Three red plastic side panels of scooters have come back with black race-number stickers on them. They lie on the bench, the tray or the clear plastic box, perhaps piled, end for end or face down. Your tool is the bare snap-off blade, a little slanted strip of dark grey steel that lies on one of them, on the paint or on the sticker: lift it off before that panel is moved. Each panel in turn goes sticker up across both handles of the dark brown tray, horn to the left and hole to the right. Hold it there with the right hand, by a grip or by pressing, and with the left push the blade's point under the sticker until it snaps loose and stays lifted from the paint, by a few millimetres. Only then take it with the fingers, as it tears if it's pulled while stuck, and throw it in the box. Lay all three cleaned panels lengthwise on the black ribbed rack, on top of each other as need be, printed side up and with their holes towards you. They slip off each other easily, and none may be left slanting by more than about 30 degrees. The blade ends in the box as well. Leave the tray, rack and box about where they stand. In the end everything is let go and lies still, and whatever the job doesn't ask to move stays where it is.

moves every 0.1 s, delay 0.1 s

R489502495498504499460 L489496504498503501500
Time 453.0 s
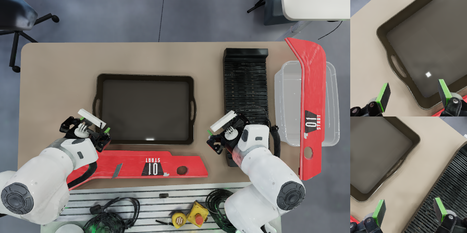C584 R548686260478584550574481564083e602578139 L443690260518585549587509452084e398580136

R479503490496508498460 L479492508496506502500
R456506481490515498460 L457482515492512504500
R444507476485521499461 L446476519489517506500
R434507473481521499470 L437473523487518506500
R437507475480521501479 L440474524487518507500
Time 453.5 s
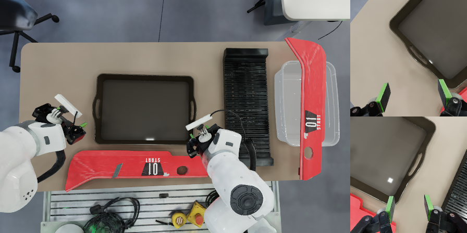C584 R528690250490592539588490547049e594579141 L423683266520592534575508435084e393580137

R438509476480522501488 L443478524488518507500
R436509474482522500500 L441477525488518507500
R435506473485521498500 L455481518491513504500
R436506474487521497500 L471487513493508503500
R436507474489521497500 L491496505497504501500
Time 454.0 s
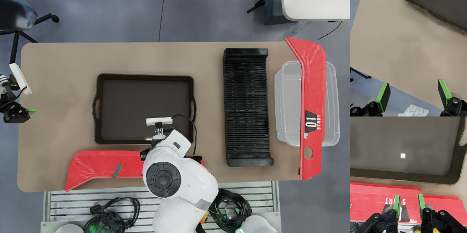C584 R495694235500600508600500509032e585584164 L394671277515598510553501415084e395582152

R436507474491521496500 L497499501
R437507474493522498500
R437507475493522499500
R454506483494516501500
R468504488494510502500
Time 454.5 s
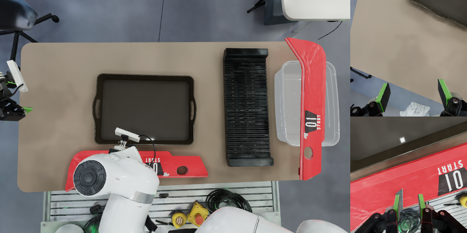C584 R463699220502600492595495470032e569598181 L393671277515599508551499414084e396582154

R488500497497505502500
R497499499
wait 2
R501502501
R502504502499500501500
R502505503
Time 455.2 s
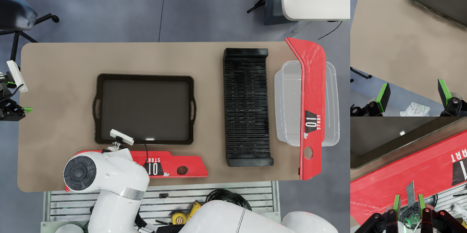C584 R458700218500599487593496464032e565602183 L393671277515599508551499414084e396582154

R502505503
R502505503499500502500
R501504502
R502505502499499502500
R501505501
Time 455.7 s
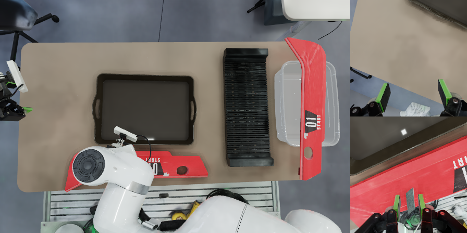C584 R459703220498599486593497464032e566602184 L393671277515599508551499414084e396582154

R500503500499500501500
R500503500
R500504500
R499505499
R499505499
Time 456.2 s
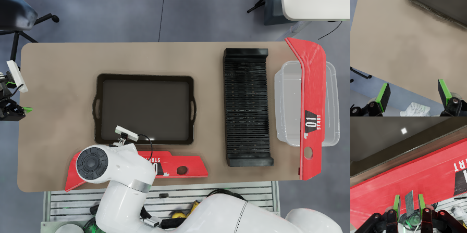C584 R459705220497599485593497464032e567602185 L393671277515599508551499414084e396582154

R499504500
R499505500
R499506500
R499506500
R499505500
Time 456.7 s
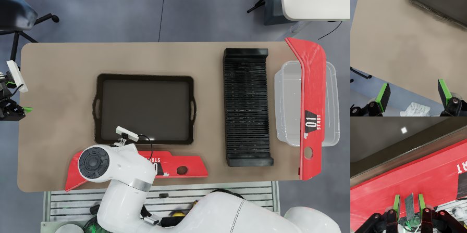C584 R459707220497599485593498464032e566603186 L393671277515599508551499414084e396582154

R499504500
R499503500
R499503500
R499503500
R499503500
R499503500
R499502500
R500500500
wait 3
R500500500500500500468 L500500500500500500460
R500500500500500500468 L500500500500500500460
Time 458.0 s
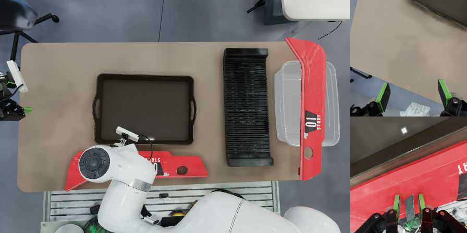C584 R459708220497599485593498464030e566603186 L393671277515599508551499414083e396582154

R500500500500500500471 L500500500500500500460
R499501499500500500480 L500500500500500500460
R499501499500500500484 L500500500500500500469
R499501499500500500484 L500500500500500500478
R499501499500500500484 L500500500500500500488
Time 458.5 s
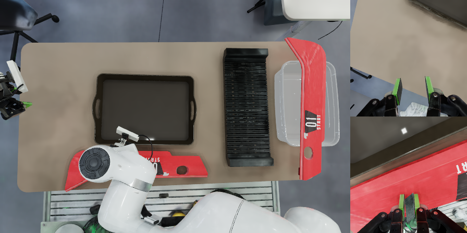C584 R459708220497599485593498464016e566603185 L393671277515599508551499414040e396582154

hold
R499496499
R499492500
R500481501 L511498499502501497500
R502472502 L523497497503502494500
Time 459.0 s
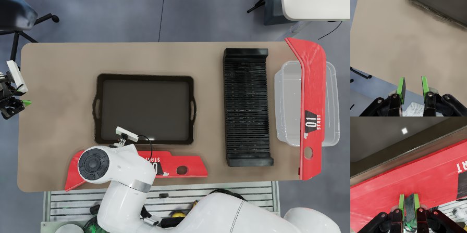C584 R459706220496599486593498464016e567603185 L394671277516598509551499414033e396582154

R511467514496507501490 L546495495504504488500
R519468525493514503490 L561493496504505484500
R530473541491519506490 L569492499504505482500
R532476542491522506490 L567492501503505482500
R532477542492524507490 L567492498504505482500
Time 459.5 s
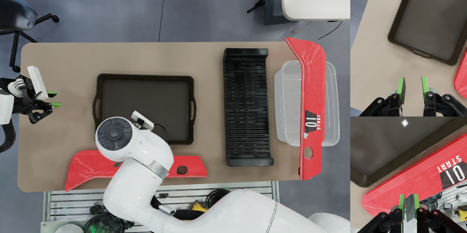C584 R467692233487597478582498443015e574598184 L422667276541590513543493410033e395581149

R530477543492523508490 L567492496505505482500
R531477543493523510490 L566492490508504481500
R531478544494523510490 L565491486509504481500
R530478542495523510490 L561494481510504482500
R528478541495523510490 L559495481511504484500
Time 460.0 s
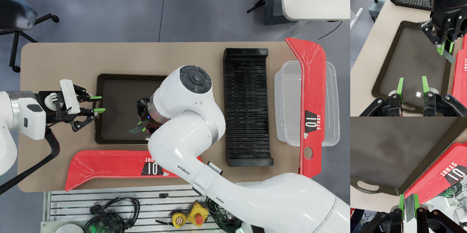C584 R484680258461589478548500413015e586593184 L457662271570569518532492405033e396581147

R522483530497517508490 L550503487510503488500
R515489519498510505490 L544508491508502492500
R503494505499504502490 L529511500504501496500
R500496502 L518510505
R500497499 L506504505
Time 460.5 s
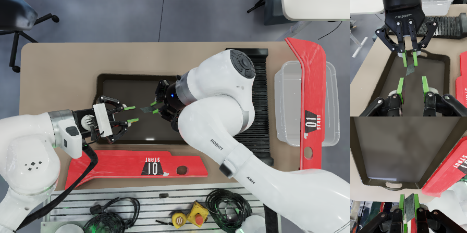C584 R492675270448584485527499404015e591591183 L479665266581555523527500404033e398581147

R500497499 L503499502
R500497499
R500497499
R500498499
hold
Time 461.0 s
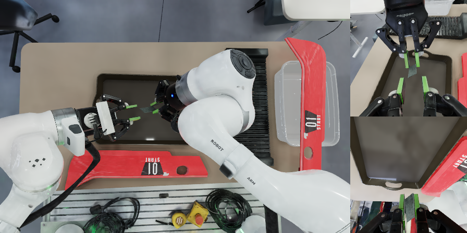C584 R492674270448584485527499404015e591591183 L480665267581554523527500404033e400581148

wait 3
L503502501
L505504502
L510507505
L513508507
L515509506
L514509505
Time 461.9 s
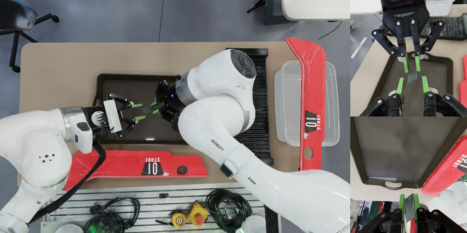C584 R492674270448584485528499404015e591591183 L485668268581554522527500404033e403582151

L510507504
L507505504
L503502502
hold
hold
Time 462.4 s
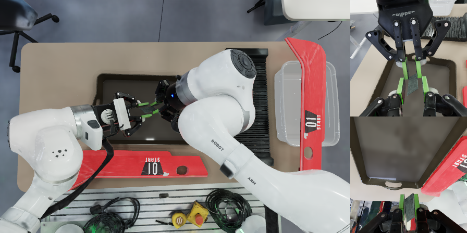C584 R492674270448584485528499404015e591591183 L489671269581554522527500404033e406582154

hold
L500501500500500500467
L500501500500500500467
L500501500500500500470
L500500500500500500479
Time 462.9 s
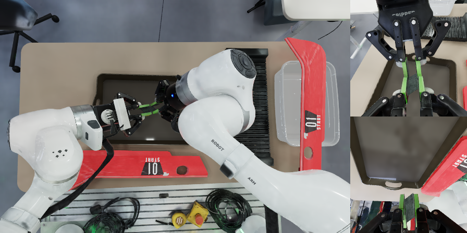C584 R492674270448584484528499404015e591591183 L489671269581554522527500404019e406582154

L500500500500500500483
L500500500500500500483
L500500500500500500483
hold
R500500500500500500540
R500500500500501500540
R500500500500501500540
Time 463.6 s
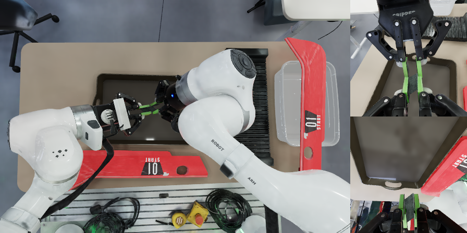C584 R492674270448584485527499404020e591591182 L489671269581554522527500404017e406582154

R500500499500500500533
R505495501500500500525
R511490503500500500516
R528484502501497499508 L490499501
R540481500501495497500 L480498502500501499490
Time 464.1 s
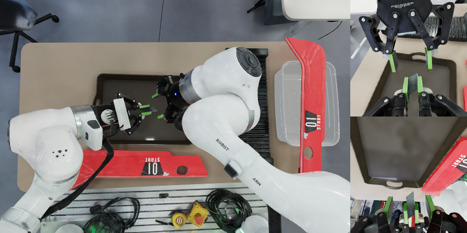C584 R496671271448584485528500404058e592590180 L488671269581554523527500404017e405582154

R554490490503492494500 L458494502500504497490
R559501482505488491500 L444492502500505496490
R562510477506486490500 L437492503500505496490
R562509479507485491500 L441493502501505497490
R564508479507486491500 L443493504501505497490
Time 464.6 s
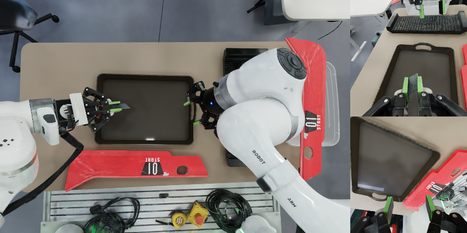C584 R525669265463591483547503412058e596583167 L463668272585549519522500402017e399582153

R564509478508486491500 L441492505500504497490
R562508478508486491500 L441493505500505497490
R563508479508486492500 L442494504500505497490
R563508480509486493500 L442494505500505497490
R563508480510486493500 L441494505500505497490
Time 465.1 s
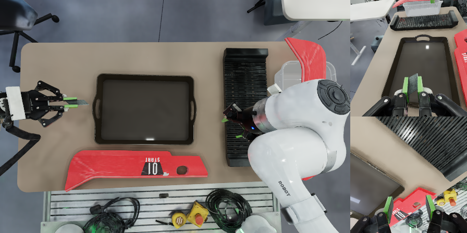C584 R558673254481598489570505429058e596579147 L431664274589544513515500401017e396583159

R562507479510486493500 L457495504500504498490
R562507479510486494500 L471497502500503499490
R563506480511486495500 L491498501
R563506480511485495500 L497499500
R562506479511485496500
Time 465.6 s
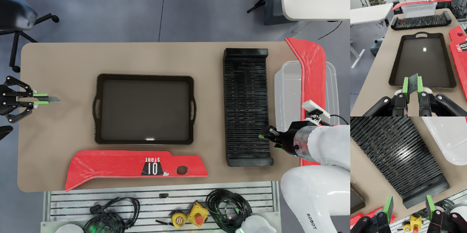C584 R592676244493600505587508452058e596580124 L415662275591541510510501401017e395587167

R562506479511486496500
R563508479511486497500
R562508479511486497500
R561511481512485498500
R560512481512486498500
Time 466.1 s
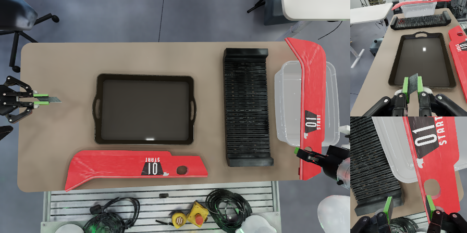C584 R625680233496597524597509479058e597586106 L415662275591541509510500400017e395587167

R544511485508490499500
R530507490505493500500
R511502498502496500500
R503501500
R498501501
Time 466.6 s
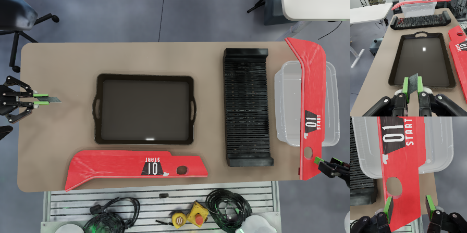C584 R642683227493594534599510494058e600588101 L415662275591541509510500400017e395587167

hold
hold
hold
hold
hold
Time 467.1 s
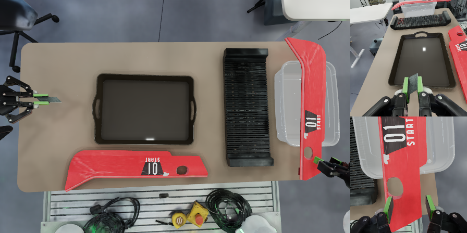C584 R642684227493594534599510494058e600588101 L415662275591541509510500400017e395587167

hold
R500503502
R501505504501499499500
R501505504
R501505503
R501505503501499499500
R501505503
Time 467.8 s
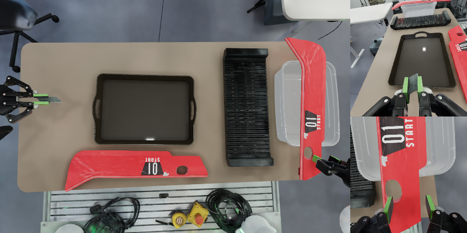C584 R642686229494594535600509495058e601587103 L415662275591541509510500400017e395587167

R500506503
R501505503501499499500
R501505503
R500506502
R499506502
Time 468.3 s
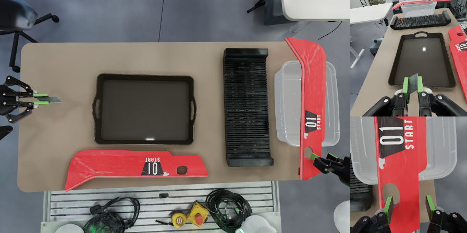C584 R643689230495593536600507496058e603586106 L415662275591541509510500400017e395587167

R499505503
R499505503
R499505503
R499504502
R500504502
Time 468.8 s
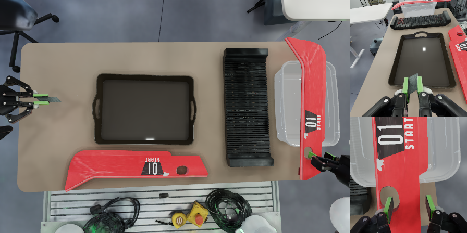C584 R642692231495593536600507496058e604585108 L415662275591541509510500400017e395587167

R500504502
R499505503
R499505503
R499503502
hold
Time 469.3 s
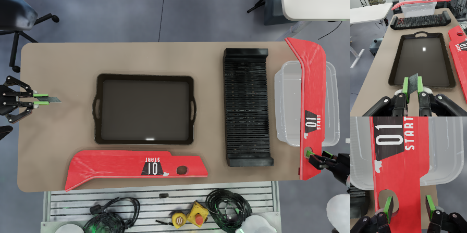C584 R642694232495593536600507496058e605584111 L415662275591541509510500400017e395587167

hold
hold
hold
R500499500500500500460
R500499500500500500460
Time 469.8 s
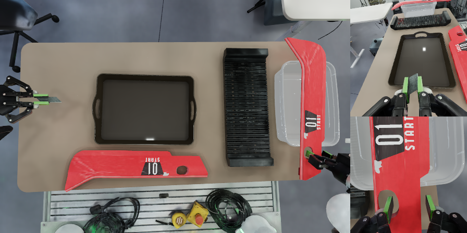C584 R642694232495593536600507496056e605584111 L415662275591541509510500400017e395587167

R500499500500500500460
R500500500500500500460
R500500500500500500460
R500500500500500500460
R500500500500500500460
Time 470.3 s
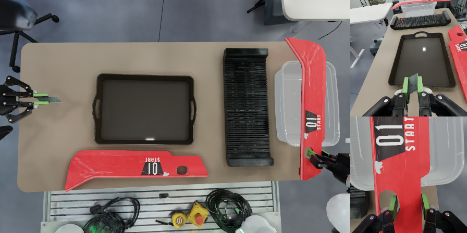C584 R642694232495593536600507496043e605584111 L415662275591541509510500400017e395587167

hold
R500494500
R500488500
R495475502500498500490
R490468504500495500490
R468474512499486501490
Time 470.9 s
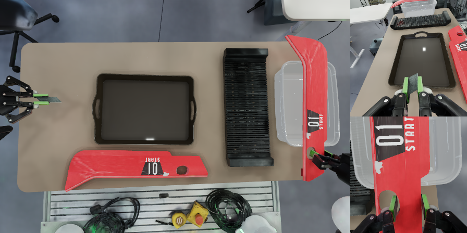C584 R641687233494593536600507499043e605585108 L415662275591541509510500400017e395587167

R450485519498479502490
R438494526498476502490
R441496527499475501490
R441498526499475501490
R439500526499475501490
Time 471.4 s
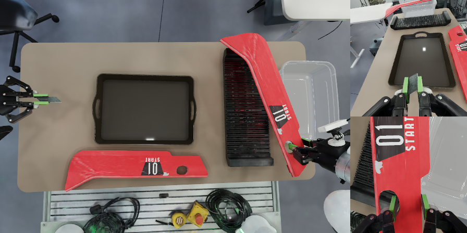C584 R612682243479594527591509540043e612583113 L415662275591541509510500400017e395587167

R441508527500475500490
R442515526500476500490
R445523526500477500490
R445525526500477501490
R444521527501476501490 L512502499500502499490
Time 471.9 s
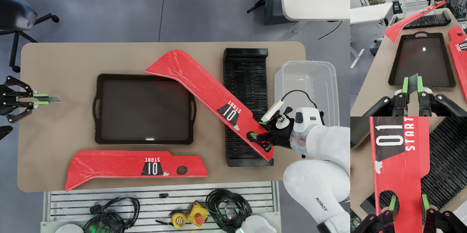C584 R580689254470594514563509577043e612579137 L415662275591541509510500400017e395587168

R443515527501476501490 L524504498500504499490
R441506527500476500490 L548509499500507500490
R441502526499475500490 L563512499500508500490
R446502525500479500490 L570514498500509499490
R451505523500482501490 L565515498500509499490
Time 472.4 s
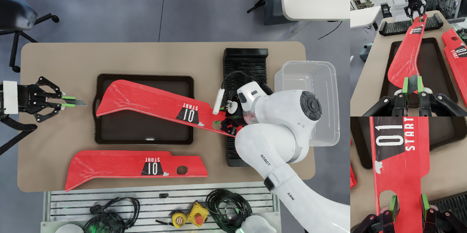C584 R549696267467594499521508597043e597582162 L437666274591541497497499400017e400588170

R461510519500488500490 L557516499500508499490
R464512517499492500490 L555517501500507499490
R471515515500495500490 L547523500500505499490
R474517512 L540527500500503500490
R483513510 L530531501
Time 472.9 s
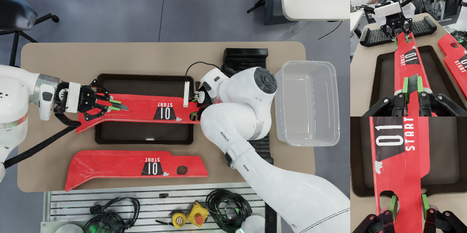C584 R529702275467594493503509600043e585589176 L466676272590540484484498401017e409592177

R488508508501500500490 L526532501
R495501504 L517526501
R499500502 L511517501
L504504501
hold
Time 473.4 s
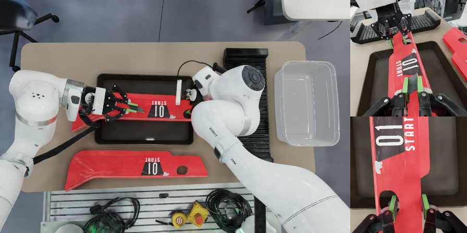C584 R524705277467594493502508600043e581592179 L476689272590540484483498401017e414596182

hold
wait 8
R500502499501500499490 L500503500
R499505499502500499490 L500506500
R499506498 L500507501
R500505498502500499490 L500507501
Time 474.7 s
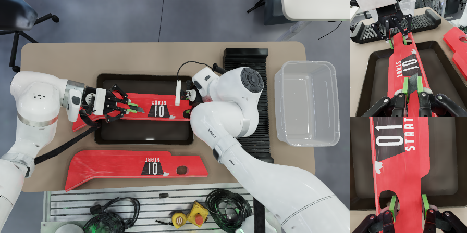C584 R524706277467594494503507600043e581592179 L476690272590540484484499401017e414597183

R500504499 L500507501
R500504498 L501506501
R500504498 L501507501
R501504499 L500507501
R501505499 L500506501
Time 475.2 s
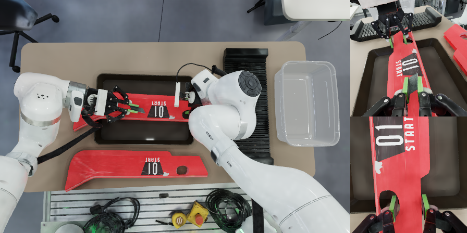C584 R524708277468595496503505600043e581592179 L477694272590540485484499401017e414598184

R500506499 L500503501
R500506499
R500507500
R501507499
R500500500 L500500500
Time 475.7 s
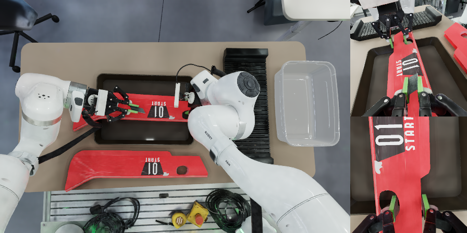C584 R524710276468595496503505600043e580592180 L477695272591540485484499401017e415598185

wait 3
L500503501
L500505502
L500506502
L500505502501501499490
L499505502
L499505502
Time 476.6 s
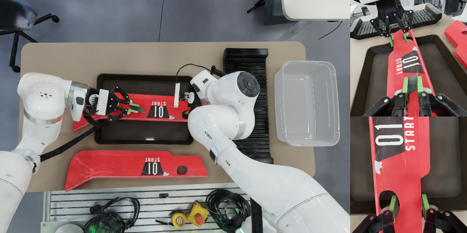C584 R524710276468595496503505600043e580592180 L476697273590540484483499401017e415600186

L500503501
L501502500
L501503501
L500504501
L500504501
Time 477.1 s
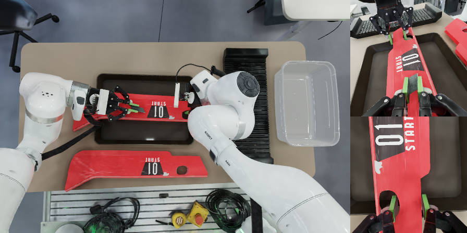C584 R524710276468595496503505600043e580592180 L476699273590539484483499402017e416601188

L500504500
L501504500
L501504500
L500500500
hold
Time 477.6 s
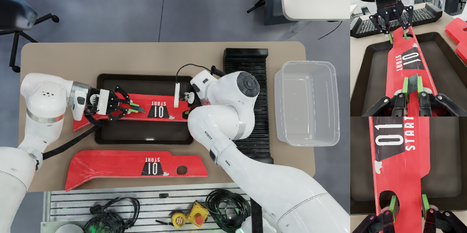C584 R524710276468595496503505600043e580592180 L476700273591539484483499402017e416601188

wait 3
L502500500
L504501499
L506501499
L506501500
L507501500
L508501500
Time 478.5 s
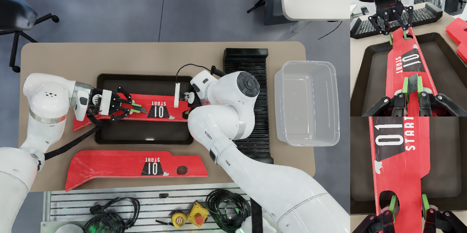C584 R524710276468595496503505600043e580592180 L478700273590539484482500402017e416601188

L506500501
L506500501
L508500500
L508500500
L508499500
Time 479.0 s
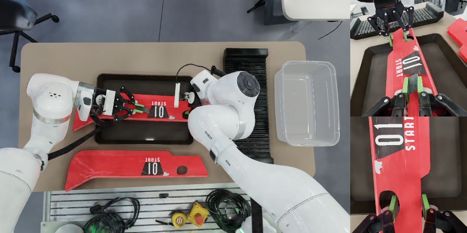C584 R524710276468595496503505600043e580592180 L481700273590540484482500402017e417601188

L506499501
L505498501
L501499501
L495499501
L493499501
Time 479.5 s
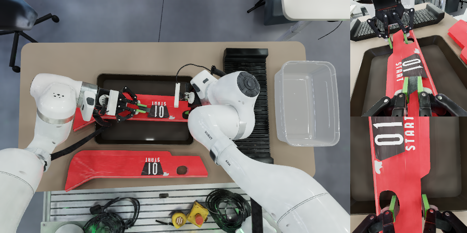C584 R524710276468595496503505600043e580592180 L483700273590540484483500402017e417601188

L493499499
L493499499
L493499499
L493498499
L493499499
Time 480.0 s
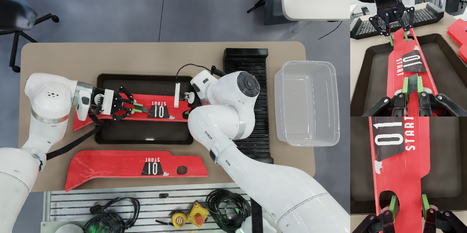C584 R524710276468595496503505600043e580592180 L479700273591539484483499401017e416601188

L493499499
L493497499
L494495499
L496495499
L498498499
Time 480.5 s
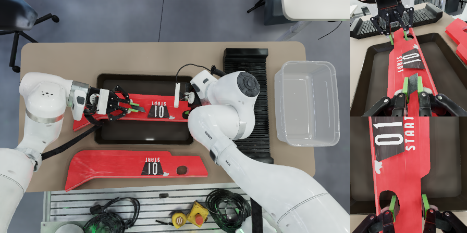C584 R524710276468595496503505600043e580592180 L476698274591539484483500401017e415601188

hold
hold
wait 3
R500500500500500500515 L491492500
R500500500500501500515 L482485500
R500500500500501500515 L460471499500498500490
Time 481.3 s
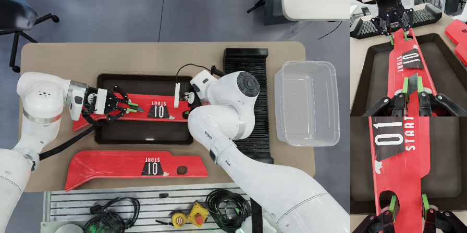C584 R524710276468595496503505600046e580592180 L474696274591539484483500401017e413599186

R500499501500500500509 L446464499500496500490
R503493501 L438461499500494500490
R504489501 L440464500500493500490
R500478499500500499500 L442469501500492501490
R494471498500500497500 L441469500500491501490
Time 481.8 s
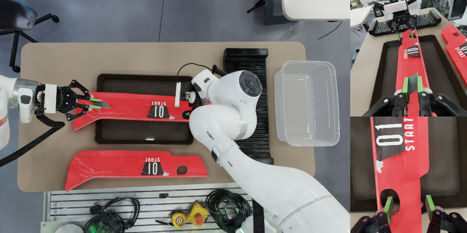C584 R524707277468595496503505600057e580592179 L445678274592540494493500400017e402591177

R471474493499499492500 L440467500500490501490
R454482490498499488500 L441468500500491500490
R442496491499500486500 L457477500500494500490
R445502494499500486500 L472486501500496501490
R464503497499500490500 L492495503
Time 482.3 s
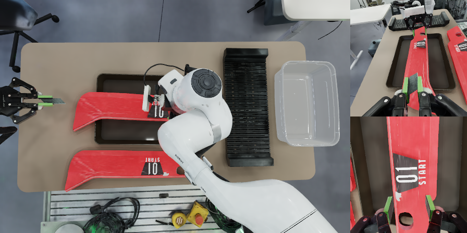C584 R504698271484599495502506600057e574594178 L416663275591540508509500400017e394587167

R474501498499500493500 L498498501
R493500501
R499499501
R502499502
hold
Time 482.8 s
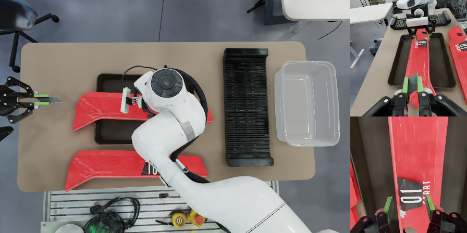C584 R495699270492599493502507600057e566600181 L415662275591541509510500401017e394586167

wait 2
R499502500
R498505499
R497506500501500499500
R497507501
R496507500
R497506500
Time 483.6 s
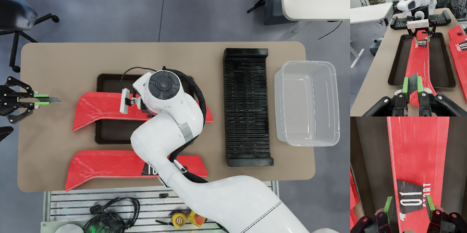C584 R494701270493600494502506600057e566600181 L415662275591541509510500401017e394586167

R498506501
R498505501
R498506500
R499506500
R499506500
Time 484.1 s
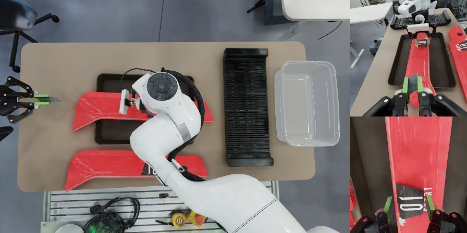C584 R493704270494600494502506600057e565601181 L415662275591541509510500401017e394586167

R499506500
R498506500
R498506500
R499506501
R499506500
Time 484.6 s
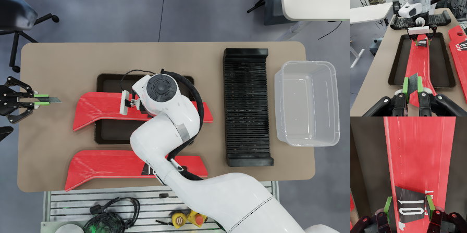C584 R493706270494600494502506600057e564602182 L415662275591541509510500401017e394586167

R500500500
hold
hold
hold
R500499500
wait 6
R500499500500500500460
R500499500500500500460
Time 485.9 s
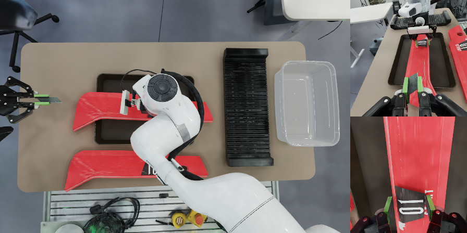C584 R493706270493600494503506600056e565602182 L415662275591541509510500401017e394586167

R500499500500500500460
R500501499500500499460
R500500499500500499460
R500500499500500499460
hold
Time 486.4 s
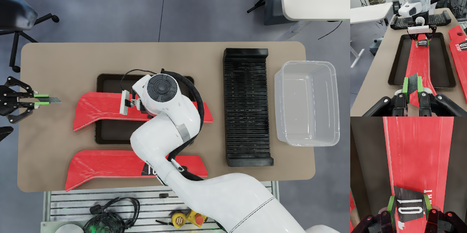C584 R493706270493600495502506600049e565602182 L415662275591541509510500401017e394586167

hold
R500497501
R500493501
R508483500500501500490
R515475499500502500490
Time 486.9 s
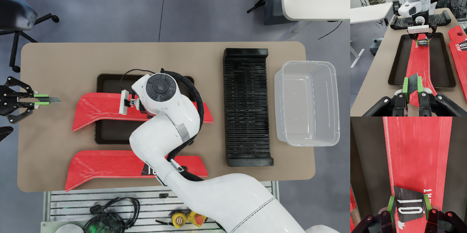C584 R493704270494600494503506600049e566600181 L415662275591541509510500401017e394586167

R540478497500506504490
R559488497501510507490
R573496496501512512490
R569494494501511514490
R566493494500511513490
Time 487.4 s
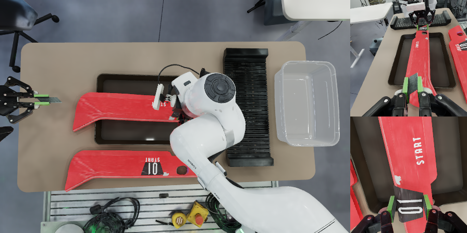C584 R519696269482598496518507598049e581589173 L415662275591541509510500401017e394586167

R567494495499511512490
R567493495499511510490
R568491495499511509490
R567489495498510504490
R567487495498510501490
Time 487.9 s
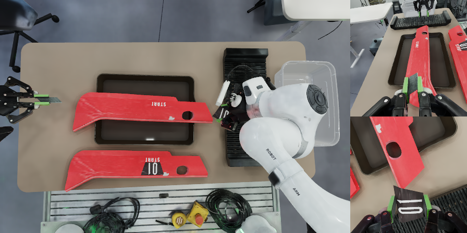C584 R556692267464593500537515592049e599581161 L415662275591541509510500400017e394586167

R566484496498510497490
R567483494498511494490
R568483494498511490490
R568483496499511488490
R568489496500511487490
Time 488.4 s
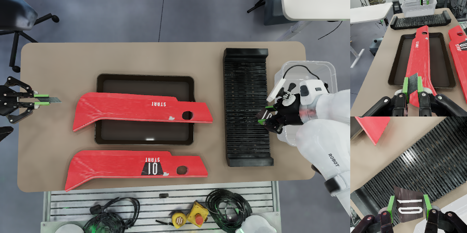C584 R593684266474597503557513581049e608579152 L415662275591541509510500400017e394586167

R570494496500511487490
R568510495500511489490
R564521496501510491490
R546522498501507495490
R530515500501505498490
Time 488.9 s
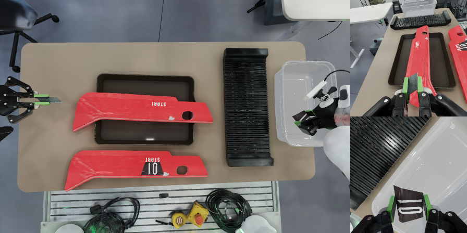C584 R628687263494600506573501568049e611579149 L415662275591541509510500400017e394586167

R510504502
R504501502
R498500501
hold
hold
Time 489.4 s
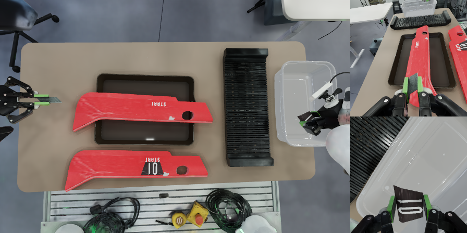C584 R633690263495600506575500566049e611579151 L415662275591541509510500400017e394586167

hold
R500499501500500501514
R500500500500500501511
R501500500500500500511
R501500500500500500506
R490495502500498500500
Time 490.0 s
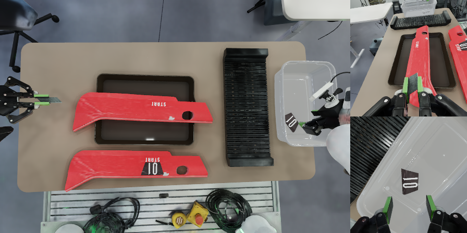C584 R633690264494600506575500566060e611579151 L415662275591541509510500400017e394586167

R480490503500495501500
R457480505501491503500
R445475507501488504500
R435486508501487505500
R435502509501487505500
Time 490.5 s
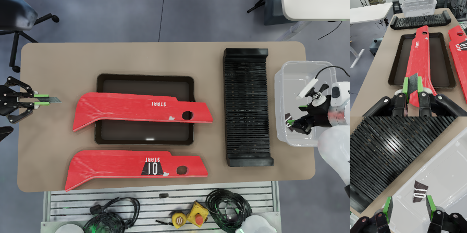C584 R613682266489599507564502577060e610579149 L415662275591541509510500400017e394586167

R438518510501486505500
R439523510501487504500
R438521510500487505500
R436516511500486505500
R435508512500486505500
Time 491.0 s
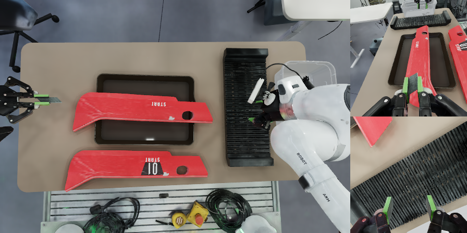C584 R579691270480598503542505591060e603580158 L415662275591541509510500400017e394586167

R435504511500487505500
R434505510499486505500
R435508510499486505500
R437515511499487505500
R439520510499487505500
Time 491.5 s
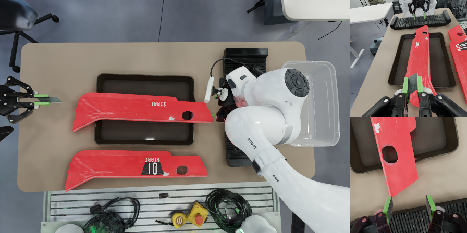C584 R544696275472596496515508598060e592585171 L415662275591541509510500400017e394586167

R456517508498490504500
R471510507499494503500
R489501503
R496498500
hold
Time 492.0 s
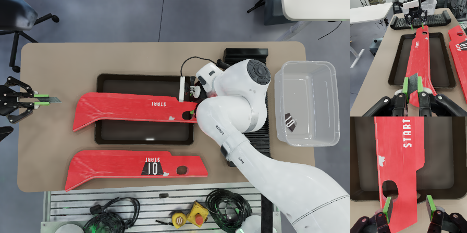C584 R527702278468594491502510599060e584591180 L415662275591541509510500400017e394586167

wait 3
R498503498501500499500
R496508496502500499500
R494516496503500499500
R493520497503500499500
R494517499
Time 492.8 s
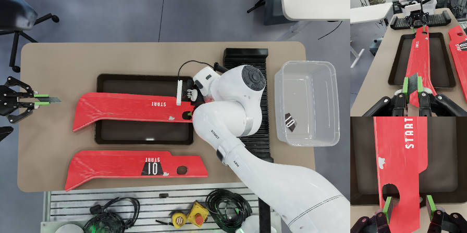C584 R525706276469595494502507600060e583591180 L415662275591541509510500400017e394586167

R495513500
R498505501
hold
hold
hold
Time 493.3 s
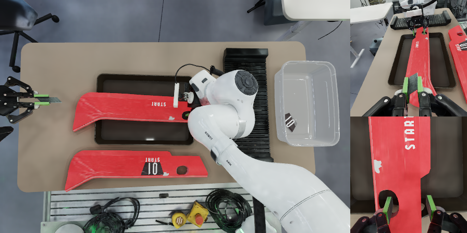C584 R524710276469595494502507600060e582593181 L415662275591541509510500400017e394586167

R500500501500500500460
R500500501500500500460
R500500500500500500460
R500500500500500500460
R500501500500500500460
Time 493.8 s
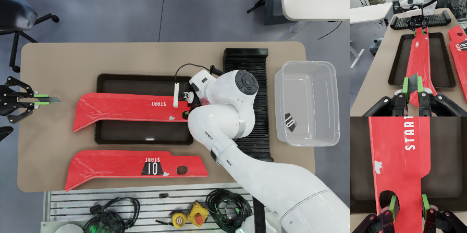C584 R524710276469595495502506600043e582593181 L415662275591541509510500400017e394586167

R500501500500500500460
R500501500500500500460
hold
R500495500
R500489500
R503474498500502500490
R506461496499505500490
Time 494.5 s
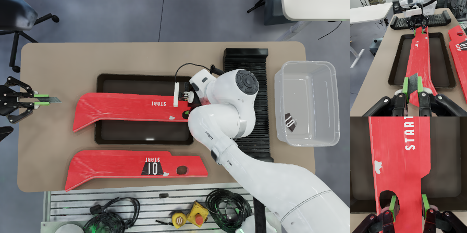C584 R524708276469595495503506600043e583591179 L415662275591541509510500400017e394586167

R521460487498515500490
R534466479497524500490
R542479474498527500490
R539484475498528500490
R538493477499528500490
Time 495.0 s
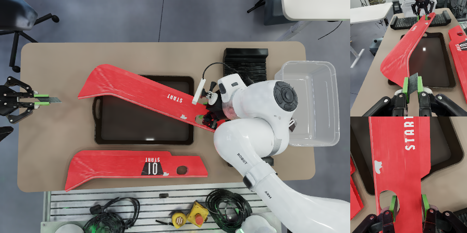C584 R538692269468595502539511592043e594582164 L415662275591541509510500400017e394586167

R539497478500528499490
R540498477501528499490
R539498477501528499490
R539498477501528500490
R539498477501528500490
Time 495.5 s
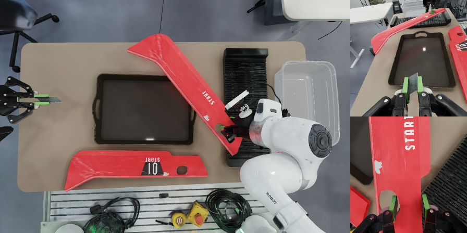C584 R559691258473595517580513558043e606578145 L415662275591541509510500400017e394586167

R540497477501528499490
R539498477501528499490
R540503477501526499490
R541509478502523499490
R533517482502514499490
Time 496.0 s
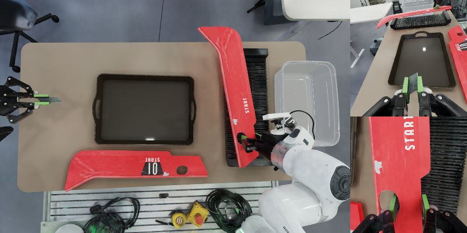C584 R580692246484595528598513512043e610580125 L415662275591541509510500400017e394586167

R524520487501507499490
R513516493
R511510497
R504503499
hold
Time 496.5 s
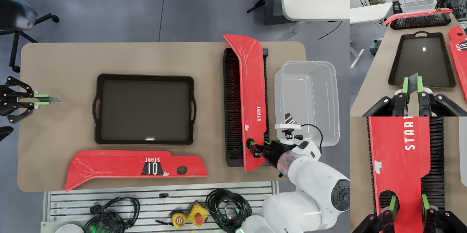C584 R590701240488595529599512501043e609580122 L415662275591541509510500400017e394586167

R499498502
R499498502
R499498502
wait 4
R500502500501501501490
R500506500
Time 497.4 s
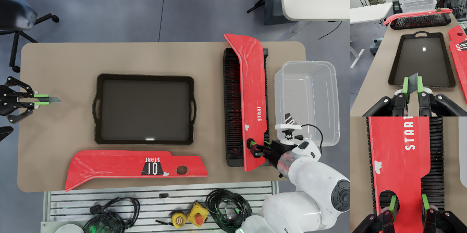C584 R590700241488595530599512501043e609580122 L415662275591541509510500400017e394586167

R500508499
R500508500
R500506501500501501490
R500506501
R500507500
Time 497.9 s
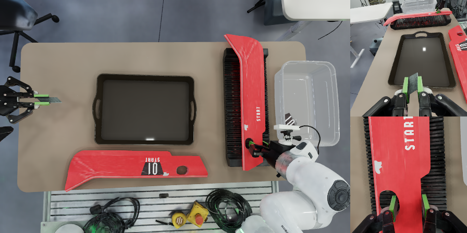C584 R590704241488594531599513500043e609580125 L415662275591541509510500400017e394586167

R500506500
R500507500
R500506500
R500507499
R501508499
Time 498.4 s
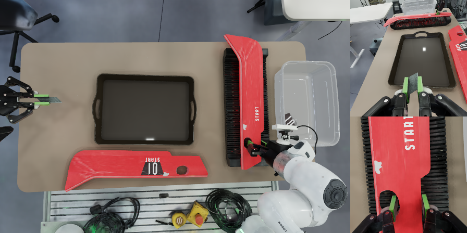C584 R590706241487594531599513500043e609579128 L415662275591541509510500400017e394586167

R500500500
hold
hold
hold
hold
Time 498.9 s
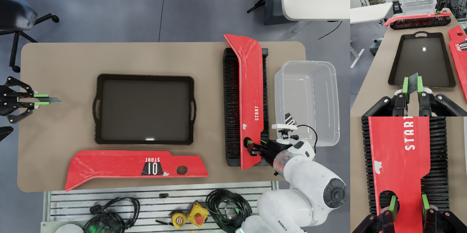C584 R590706241487594531599514500043e609579128 L415662275591541509510500400017e394586167

hold
hold
hold
hold
R500501500501501500515
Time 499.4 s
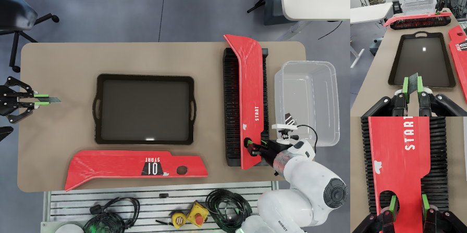C584 R590706241487594531599513500043e609579128 L415662275591541509510500400017e394586167

R500501500501501500515
R500500500501500500515
R500500501500500500509
R501493500
R502489497
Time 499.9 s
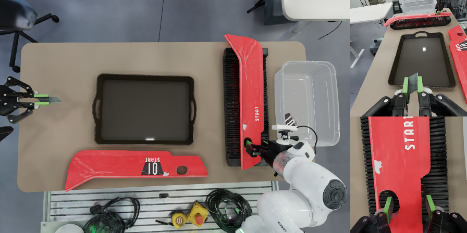C584 R590706241487594531599513499058e609580127 L415662275591541509510500400017e394586167

R492475491500493500500
R482467487500486501500
R465467487500478500500
R456473490499472498500
R450483492498470497500
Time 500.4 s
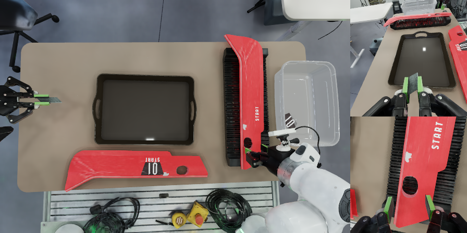C584 R580693236481594528596512525057e614583114 L415662275591541509510500400017e394586167

R453485493498471497500
R454496493497471498500
R452504492497471499500
R451516493496471502500
R452522493496471504500
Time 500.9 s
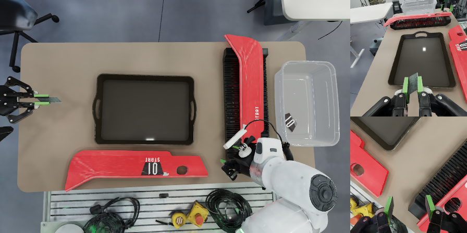C584 R555690230475596511568510572057e617581125 L415662275591541509510500400017e394586167

R452525493496471506500
R451523495497471507500
R451521494498471507500
R453519494498471506500
R465514496498479504500
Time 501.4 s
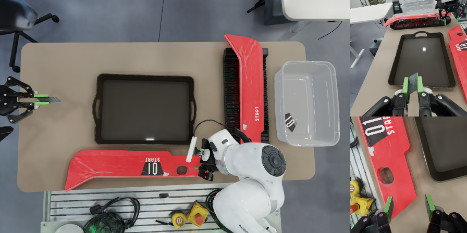C584 R530702225466594489518518597057e607578147 L415662275591541509510500400017e394586167

R476509498498487502500
R491503500500494501500
R496500499
hold
hold
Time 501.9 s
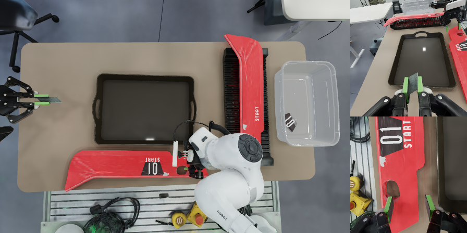C584 R522705224467592481501520598057e598579154 L415662275591541509510500400017e394586167

hold
R499503499
R498505498499500501500
R498506498
R498506500499499501500
R497506500
R497506500
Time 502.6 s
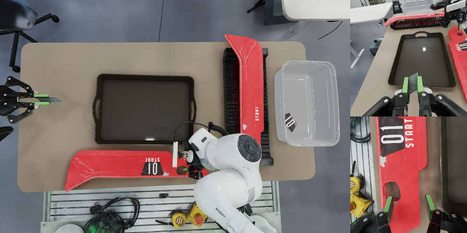C584 R521707223466592480500521598057e597580154 L415662275591541509510500400017e394586167

R497507499
R497507499
R497506499
R497506500
R496506499
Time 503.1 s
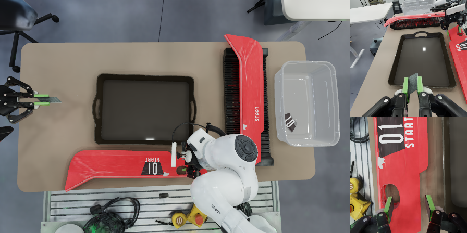C584 R520710223466592480500521598057e595580156 L415662275591541509510500400017e394586167

R498505500
R498505500
R498504500
R497506499
R496507499
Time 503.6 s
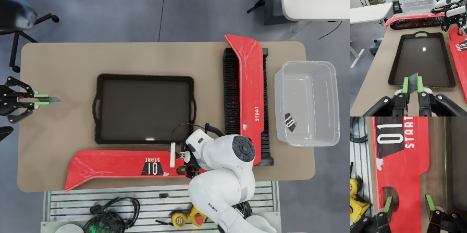C584 R519713222466592480500521598057e593580157 L415662275591541509510500400017e394586167

R498504500
R499502501
hold
hold
R500500501500500501460
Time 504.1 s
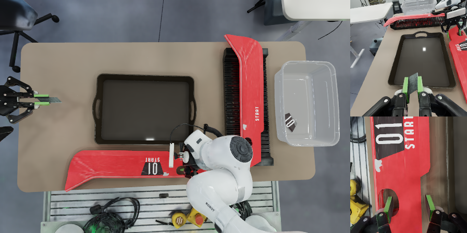C584 R519714222466592480500521598057e592581157 L415662275591541509510500400017e394586167

R500500501500500501460
R500500500500500500460
R500500500500500500460
R500500499500500500460
R500500499500500500460
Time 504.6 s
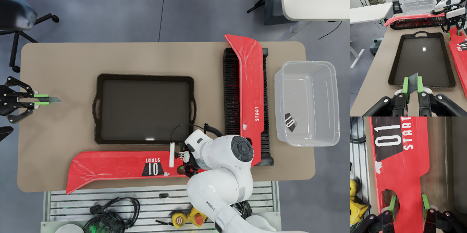C584 R519714222465592480500521598044e592581157 L415662275591541509510500400017e394586167

R500500499500500500460
hold
R500494499
R500489499
R500474504
R501463510502500500490
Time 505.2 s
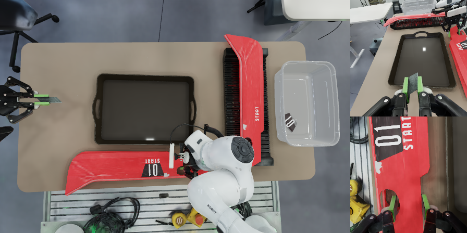C584 R518711222465592480500521598043e593580156 L415662275591541509510500400017e394586167

R505462533506500499490 L512502500500502500490
R508468551509501498490 L523504499500504500490
R510480565507502498490 L548509498499507500490
R508483567504501498490 L562511498499509501490
R507489566 L570513497500510501490
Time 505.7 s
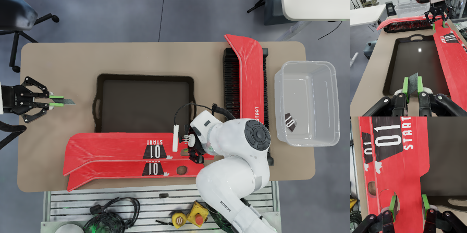C584 R522695244467594491501510600043e595581157 L429664274591541501502499400017e396587168

R507492564500501499490 L566513499500509501490
R505505552 L557516498500508500490
R504514544 L555519499500507501490
R502524528 L547524499500505501490
R501526522 L540526500500503500490
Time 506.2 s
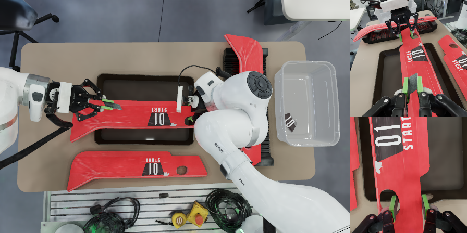C584 R525698271468595492502509600043e583588172 L462673272590542486486499401017e405590175

R500520513 L530531500
R500513511 L525533500
R499503506 L518525500
R499498503 L512516500
R500497502 L503505501
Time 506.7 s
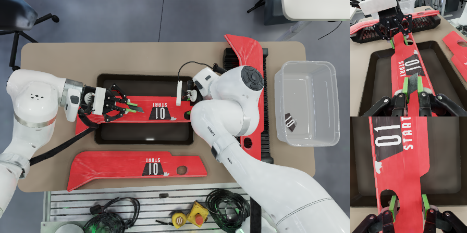C584 R525707276468594492502509600043e578592178 L476688272589542485484498401017e411595181

R500498502 L501501500
R500498502 L500499500
R500498502
hold
hold
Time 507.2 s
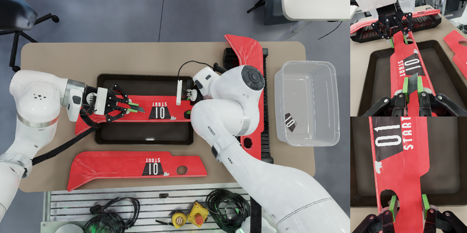C584 R525706276468594492502509600043e578592179 L477689272590542485484499401017e411596182

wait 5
R500503499499501499490 L500503500
R500506499498502499490 L500506500
R500508500498502498490 L500507500
R499507501 L500507501
R500506501 L500507502
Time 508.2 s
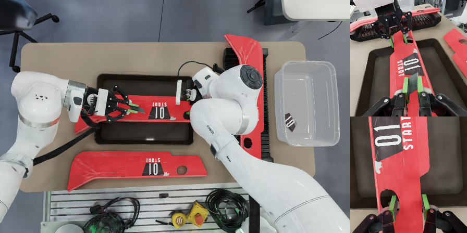C584 R525708276468594491504511599043e578593179 L477691272589542485484499401017e412596182

R501506501 L500506501
R501506502 L501507501
R501507502 L501506501
R501507502 L501506501
R501507502 L500503502
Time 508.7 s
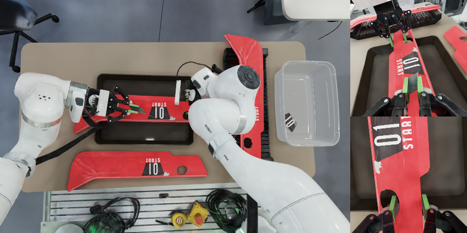C584 R525710276469594490504512599043e577594180 L477694272589542485484499401017e412597184

R501508501 L500501502
R502510501
R500500500500500500490 L500500500
hold
hold
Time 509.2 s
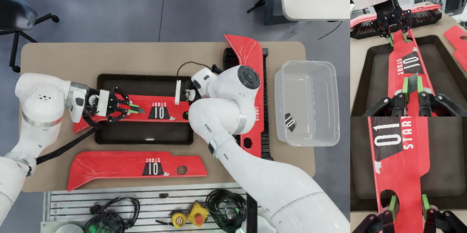C584 R525710276468594490504512599043e577594180 L477695272589542485484499401017e412597184

hold
L501503500502500500490
L501506500503500500490
L501507500503499501490
L502506500
L502505500502499500490
L501505500
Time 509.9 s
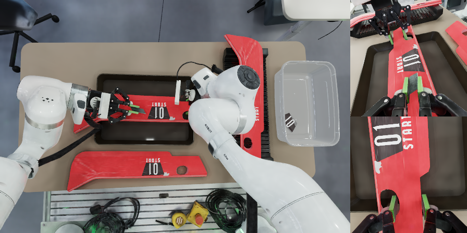C584 R525710276468594490504512599043e577594180 L477697272589543487484503401017e412597184

L500505500
L501504501
L501505501
L500505502
L500504502
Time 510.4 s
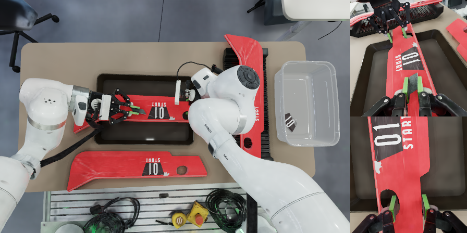C584 R525710276468594490504512599043e577594180 L477700271589543488485503401017e413597184

L500504502
L501505501
L501506501
L500500500
hold
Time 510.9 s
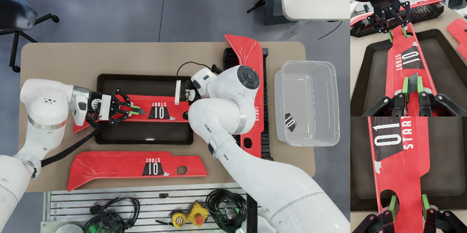C584 R525710276469594490504512599043e577594180 L477700272589543488485504401017e413598185

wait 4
R500501500 L502501500
R500502500 L504501500
R500502500 L506501500
R500502500 L507501501
R500502500 L508501501
R500502500 L508501501
R500502500 L506501502
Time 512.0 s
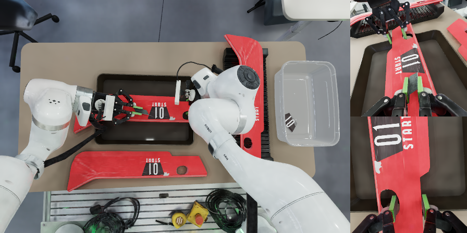C584 R525710276469594490504512599043e577594180 L480700271589544488485504401017e413598184

R500502500 L506500501
R500502500 L508500501
R500502500 L508500501
R500502500 L508499502
R500502500 L507499502
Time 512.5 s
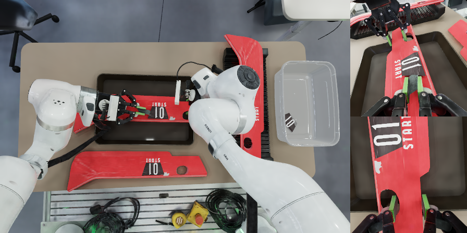C584 R525710276469594490504512599043e577594180 L483700271589544488484504401017e414598184

R500502500 L506499501
R500502500 L500500501
R500502500 L494499502
R500502500 L493499501
R500502500 L494499500
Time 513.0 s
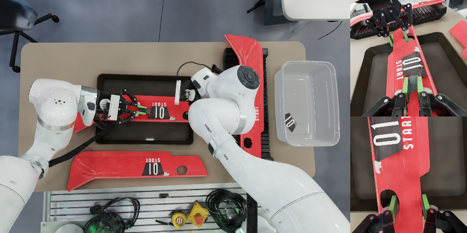C584 R525710276469594490504512599043e577594180 L483700272589544488485503401017e414598184

R500502500 L494499499
R500502500 L493499499
R500502500 L492499499
R500502500 L492499500
R500502500 L492499500
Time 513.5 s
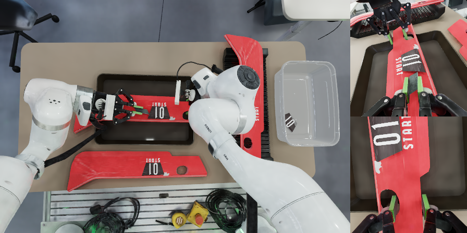C584 R525710276469594490504512599043e577594180 L479700272589544488485503401017e413598184

R500502500 L495499500
R500502500 L496497499
R500502500 L496496499
R500502500 L495495499
R500502500 L497498499
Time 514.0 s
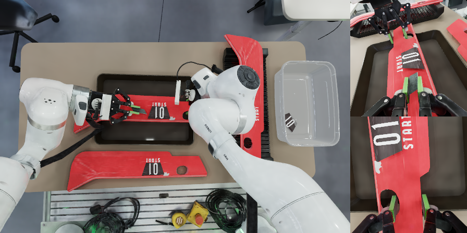C584 R525710276469594490504512599043e577594180 L477699272589543488485504401017e412597184

R500502500
R500502500
R500502500
R500502500
R500502500
R500502500
R500502500
R500502500500500500515 L491492501
R500502500500500500515 L481485501
R500502500500500500515 L460471500500498499490
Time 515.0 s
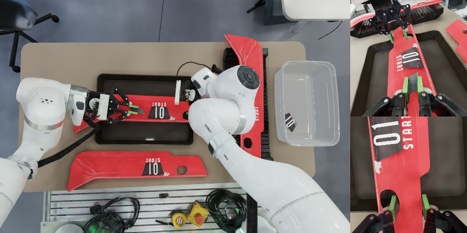C584 R525710276469594490504512599046e577594180 L475697272589543488485504401017e411596183

R499500500500500500509 L446463499499497499490
R499492500 L437461499498494499490
R502488500 L438464501498493500490
R499478500500499499500 L441469502499492500490
R494471499501499497500 L440469503498492499490
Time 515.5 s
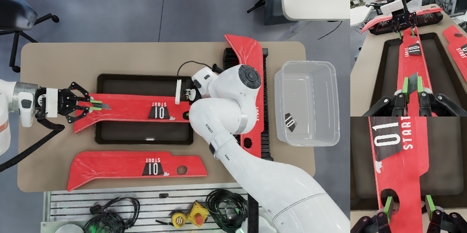C584 R525708276469594490504512599058e577593180 L445678273591542497495503400017e400590174

R470473493502499492500 L439468503498492499490
R453482487503498488500 L439468503498492499490
R442496487504498486500 L457476502498494500490
R446502490504498487500 L472485501499496500490
R463504495503499491500 L491496501
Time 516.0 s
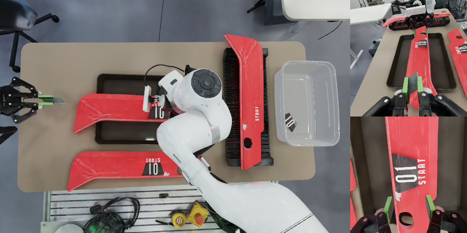C584 R504699271484599495502506600058e572594176 L416663275591541508509500400017e393587167

R474502496502500494500 L498499500
R493500500501500497500
hold
R502499501
hold
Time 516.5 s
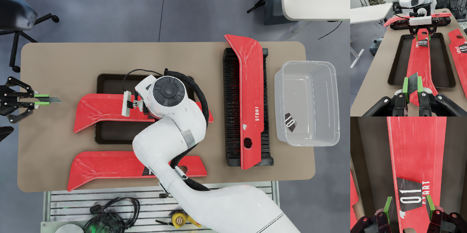C584 R495700269492600497502503600058e565598177 L415663275591541509510500400017e393587167

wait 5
R499503500
R497505500500500499500
R497506500
R497507501
R497506501501500499500
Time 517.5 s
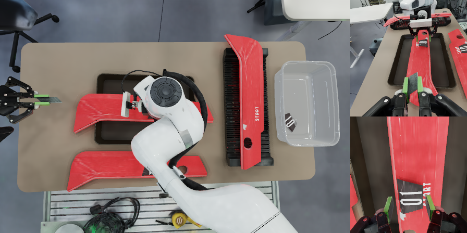C584 R495701269493600497501503600058e564599177 L415663275591541509510500401017e393586167

R497506501
R497506500
R499506501
R499506501
R499507501
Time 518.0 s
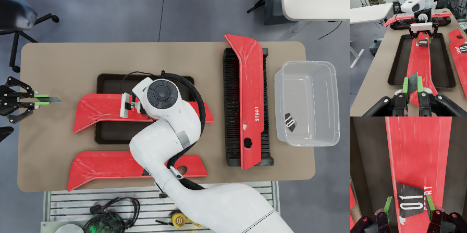C584 R494704269494600498501502600058e563600177 L415663275591541509510500401017e393586167

R498506501
R499506501
R498506500
R499506500
R499506500
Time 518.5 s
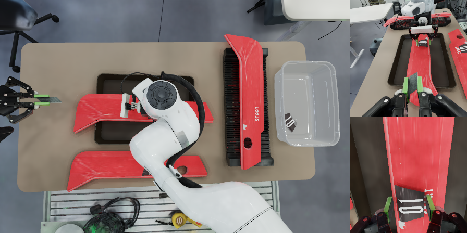C584 R494706269494600498501502600058e562600178 L415663275591541509510500401017e393586167

R499506501
R499508500
R500500500
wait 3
R500500500
R500499500
hold
hold
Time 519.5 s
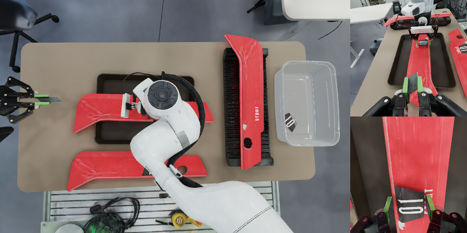C584 R494706269494600498501502600058e563600178 L415663275591541509510500401017e393586167

hold
hold
hold
R500499500500500499460
R500499500500500499460
R500500500500500499460
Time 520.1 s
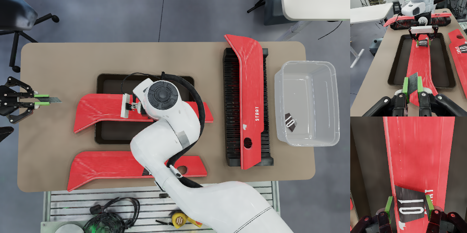C584 R494706269494600498501502600052e563600178 L415663275591541509510500401017e393586167

R500501500500501499460
R500501500500500499460
R500501500500500500460
hold
hold
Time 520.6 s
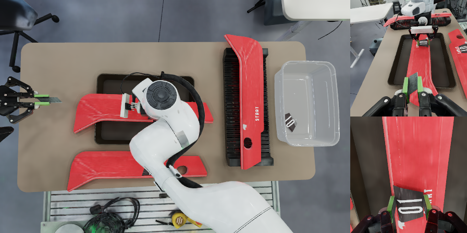C584 R494706269495600498502502600049e563600178 L415663275591541509510500401017e393586167

R500497500
R500493500
R507482499
R515473499500502500490
R540475498503506503490
R559485497507508507490
R572491495511508512490
R570488494512508514490
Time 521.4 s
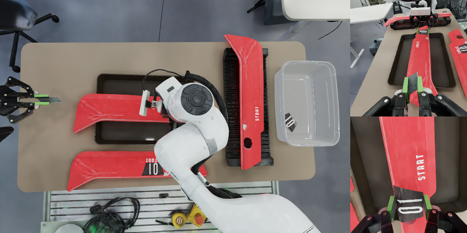C584 R512697269487599505511496599049e576590170 L415663275591541509510500401017e393586167

R567486495511508515490
R568487495510507515490
R567486496508508513490
R567485495506508511490
R565485496501509507490
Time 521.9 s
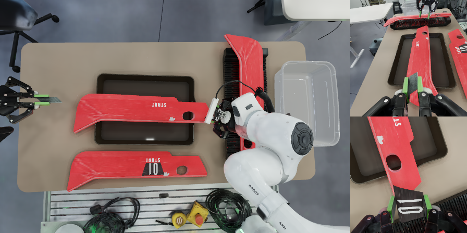C584 R549690268466591526530484594049e604579153 L415663275591541509510500401017e393586167

R567485495498510505490
R568485495494511500490
R568484495492512497490
R568486496489513493490
R568487497487514491490
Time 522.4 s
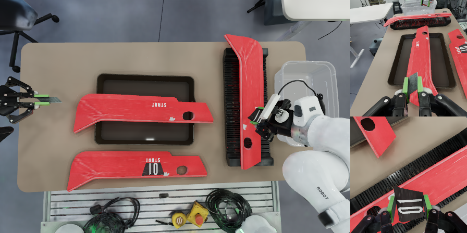C584 R585683266470592525550493586049e616579142 L415663275591541509510500401017e393586167

R569493496486514489490
R570498497486514488490
R567511497489514489490
R565520498491513491490
R547519498496509495490
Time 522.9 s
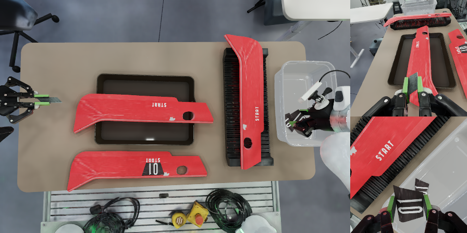C584 R622685263491599508571500571049e613579146 L415663275591541509510500401017e393586167

R531512501500505498490
R511502501
R504500499
R499498501
R499498501
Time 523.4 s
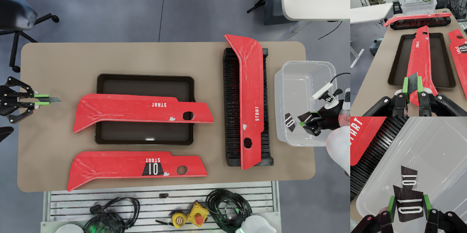C584 R633690263495600506575499566049e612579150 L415663275591541509510500401017e393586167

R500498501
R500498501
hold
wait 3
R500500500499500500514
R500500500499501500511
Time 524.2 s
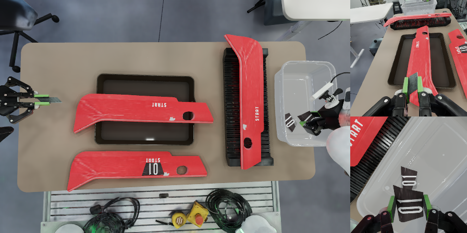C584 R633689263495600507575499566049e612579150 L415663275591541509510500401017e393586167

R500500500500501500511
R500500500500500500506
R490496501500497501500
R480490503501495501500
R458480506501491503500
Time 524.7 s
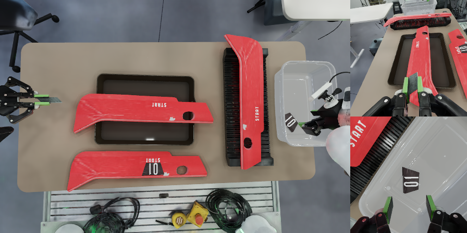C584 R630688264494600507574500568060e612579150 L415663275591541509510500401017e393586167

R444475507501488504500
R434484508501486504500
R435496509501486504500
R436511509501486504500
R436515511501486505500
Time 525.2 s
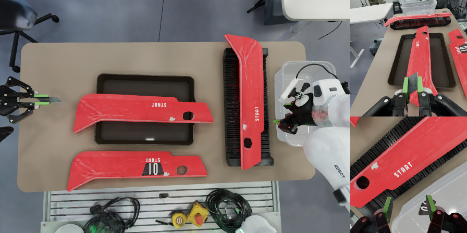C584 R599682267486599507555502584060e610579149 L415663275591541509510500401017e393586167

R436515511501486505500
R435510511501486505500
R434505511500486505500
R434504510500486505500
R436509511499486504500
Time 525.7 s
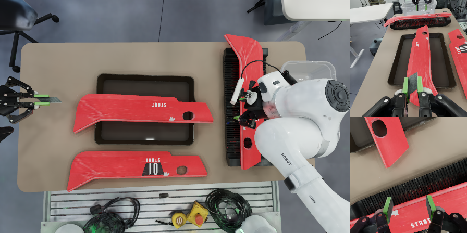C584 R564687272476597503529505595060e600581161 L415663275591541509510500401017e393586167

R436515510499486504500
R440525510499487504500
R444531510499488504500
R460525508500491503500
R472516507500494502500
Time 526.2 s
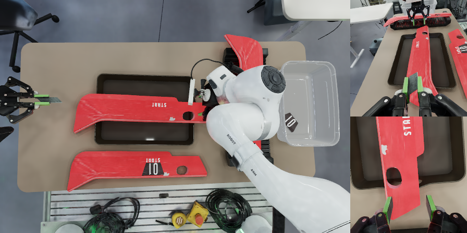C584 R532699276470595494505507600060e587588174 L415663275591541509510500401017e393586167

R490503503
R498500500
hold
hold
hold
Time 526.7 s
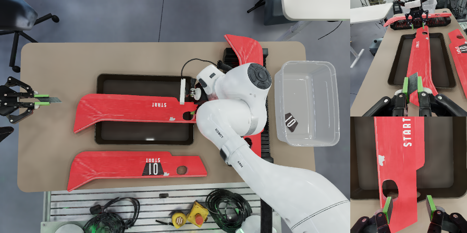C584 R528702277469595493501507600060e583590178 L415663275591541509510500401017e393586167

hold
R497503498501500500500
R496508497502500500500
R493515497503500499500
R493520498
R493518500
R496514502
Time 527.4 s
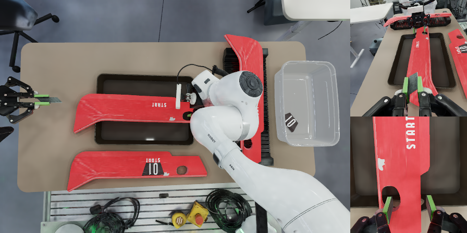C584 R525708275470595496501505600060e582591178 L415663275591541509510500401017e393586167

R498504502
hold
hold
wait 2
R500500500501501500460
R500500500501501500460
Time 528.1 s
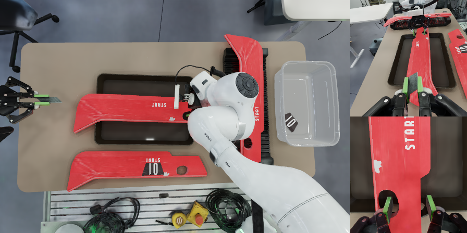C584 R524710276470595496501504600058e580592180 L415663275591541509510500401017e393586167

R500500500500500500460
R500500500500500500460
R501500501500500500460
R501500501500500500460
R501500501500500500460
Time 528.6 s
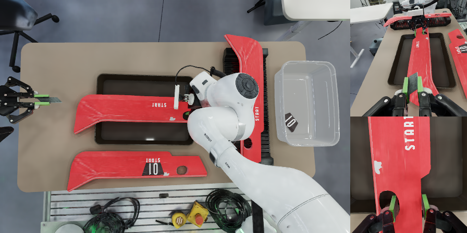C584 R524710276469595496501504600043e581592179 L415663275591541509510500401017e393586167

hold
R499494500
R499489500
R502474498500502500490
R506463495499504500490
R519456487496514500490
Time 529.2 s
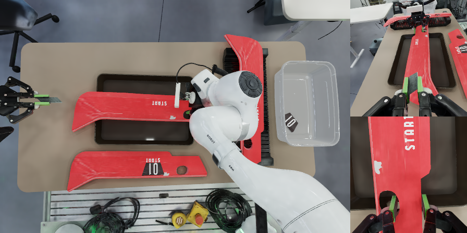C584 R525704276469595497503504600043e583590176 L415663275591541509510500401017e393586167

R531457480493522500490
R539468477495526500490
R538476475496527501490
R538490476498528500490
R538497477499528500490
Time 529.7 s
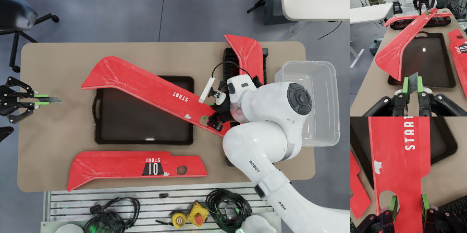C584 R542686267467594503546514588043e597581159 L415663275591541509510500401017e393586167

R539500477500528500490
R539500477500528501490
R539499477500528501490
R538499478500528500490
R538499477500528500490
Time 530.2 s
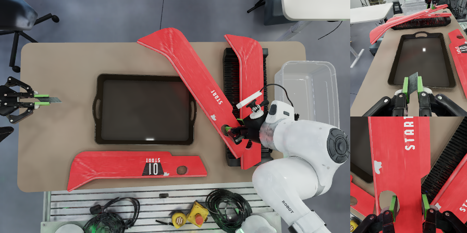C584 R561686257470594516582516556043e610578142 L415663275591541509510500401017e393586167

R539499478501529500490
R540504477501527500490
R540510476501524500490
R532518481501515500490
R525521487501507499490
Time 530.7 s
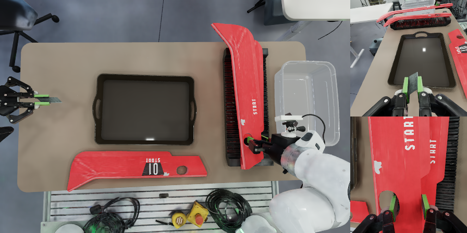C584 R584689244481594529598518506043e613581120 L415663275591541509510500401017e393586167

R514518493
R511512496
R505504499
hold
hold
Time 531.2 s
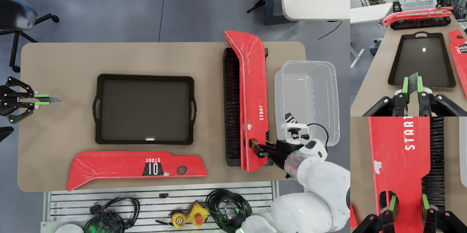C584 R590696241483594529598518502043e613581119 L415663275591541509510500401017e393586167

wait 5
R499503500
R499506500500501500490
R499508500
R499507500
R499507500499501500490
R499507500
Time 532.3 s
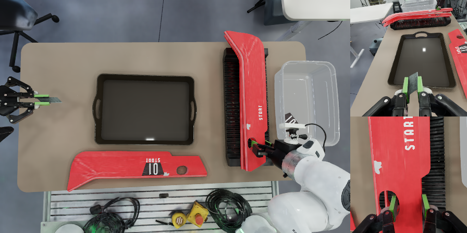C584 R590698241483594530599517501043e613581121 L415663275591541509510500401017e393586167

R499507501
R499505501
R499506500
R500507500
R500507500
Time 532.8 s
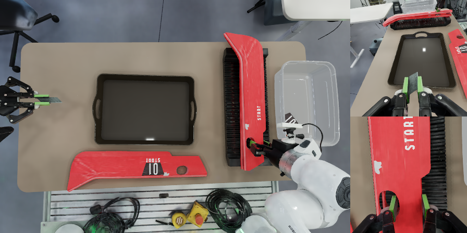C584 R590701241484594529599517500043e612580124 L415663275591541509510500401017e393586167

R500508499
R500508499
R500509499
R500500500
R500500500500500500490
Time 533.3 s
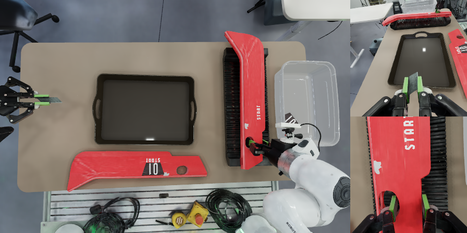C584 R590703242484594530599517500043e612580126 L415663275591541509510500401017e393586167

hold
hold
hold
hold
R500500499500500500515
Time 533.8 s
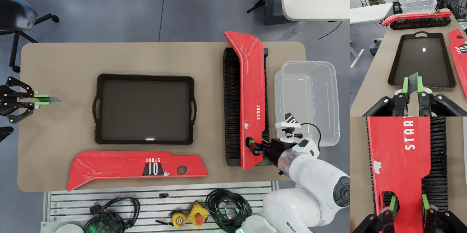C584 R590703242484594530599517500043e612580126 L415663275591541509510500401017e393586167

R500500499500500500515
R500500499500500500515
R501501499500501500509
R501495498
R502489497
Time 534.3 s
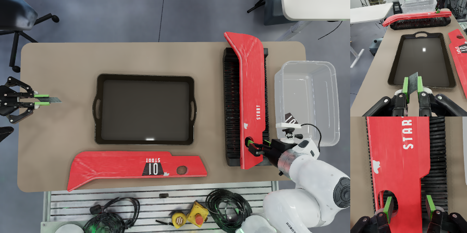C584 R590703242484594530599517500058e612580124 L415663275591541509510500401017e393586167

R493475491500493500500
R484466487500486500500
R466464490498478499500
R455470495497472496500
R448479502496471495500
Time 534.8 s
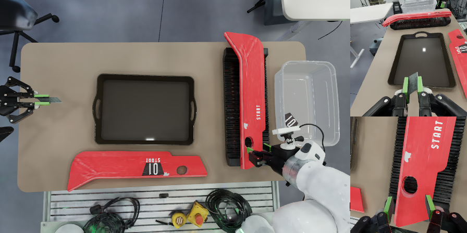C584 R580688237479594526596515526057e616584114 L415663275591541509510500401017e393586167

R450484503496471495500
R452496500496471497500
R452505497497471499500
R453524492498471503500
R454535488498471505500
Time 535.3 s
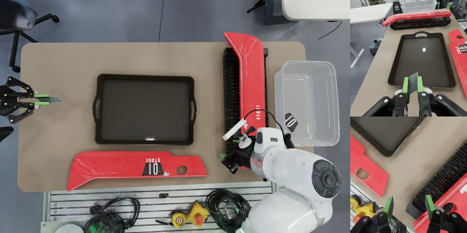C584 R554686235476597508568511572057e616580129 L415663275591541509510500401017e393586167

R454540484500471507500
R454537482501471508500
R454532482502471508500
R456530484502472506500
R465521491501479504500
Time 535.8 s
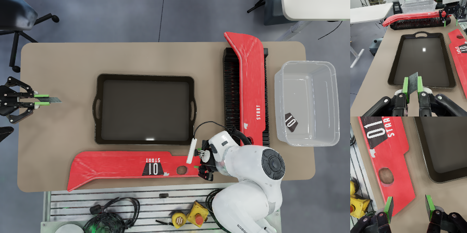C584 R530705225465594492517514597057e607578147 L415663275591541509510500401017e393586167

R476514496500487502500
R491504501500494501500
R497501500
hold
hold
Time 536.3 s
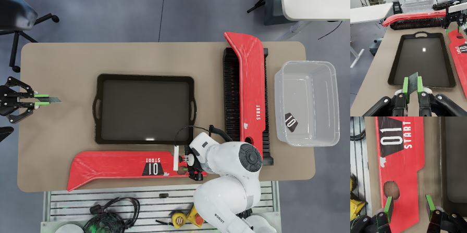C584 R522710223465593487500514599057e598579153 L415663275591541509510500401017e393586167

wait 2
R499503499
R497505498501499501500
R498506499
R498506499
R498506499
R497506499
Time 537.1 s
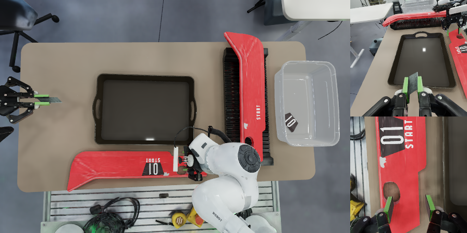C584 R521712223464593487499513599057e596580154 L415663275591541509510500401017e393586167

R497507499
R497507499
R498506500
R497506500
R497506500
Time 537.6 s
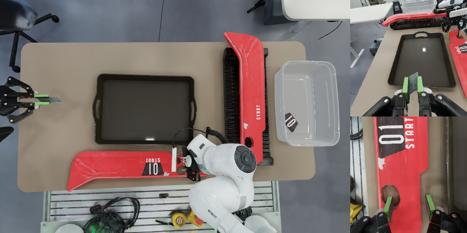C584 R520715222464593487499513599057e594580155 L415663275591541509510500401017e393586167

R497504500
R498504500
R497504500
R497506500
R497507500
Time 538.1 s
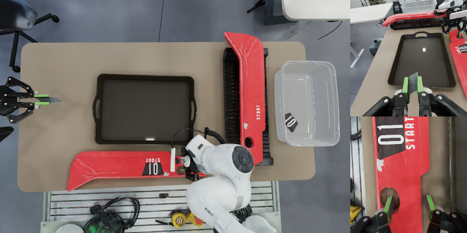C584 R519717222464593487499513599057e592581156 L415663275591541509510500401017e393586167

R500500500
hold
R502496501
R502498501
R501498500
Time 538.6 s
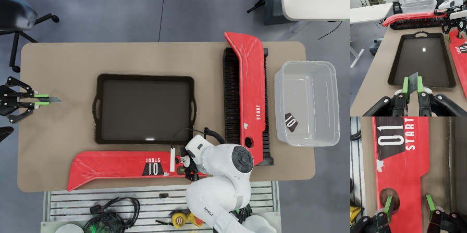C584 R519717222464592487499513599057e592581156 L415663275591541509510500401017e393586167

hold
hold
R501500500500500500460
R501500500500500500460
R501500500500500500460
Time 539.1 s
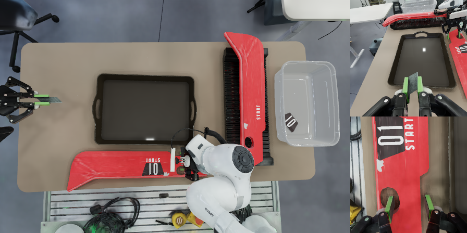C584 R519716222464592487499513599050e592580156 L415663275591541509510500401017e393586167

R501500500500500500460
R501500500500500500460
R500500500500500500460
R500500500500500500460
hold
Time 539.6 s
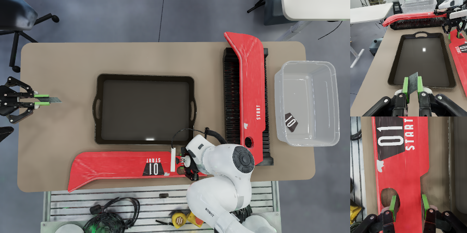C584 R519716222464592487499513599043e593580156 L415663275591541509510500401017e393586167

R500493500
R500487500
R500471501
R500460503
R501450515501500500490
R502448527
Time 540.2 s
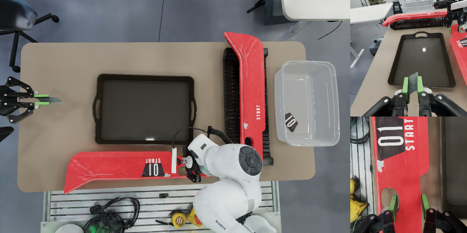C584 R520703223464593488498512599042e600579152 L415663275591541509510500401017e393586167

R504453544501501499490 L512502500500502500490
R505458554502501499490 L524503499500504501490
R505475564 L548508498500507502490
R504489567500501499490 L562512497499509502490
R503506564 L569514496499510502490
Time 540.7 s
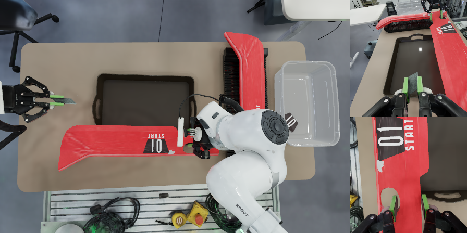C584 R523683249465593492500508600042e599580155 L429664274591542502502500400017e395587168

R502513558500501500490 L565514499500509502490
R500522539 L558516499500508502490
R500528529 L556518499499507502490
R498531518 L547524500499505501490
R498530517 L540527501500504501490
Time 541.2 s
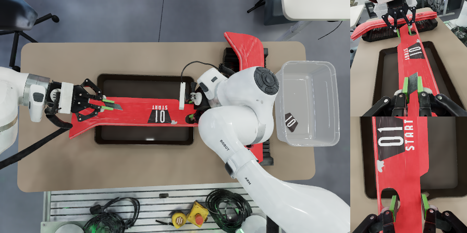C584 R526695272466594492502509600042e584587172 L462673272588545487486499401017e404590174

R497522511 L530532500
R497514508 L525533501
R496503504 L517526500
R497500502 L511518500
R497499501 L504506500
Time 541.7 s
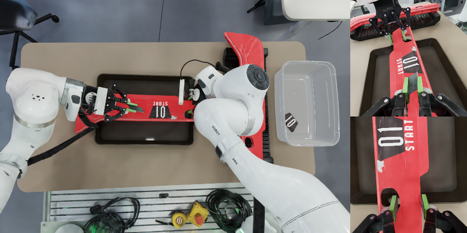C584 R526704277466594493502509600042e580591178 L476688272588545484483498401017e409594181

R497499500
R497499500
R497499500
R498499501
hold
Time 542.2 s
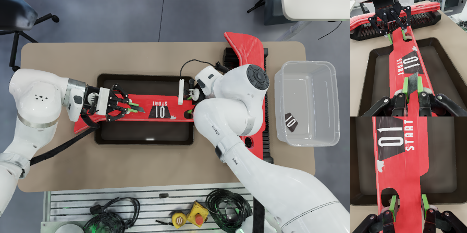C584 R525703276466594493502509600042e580591178 L477689272588545484483499401017e410595181

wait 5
R500503500 L500502500
R501506499501501499490 L501505500
R501506499 L501507500
R501505499 L501508501
R501504499501500499490 L501507501
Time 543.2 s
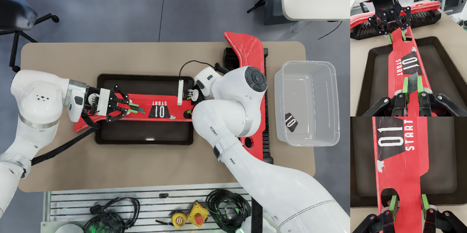C584 R525705277466594494502508600042e579592178 L477691272588545485483499401017e410595182

R502505499 L500506501
R502506499 L500506501
R502506499 L501507501
R502505500 L501506501
R502506500 L501504501
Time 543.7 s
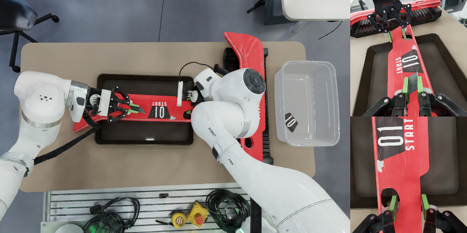C584 R525707276466594494502507600042e579592178 L477694272588545485483499401017e410596183

R501506500
R502507500
R502507501
R500500500 L500500500
hold
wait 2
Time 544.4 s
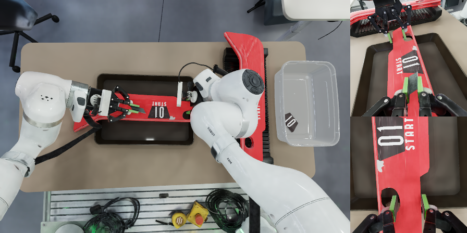C584 R525708276466594494502507600042e578592178 L477695272588545485483499401017e410597184

hold
hold
L500503501501500500490
L500506501503500500490
L500506501
L500505500502500500490
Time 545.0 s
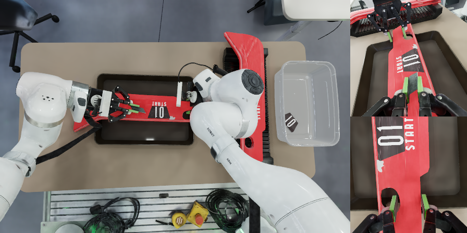C584 R525708276467594495502507600042e578592178 L477697272588546485483501401017e410597184

L500504501
L500505500
L501504500
L500503501
L500503501
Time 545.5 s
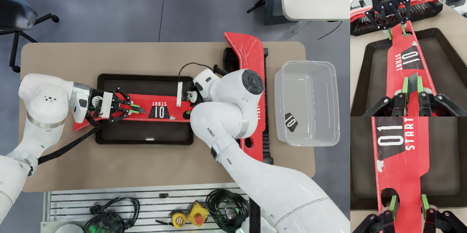C584 R525708276467594495503507600042e578592178 L477699272587546486483502402017e411598185

L500504501
L501504500
L501503500
L500504500
L500500500
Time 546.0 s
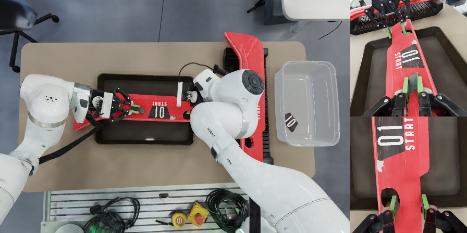C584 R525708276467594495503507600042e578592178 L477700273588546486483502401017e411598185

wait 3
L502500500
L504501500
L506501499
L507501500
L507501500
L508501500
L506500500
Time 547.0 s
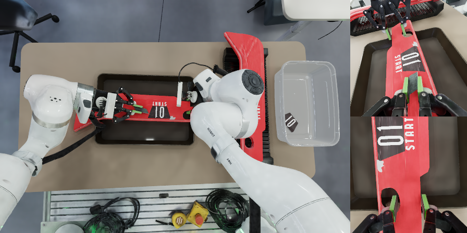C584 R525708276467594495503507600042e578592178 L480700272588546486483503402017e412598185

L506500501
L508500500
L508499500
L509499500
L508499501
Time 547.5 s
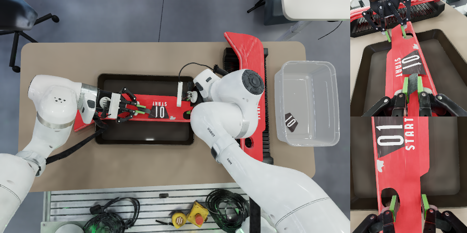C584 R525708276467594495502507600042e578592178 L482700272587546486483503402017e412598185

L507499501
L501499501
L495499501
L493498500
L493498499
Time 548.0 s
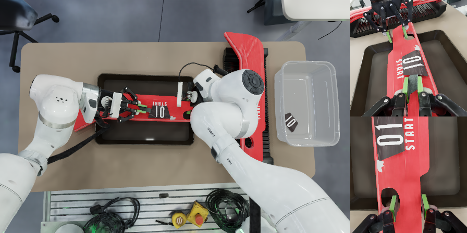C584 R525708276467594495502507600042e578592178 L483700273588546486483502401017e413598186

L493498499
L493499499
L493499498
L493499498
L492498498
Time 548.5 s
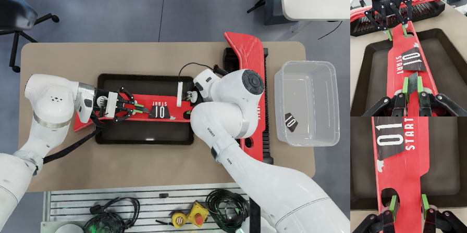C584 R525708276467594495502507600042e578592178 L480700273588546486483502401017e412598185

L493498499
L494497499
L495495499
L496495499
L498497498
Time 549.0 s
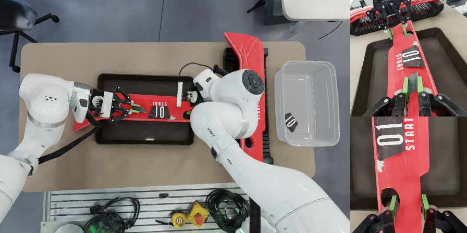C584 R525708276467594495503507600042e578592178 L477699273588546486483503401017e411598185

L499500498
hold
hold
hold
R500500500500500501515 L491492499
R500500500500500501515 L481485499
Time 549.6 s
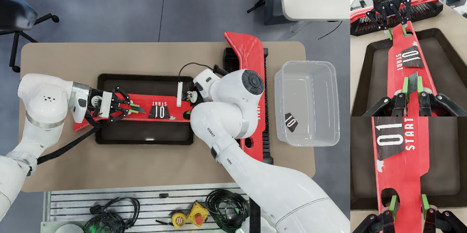C584 R525708276467594495503507600042e578592178 L476698273588546486483502401017e410597185

R500500500500500501515 L460471500500498499490
R501499502500500500510 L446464500499497499490
R503494502 L438462499499494499490
R504490502 L440465501499492498490
R500479499500499498500 L442468501499491498490
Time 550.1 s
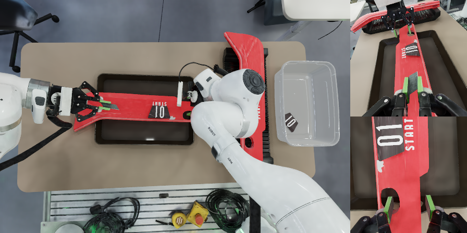C584 R525707276466594494503507600058e578592178 L451682274589545493491502400017e401591176

R494470497500499496500 L441469502498492498490
R470475492501500491500 L440468502499491498490
R452486489501500487500 L441468503499491498490
R441500488501499485500 L456477501499494499490
R445505492501500486500 L472484501499497499490
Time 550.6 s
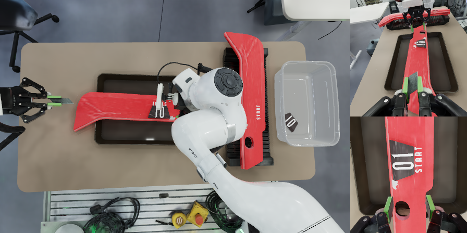C584 R514697273477597495502505600058e577591174 L422666275591542507507501400017e393587167

R465505497501500490500 L491495503
R475503497501500493500 L498499502
R492500500500500497500
R499498501
R502499501
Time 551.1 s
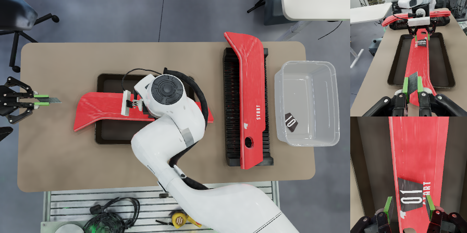C584 R495700270492600497502504600058e565598177 L415662275591541508509500400017e392586166

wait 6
R500502500
R498505500500501499500
R498506500
R496507501
R496506502
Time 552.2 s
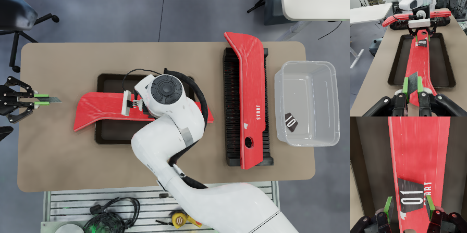C584 R495701269493600496502504600058e564599177 L415662275591541509509500400017e392586167

R497505502
R497505502
R498505501
R498506501
R498506501
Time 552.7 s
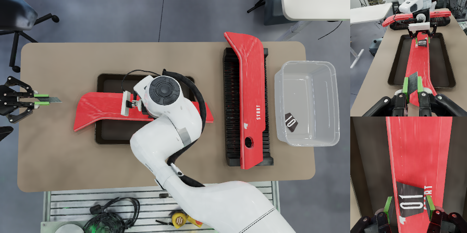C584 R494703270494600496502504600058e563600178 L415662275591541509509500400017e392586167

R499506501
R499506501
R499506501
R498506501
R498505500
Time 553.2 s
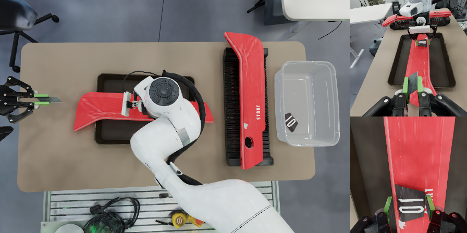C584 R494706270494600496502504600058e563601178 L415662275591541509509500400017e392586167

R500500500
hold
hold
hold
R499499500
R500499500
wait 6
R500499501500500500460
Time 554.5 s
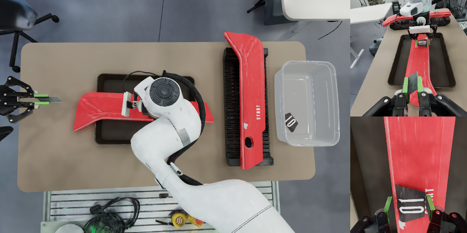C584 R494706270493600496502504600058e563601178 L415662275591541509509500400017e392586167

R500499501500500500460
R500499500500500500460
R500501499500500499460
R500500499500500499460
R500500499500500500460
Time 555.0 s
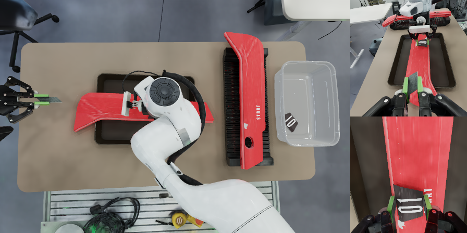C584 R494706270493600497502503600049e563601178 L415662275591541509509500400017e392586167

hold
hold
R500496500
R500492500
R507483500500501500490
R515476500500503500490
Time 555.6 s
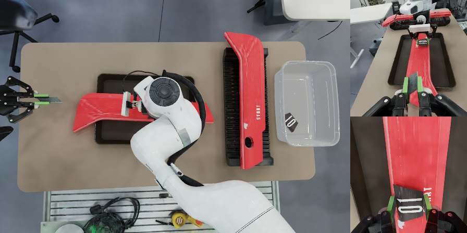C584 R494705270493600497502503600049e563600178 L415662275591541509509500400017e392586167

R540479499503506503490
R559486497507508507490
R571490495511508512490
R568487494513507514490
R565483495512507514490
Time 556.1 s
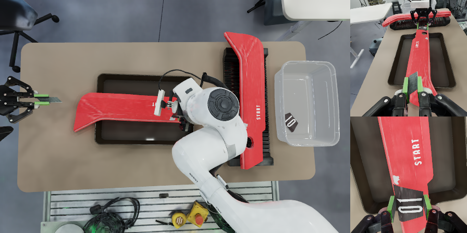C584 R520694269481598509515494599049e583586167 L415662275591541509509500400017e392586167

R566482496510507514490
R565481496507508513490
R566482496506508511490
R566484496502509507490
R567486496499510504490
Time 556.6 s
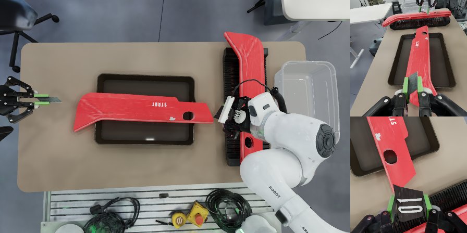C584 R556685268463589526533486593049e609579149 L415662275591541509509500400017e392586167

R569488496494511499490
R569490496491512496490
R568493496489513493490
R569494498488514491490
R571500497486515488490
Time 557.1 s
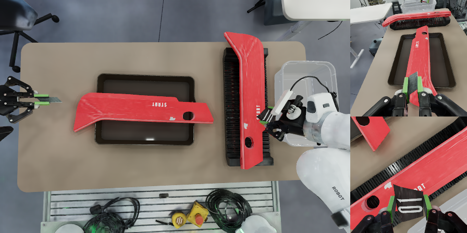C584 R592680265473594522554496584049e617579140 L415662275591541509509500400017e392586167

R571505498486515487490
R567515499489514489490
R564522499492513491490
R547520499496509495490
R531514501500505498490
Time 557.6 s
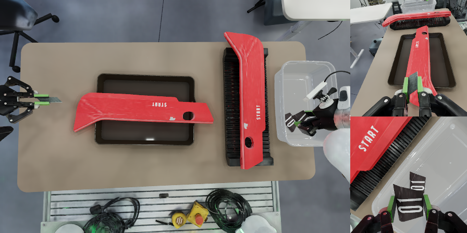C584 R628687263494600506574501568049e613579148 L415662275591541509509500400017e392586167

R511504502
R505502500
R498499502
R499499502
hold
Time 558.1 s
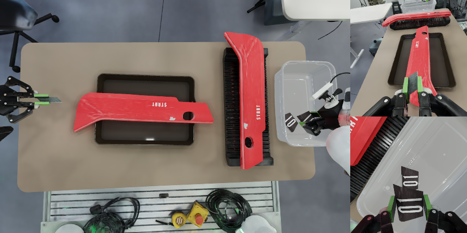C584 R633690263495600506575500566049e612579151 L415662275591541509509500400017e392586167

hold
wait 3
R500500500500500500514
R500500500500500500511
R500500500500500500511
R500500500500500500506
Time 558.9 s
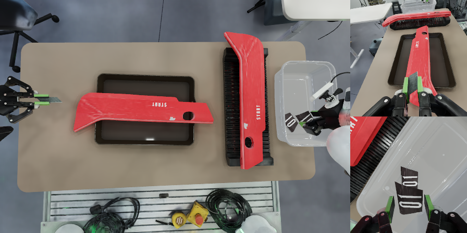C584 R633690263495600507576500566054e612579151 L415662275591541509509500400017e392586167

R489495502500498501500
R479490503500495501500
R457480505501490503500
R444474506501488504500
R434480508501486504500
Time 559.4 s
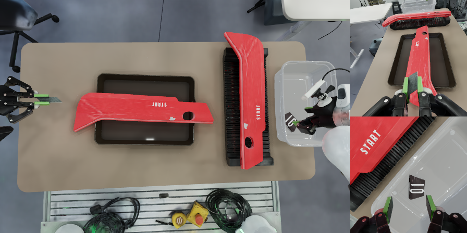C584 R620684265491599507568501573060e612579149 L415662275591541509509500400017e392586167

R434490509501485504500
R433502510501485504500
R434506510501486505500
R433506510500486505500
R433505511500485505500
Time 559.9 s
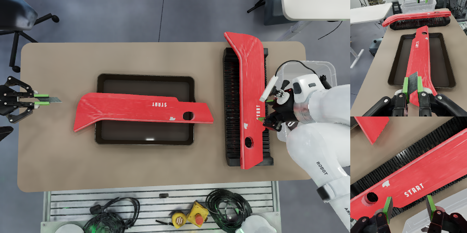C584 R588681269482598506548503588060e608579152 L415662275591541509509500400017e392586167

R433503511500485505500
R433504510500485505500
R436514509500486504500
R438523509499487504500
R443535510499488504500
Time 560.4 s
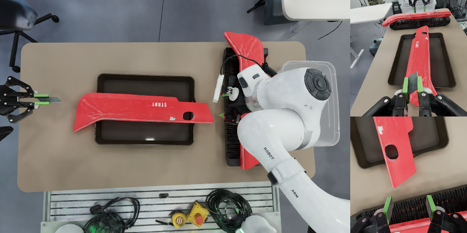C584 R549686274473596499519506598060e595583165 L415662275591541509509500400017e392586167

R448539511499488504500
R463531507500492503500
R475520505500495502500
R490505501500497501500
R497500500
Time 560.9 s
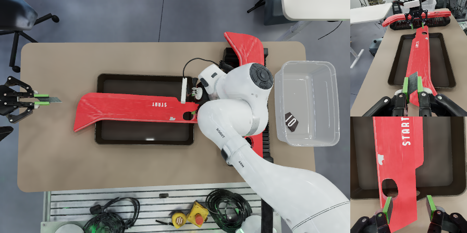C584 R528702277469595494503508600060e583590178 L415662275591541509509500400017e392586167

hold
hold
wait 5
R498504498502500500500
R496508497503500499500
R494516496504500499500
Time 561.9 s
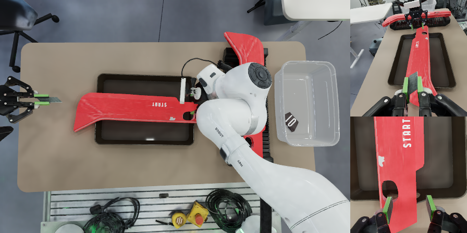C584 R528703277468595494502507600060e583591178 L415662275591541509509500400017e392586167

R492520496503500499500
R494518499
R495514501
R498505502
hold
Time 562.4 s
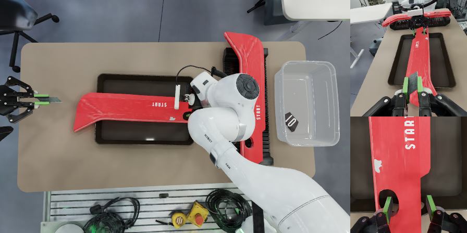C584 R525710276470595497502504600060e581592179 L415662275591541509509500400017e392586167

hold
hold
hold
R500501500500500500460
R500501500500500500460
R500500500500501500460
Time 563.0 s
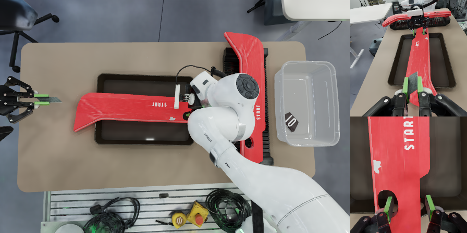C584 R525710276469595497502504600053e580592179 L415662275591541509509500400017e392586167

R500500500500501500460
R501500500500500500460
R501500500500500500460
R501500500500500500460
hold
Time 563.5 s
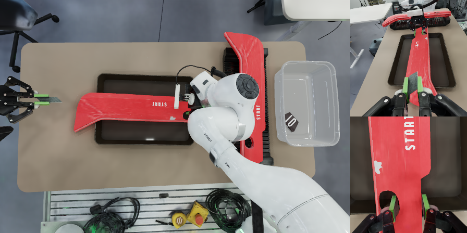C584 R525710276469595497502504600043e581591179 L415662275591541509509500400017e392586167

R500494500
R500488500
R502473498499502500490
R504462496499503500490
R517452490497512500490
R527450483494520500490
R537457478494525500490
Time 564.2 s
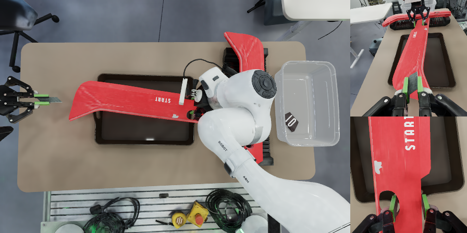C584 R529694274468595498516507598043e587586171 L415662275591541509509500400017e392586167

R537465477495527501490
R538483477498528500490
R538494477499528500490
R538500477500528500490
R539499478500528501490
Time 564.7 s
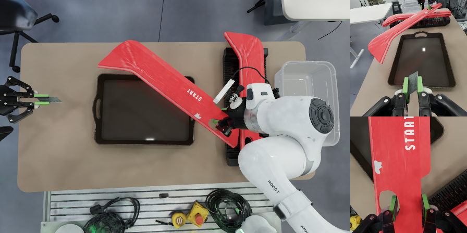C584 R550682263469595509563514576043e604579150 L415662275591541509509500400017e392586167

R539498479500529501490
R539498478500529500490
R538499479500528500490
R538498479500528500490
R540503478501527501490
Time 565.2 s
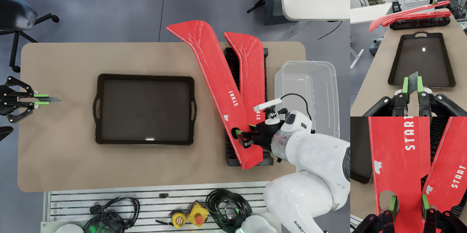C584 R571682252476594523593516532043e613579130 L415662275591541509509500400017e392586167

R541508478501525500490
R533517481501515500490
R524521487500507499490
R514517494
R511512497
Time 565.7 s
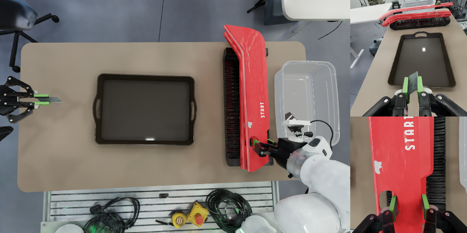C584 R587688243483594529599517503043e613582116 L415662275591541509509500400017e392586167

R504503500
hold
R499498502
R499498502
R499499502
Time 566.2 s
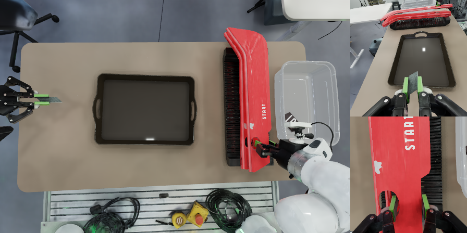C584 R590691242483594529599517502043e613582116 L415662275591541509509500400017e392586167

hold
hold
hold
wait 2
R500502500500501501490
R500506500
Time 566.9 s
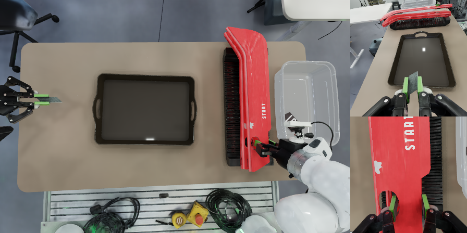C584 R590691242483594529599517501043e613582117 L415662275591541509509500400017e392586167

R499508500
R498508500501500501490
R499506500
R499506499500501501490
R499507499
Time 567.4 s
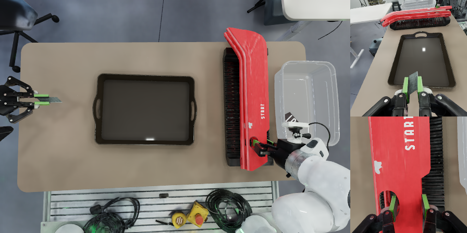C584 R590695242483594530598518500043e614582119 L415662275591541509509500400017e392586167

R499506500
R500507500
R500506500
R500507500
R499506500
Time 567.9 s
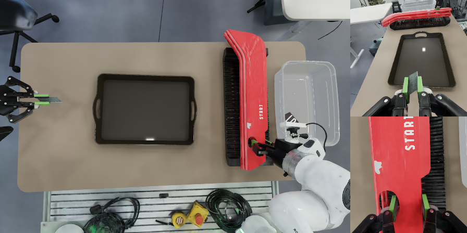C584 R590698242483594530598518500043e613581121 L415662275591541509509500400017e392586167

R499507499
R499508499
R500506499
R500500500
R500500500500500500490
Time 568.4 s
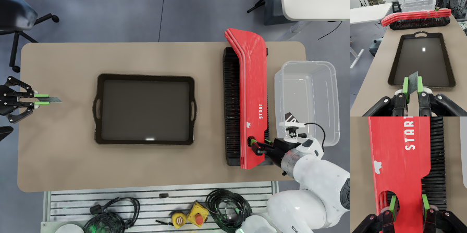C584 R590699243483594531598518500043e613580123 L415662275591541509509500400017e392586167

hold
hold
hold
hold
R500501499500500500515 L511500499500499500490
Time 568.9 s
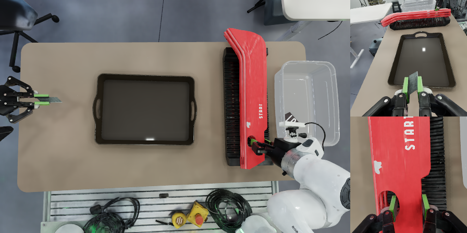C584 R590699243483594531598518500043e613580123 L415662275591541509509500400017e392586166

R500501499500500500515 L522500498500498500490
R500501499500500500515 L545500496500496501490
R500501499500500500509 L559500495500495502490
R501500500 L566501494500495502490
L564501494500494501490
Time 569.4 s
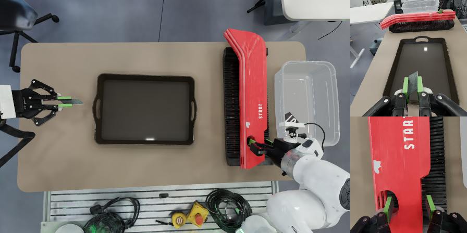C584 R590699243483593531598518500058e613580123 L435662273590542512513500401017e395584159

L561502494500494501490
L563501494500495501490
R501494498 L564500495500495501490
R502489496 L563501496500494501490
R500475498495505500500 L562501494500494502490
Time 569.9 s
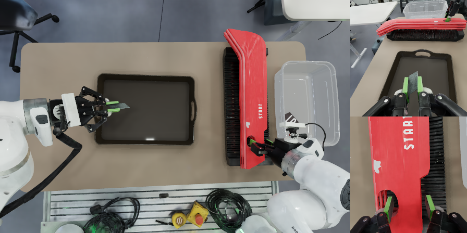C584 R590698242483593531598518500057e613581123 L469663271588544519522500402017e401582151

R498465502491510501500 L562500494500495501490
R491462512485516501500 L562500495500495501490
R489467518482520501500 L563502497500495501490
R485472522480521501500 L564502497499494502490
R485471524481521503500 L563500497499494501490
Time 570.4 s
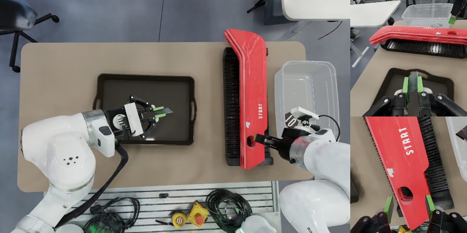C584 R587683245486598517595518474057e609580122 L500663267585546525528500404017e408582152

R487470521482521504500 L563500498500495501490
R487471521482521505500 L563501497500495501490
R485472522483521507500 L563501498500495502490
R485471523483521508500 L563500497500495501490
R486471522484521509500 L563500498500495501490
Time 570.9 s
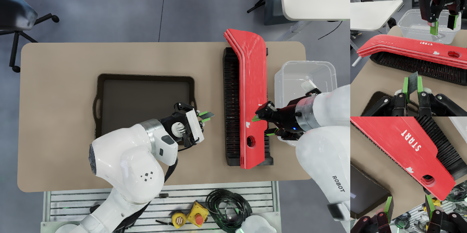C584 R578667257476596489571510431057e604578147 L537663264581548532537500407017e422588162

R485471521485521510500 L562501498500494502490
R482486516488518510500 L547500499500495501490
R479500510489515508500 L531500500500497501490
R484513503494508504500 L510499502
R491514500 L502498502
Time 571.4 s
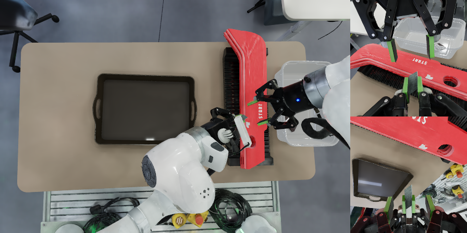C584 R568660265455586478545500410057e603581161 L562664262578550537543500410017e437597169

R497507498
R499501498
R502498500
hold
hold
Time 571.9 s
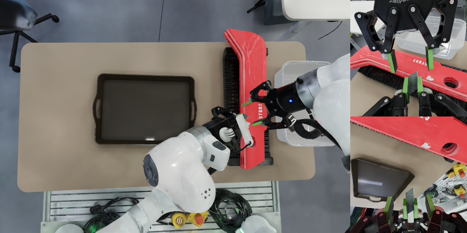C584 R566663265454586478544501410057e603581162 L562664263578550537543500410017e437597169

hold
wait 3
R498503499500500499474
R495505498500500499474
R492510496500500500477
R492514496501501500486
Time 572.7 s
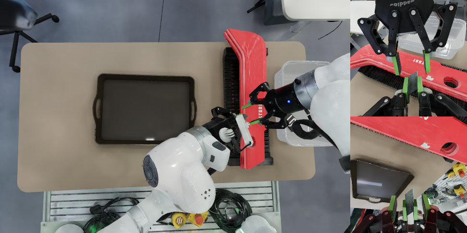C584 R565664264455587478544500410041e603581162 L562664263578550537543500410017e437597168

R493512496
R494508497
R497503499
R499502501
hold
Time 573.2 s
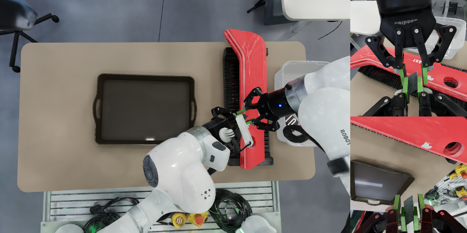C584 R563668262455587479543500410031e602581161 L562664263578550537543501410017e437597168

hold
R499500501500500501468
R499500500500500501468
R500500500500500500471
R500500500500500500481
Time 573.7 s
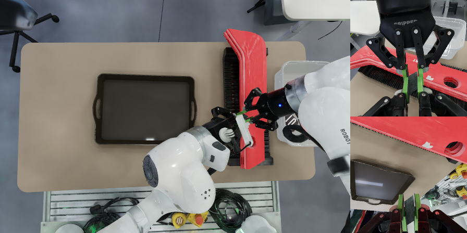C584 R563668263455587479543501410018e602581161 L562664263578550538543501410017e437597168

R500500500500500500483
R500500500500500500483
R500500500500500500483
hold
L500500500500500500520
L500500500500500500520
L500500500500500500520
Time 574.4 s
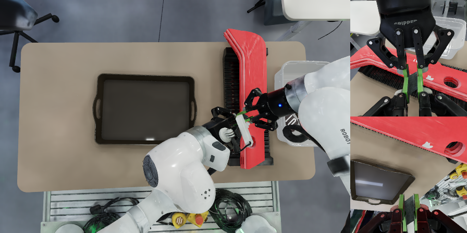C584 R563668263455586479543501410017e602581161 L562664263578550538543501410021e437597168

L500500500500500500512
L494497497
L489494495
L477486489
L469482486
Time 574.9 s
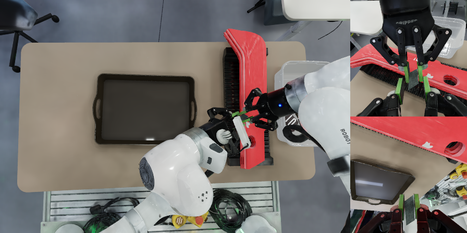C584 R563668263455586479543501410017e602581161 L558662261578550538544501410037e434594166

R511501504501501498490 L458481484
R522503508501501496490 L453482485
R543506514503502492490 L449484486
R556508520504502489490 L447485486
R563510522505503488490 L459490489
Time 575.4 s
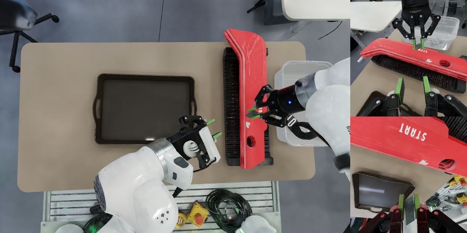C584 R575670267462591483541500409017e603581162 L535652254578550538544501410037e418584153

R561510522504503489490 L472493492
R560512522504502488490 L491498498
R561514522504502488490
R560517522505503488490 L502501500
R560519522504503489490
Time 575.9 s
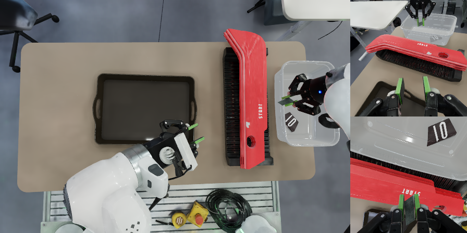C584 R609677279482598493536500407017e606583168 L525649252578550538543501410037e410581145

R555524520503502490490
R550528519503502490490
R537536514503502492490
R526539509502501495490
R513542505
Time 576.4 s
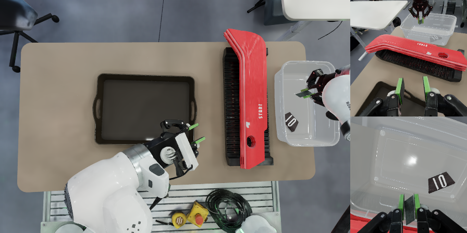C584 R634692288498600499532500405017e608587178 L526649252578550537543501410037e411581145

R507541503501500498490
R500539501
R499538500
R499529501
R500519502
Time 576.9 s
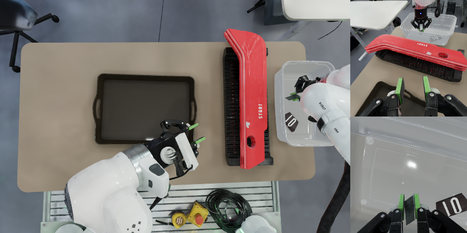C584 R637713289500600500532500405017e609592186 L526649252578550538543501410037e411581145

R499506501
hold
hold
hold
R500499500500500501523
R500499500500500500523
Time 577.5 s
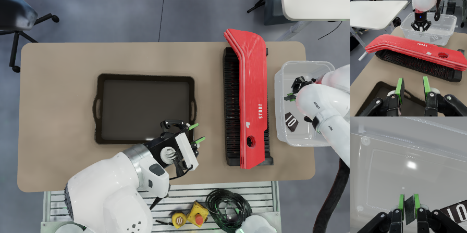C584 R636716289500600500532500405017e609593188 L526649252578550538543501410037e411581145

R500500500500500500523
R500500500499500500515
R500488499499500500507
R501475500
R501449499
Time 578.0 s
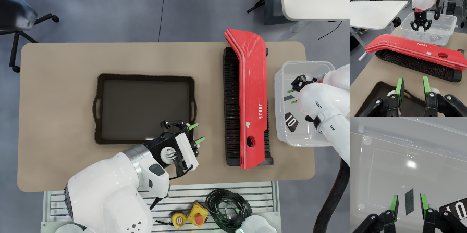C584 R636714289500600500532500405040e609593186 L526649252578550538543501410037e411581145

R500434498
R500426499
R500430499
R501451500
R500467500
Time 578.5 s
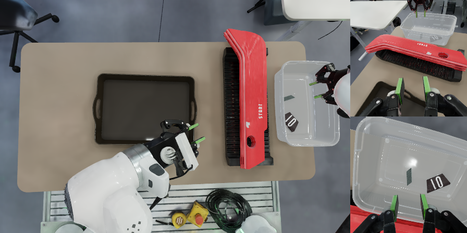C584 R636679289500600500532500405040e609586176 L526649252578550538543501410037e411581145

R500489500
R500498500
hold
hold
hold
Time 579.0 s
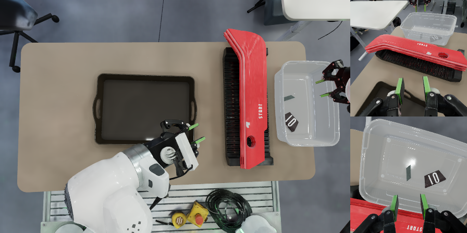C584 R636674289500600500532500405040e609585174 L526649252578550538543501410037e411581145

hold
hold
hold
hold
hold
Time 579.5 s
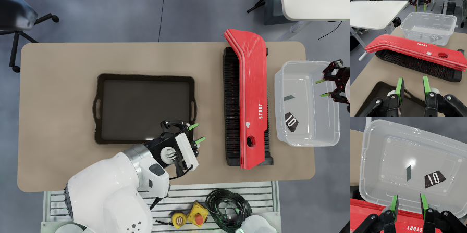C584 R636674289500600500532500405040e608585174 L526649252578550538543501410037e411581145

hold
hold
hold
hold
hold
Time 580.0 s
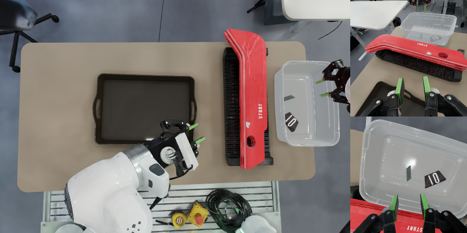C584 R636674289500600500532500405040e608585174 L526649252578550538543501410037e411581145

hold
hold
hold
hold
hold
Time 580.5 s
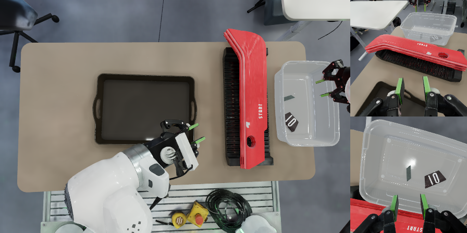C584 R636674289500600500532500405040e608585174 L526649252578550538543501410037e411581145

done
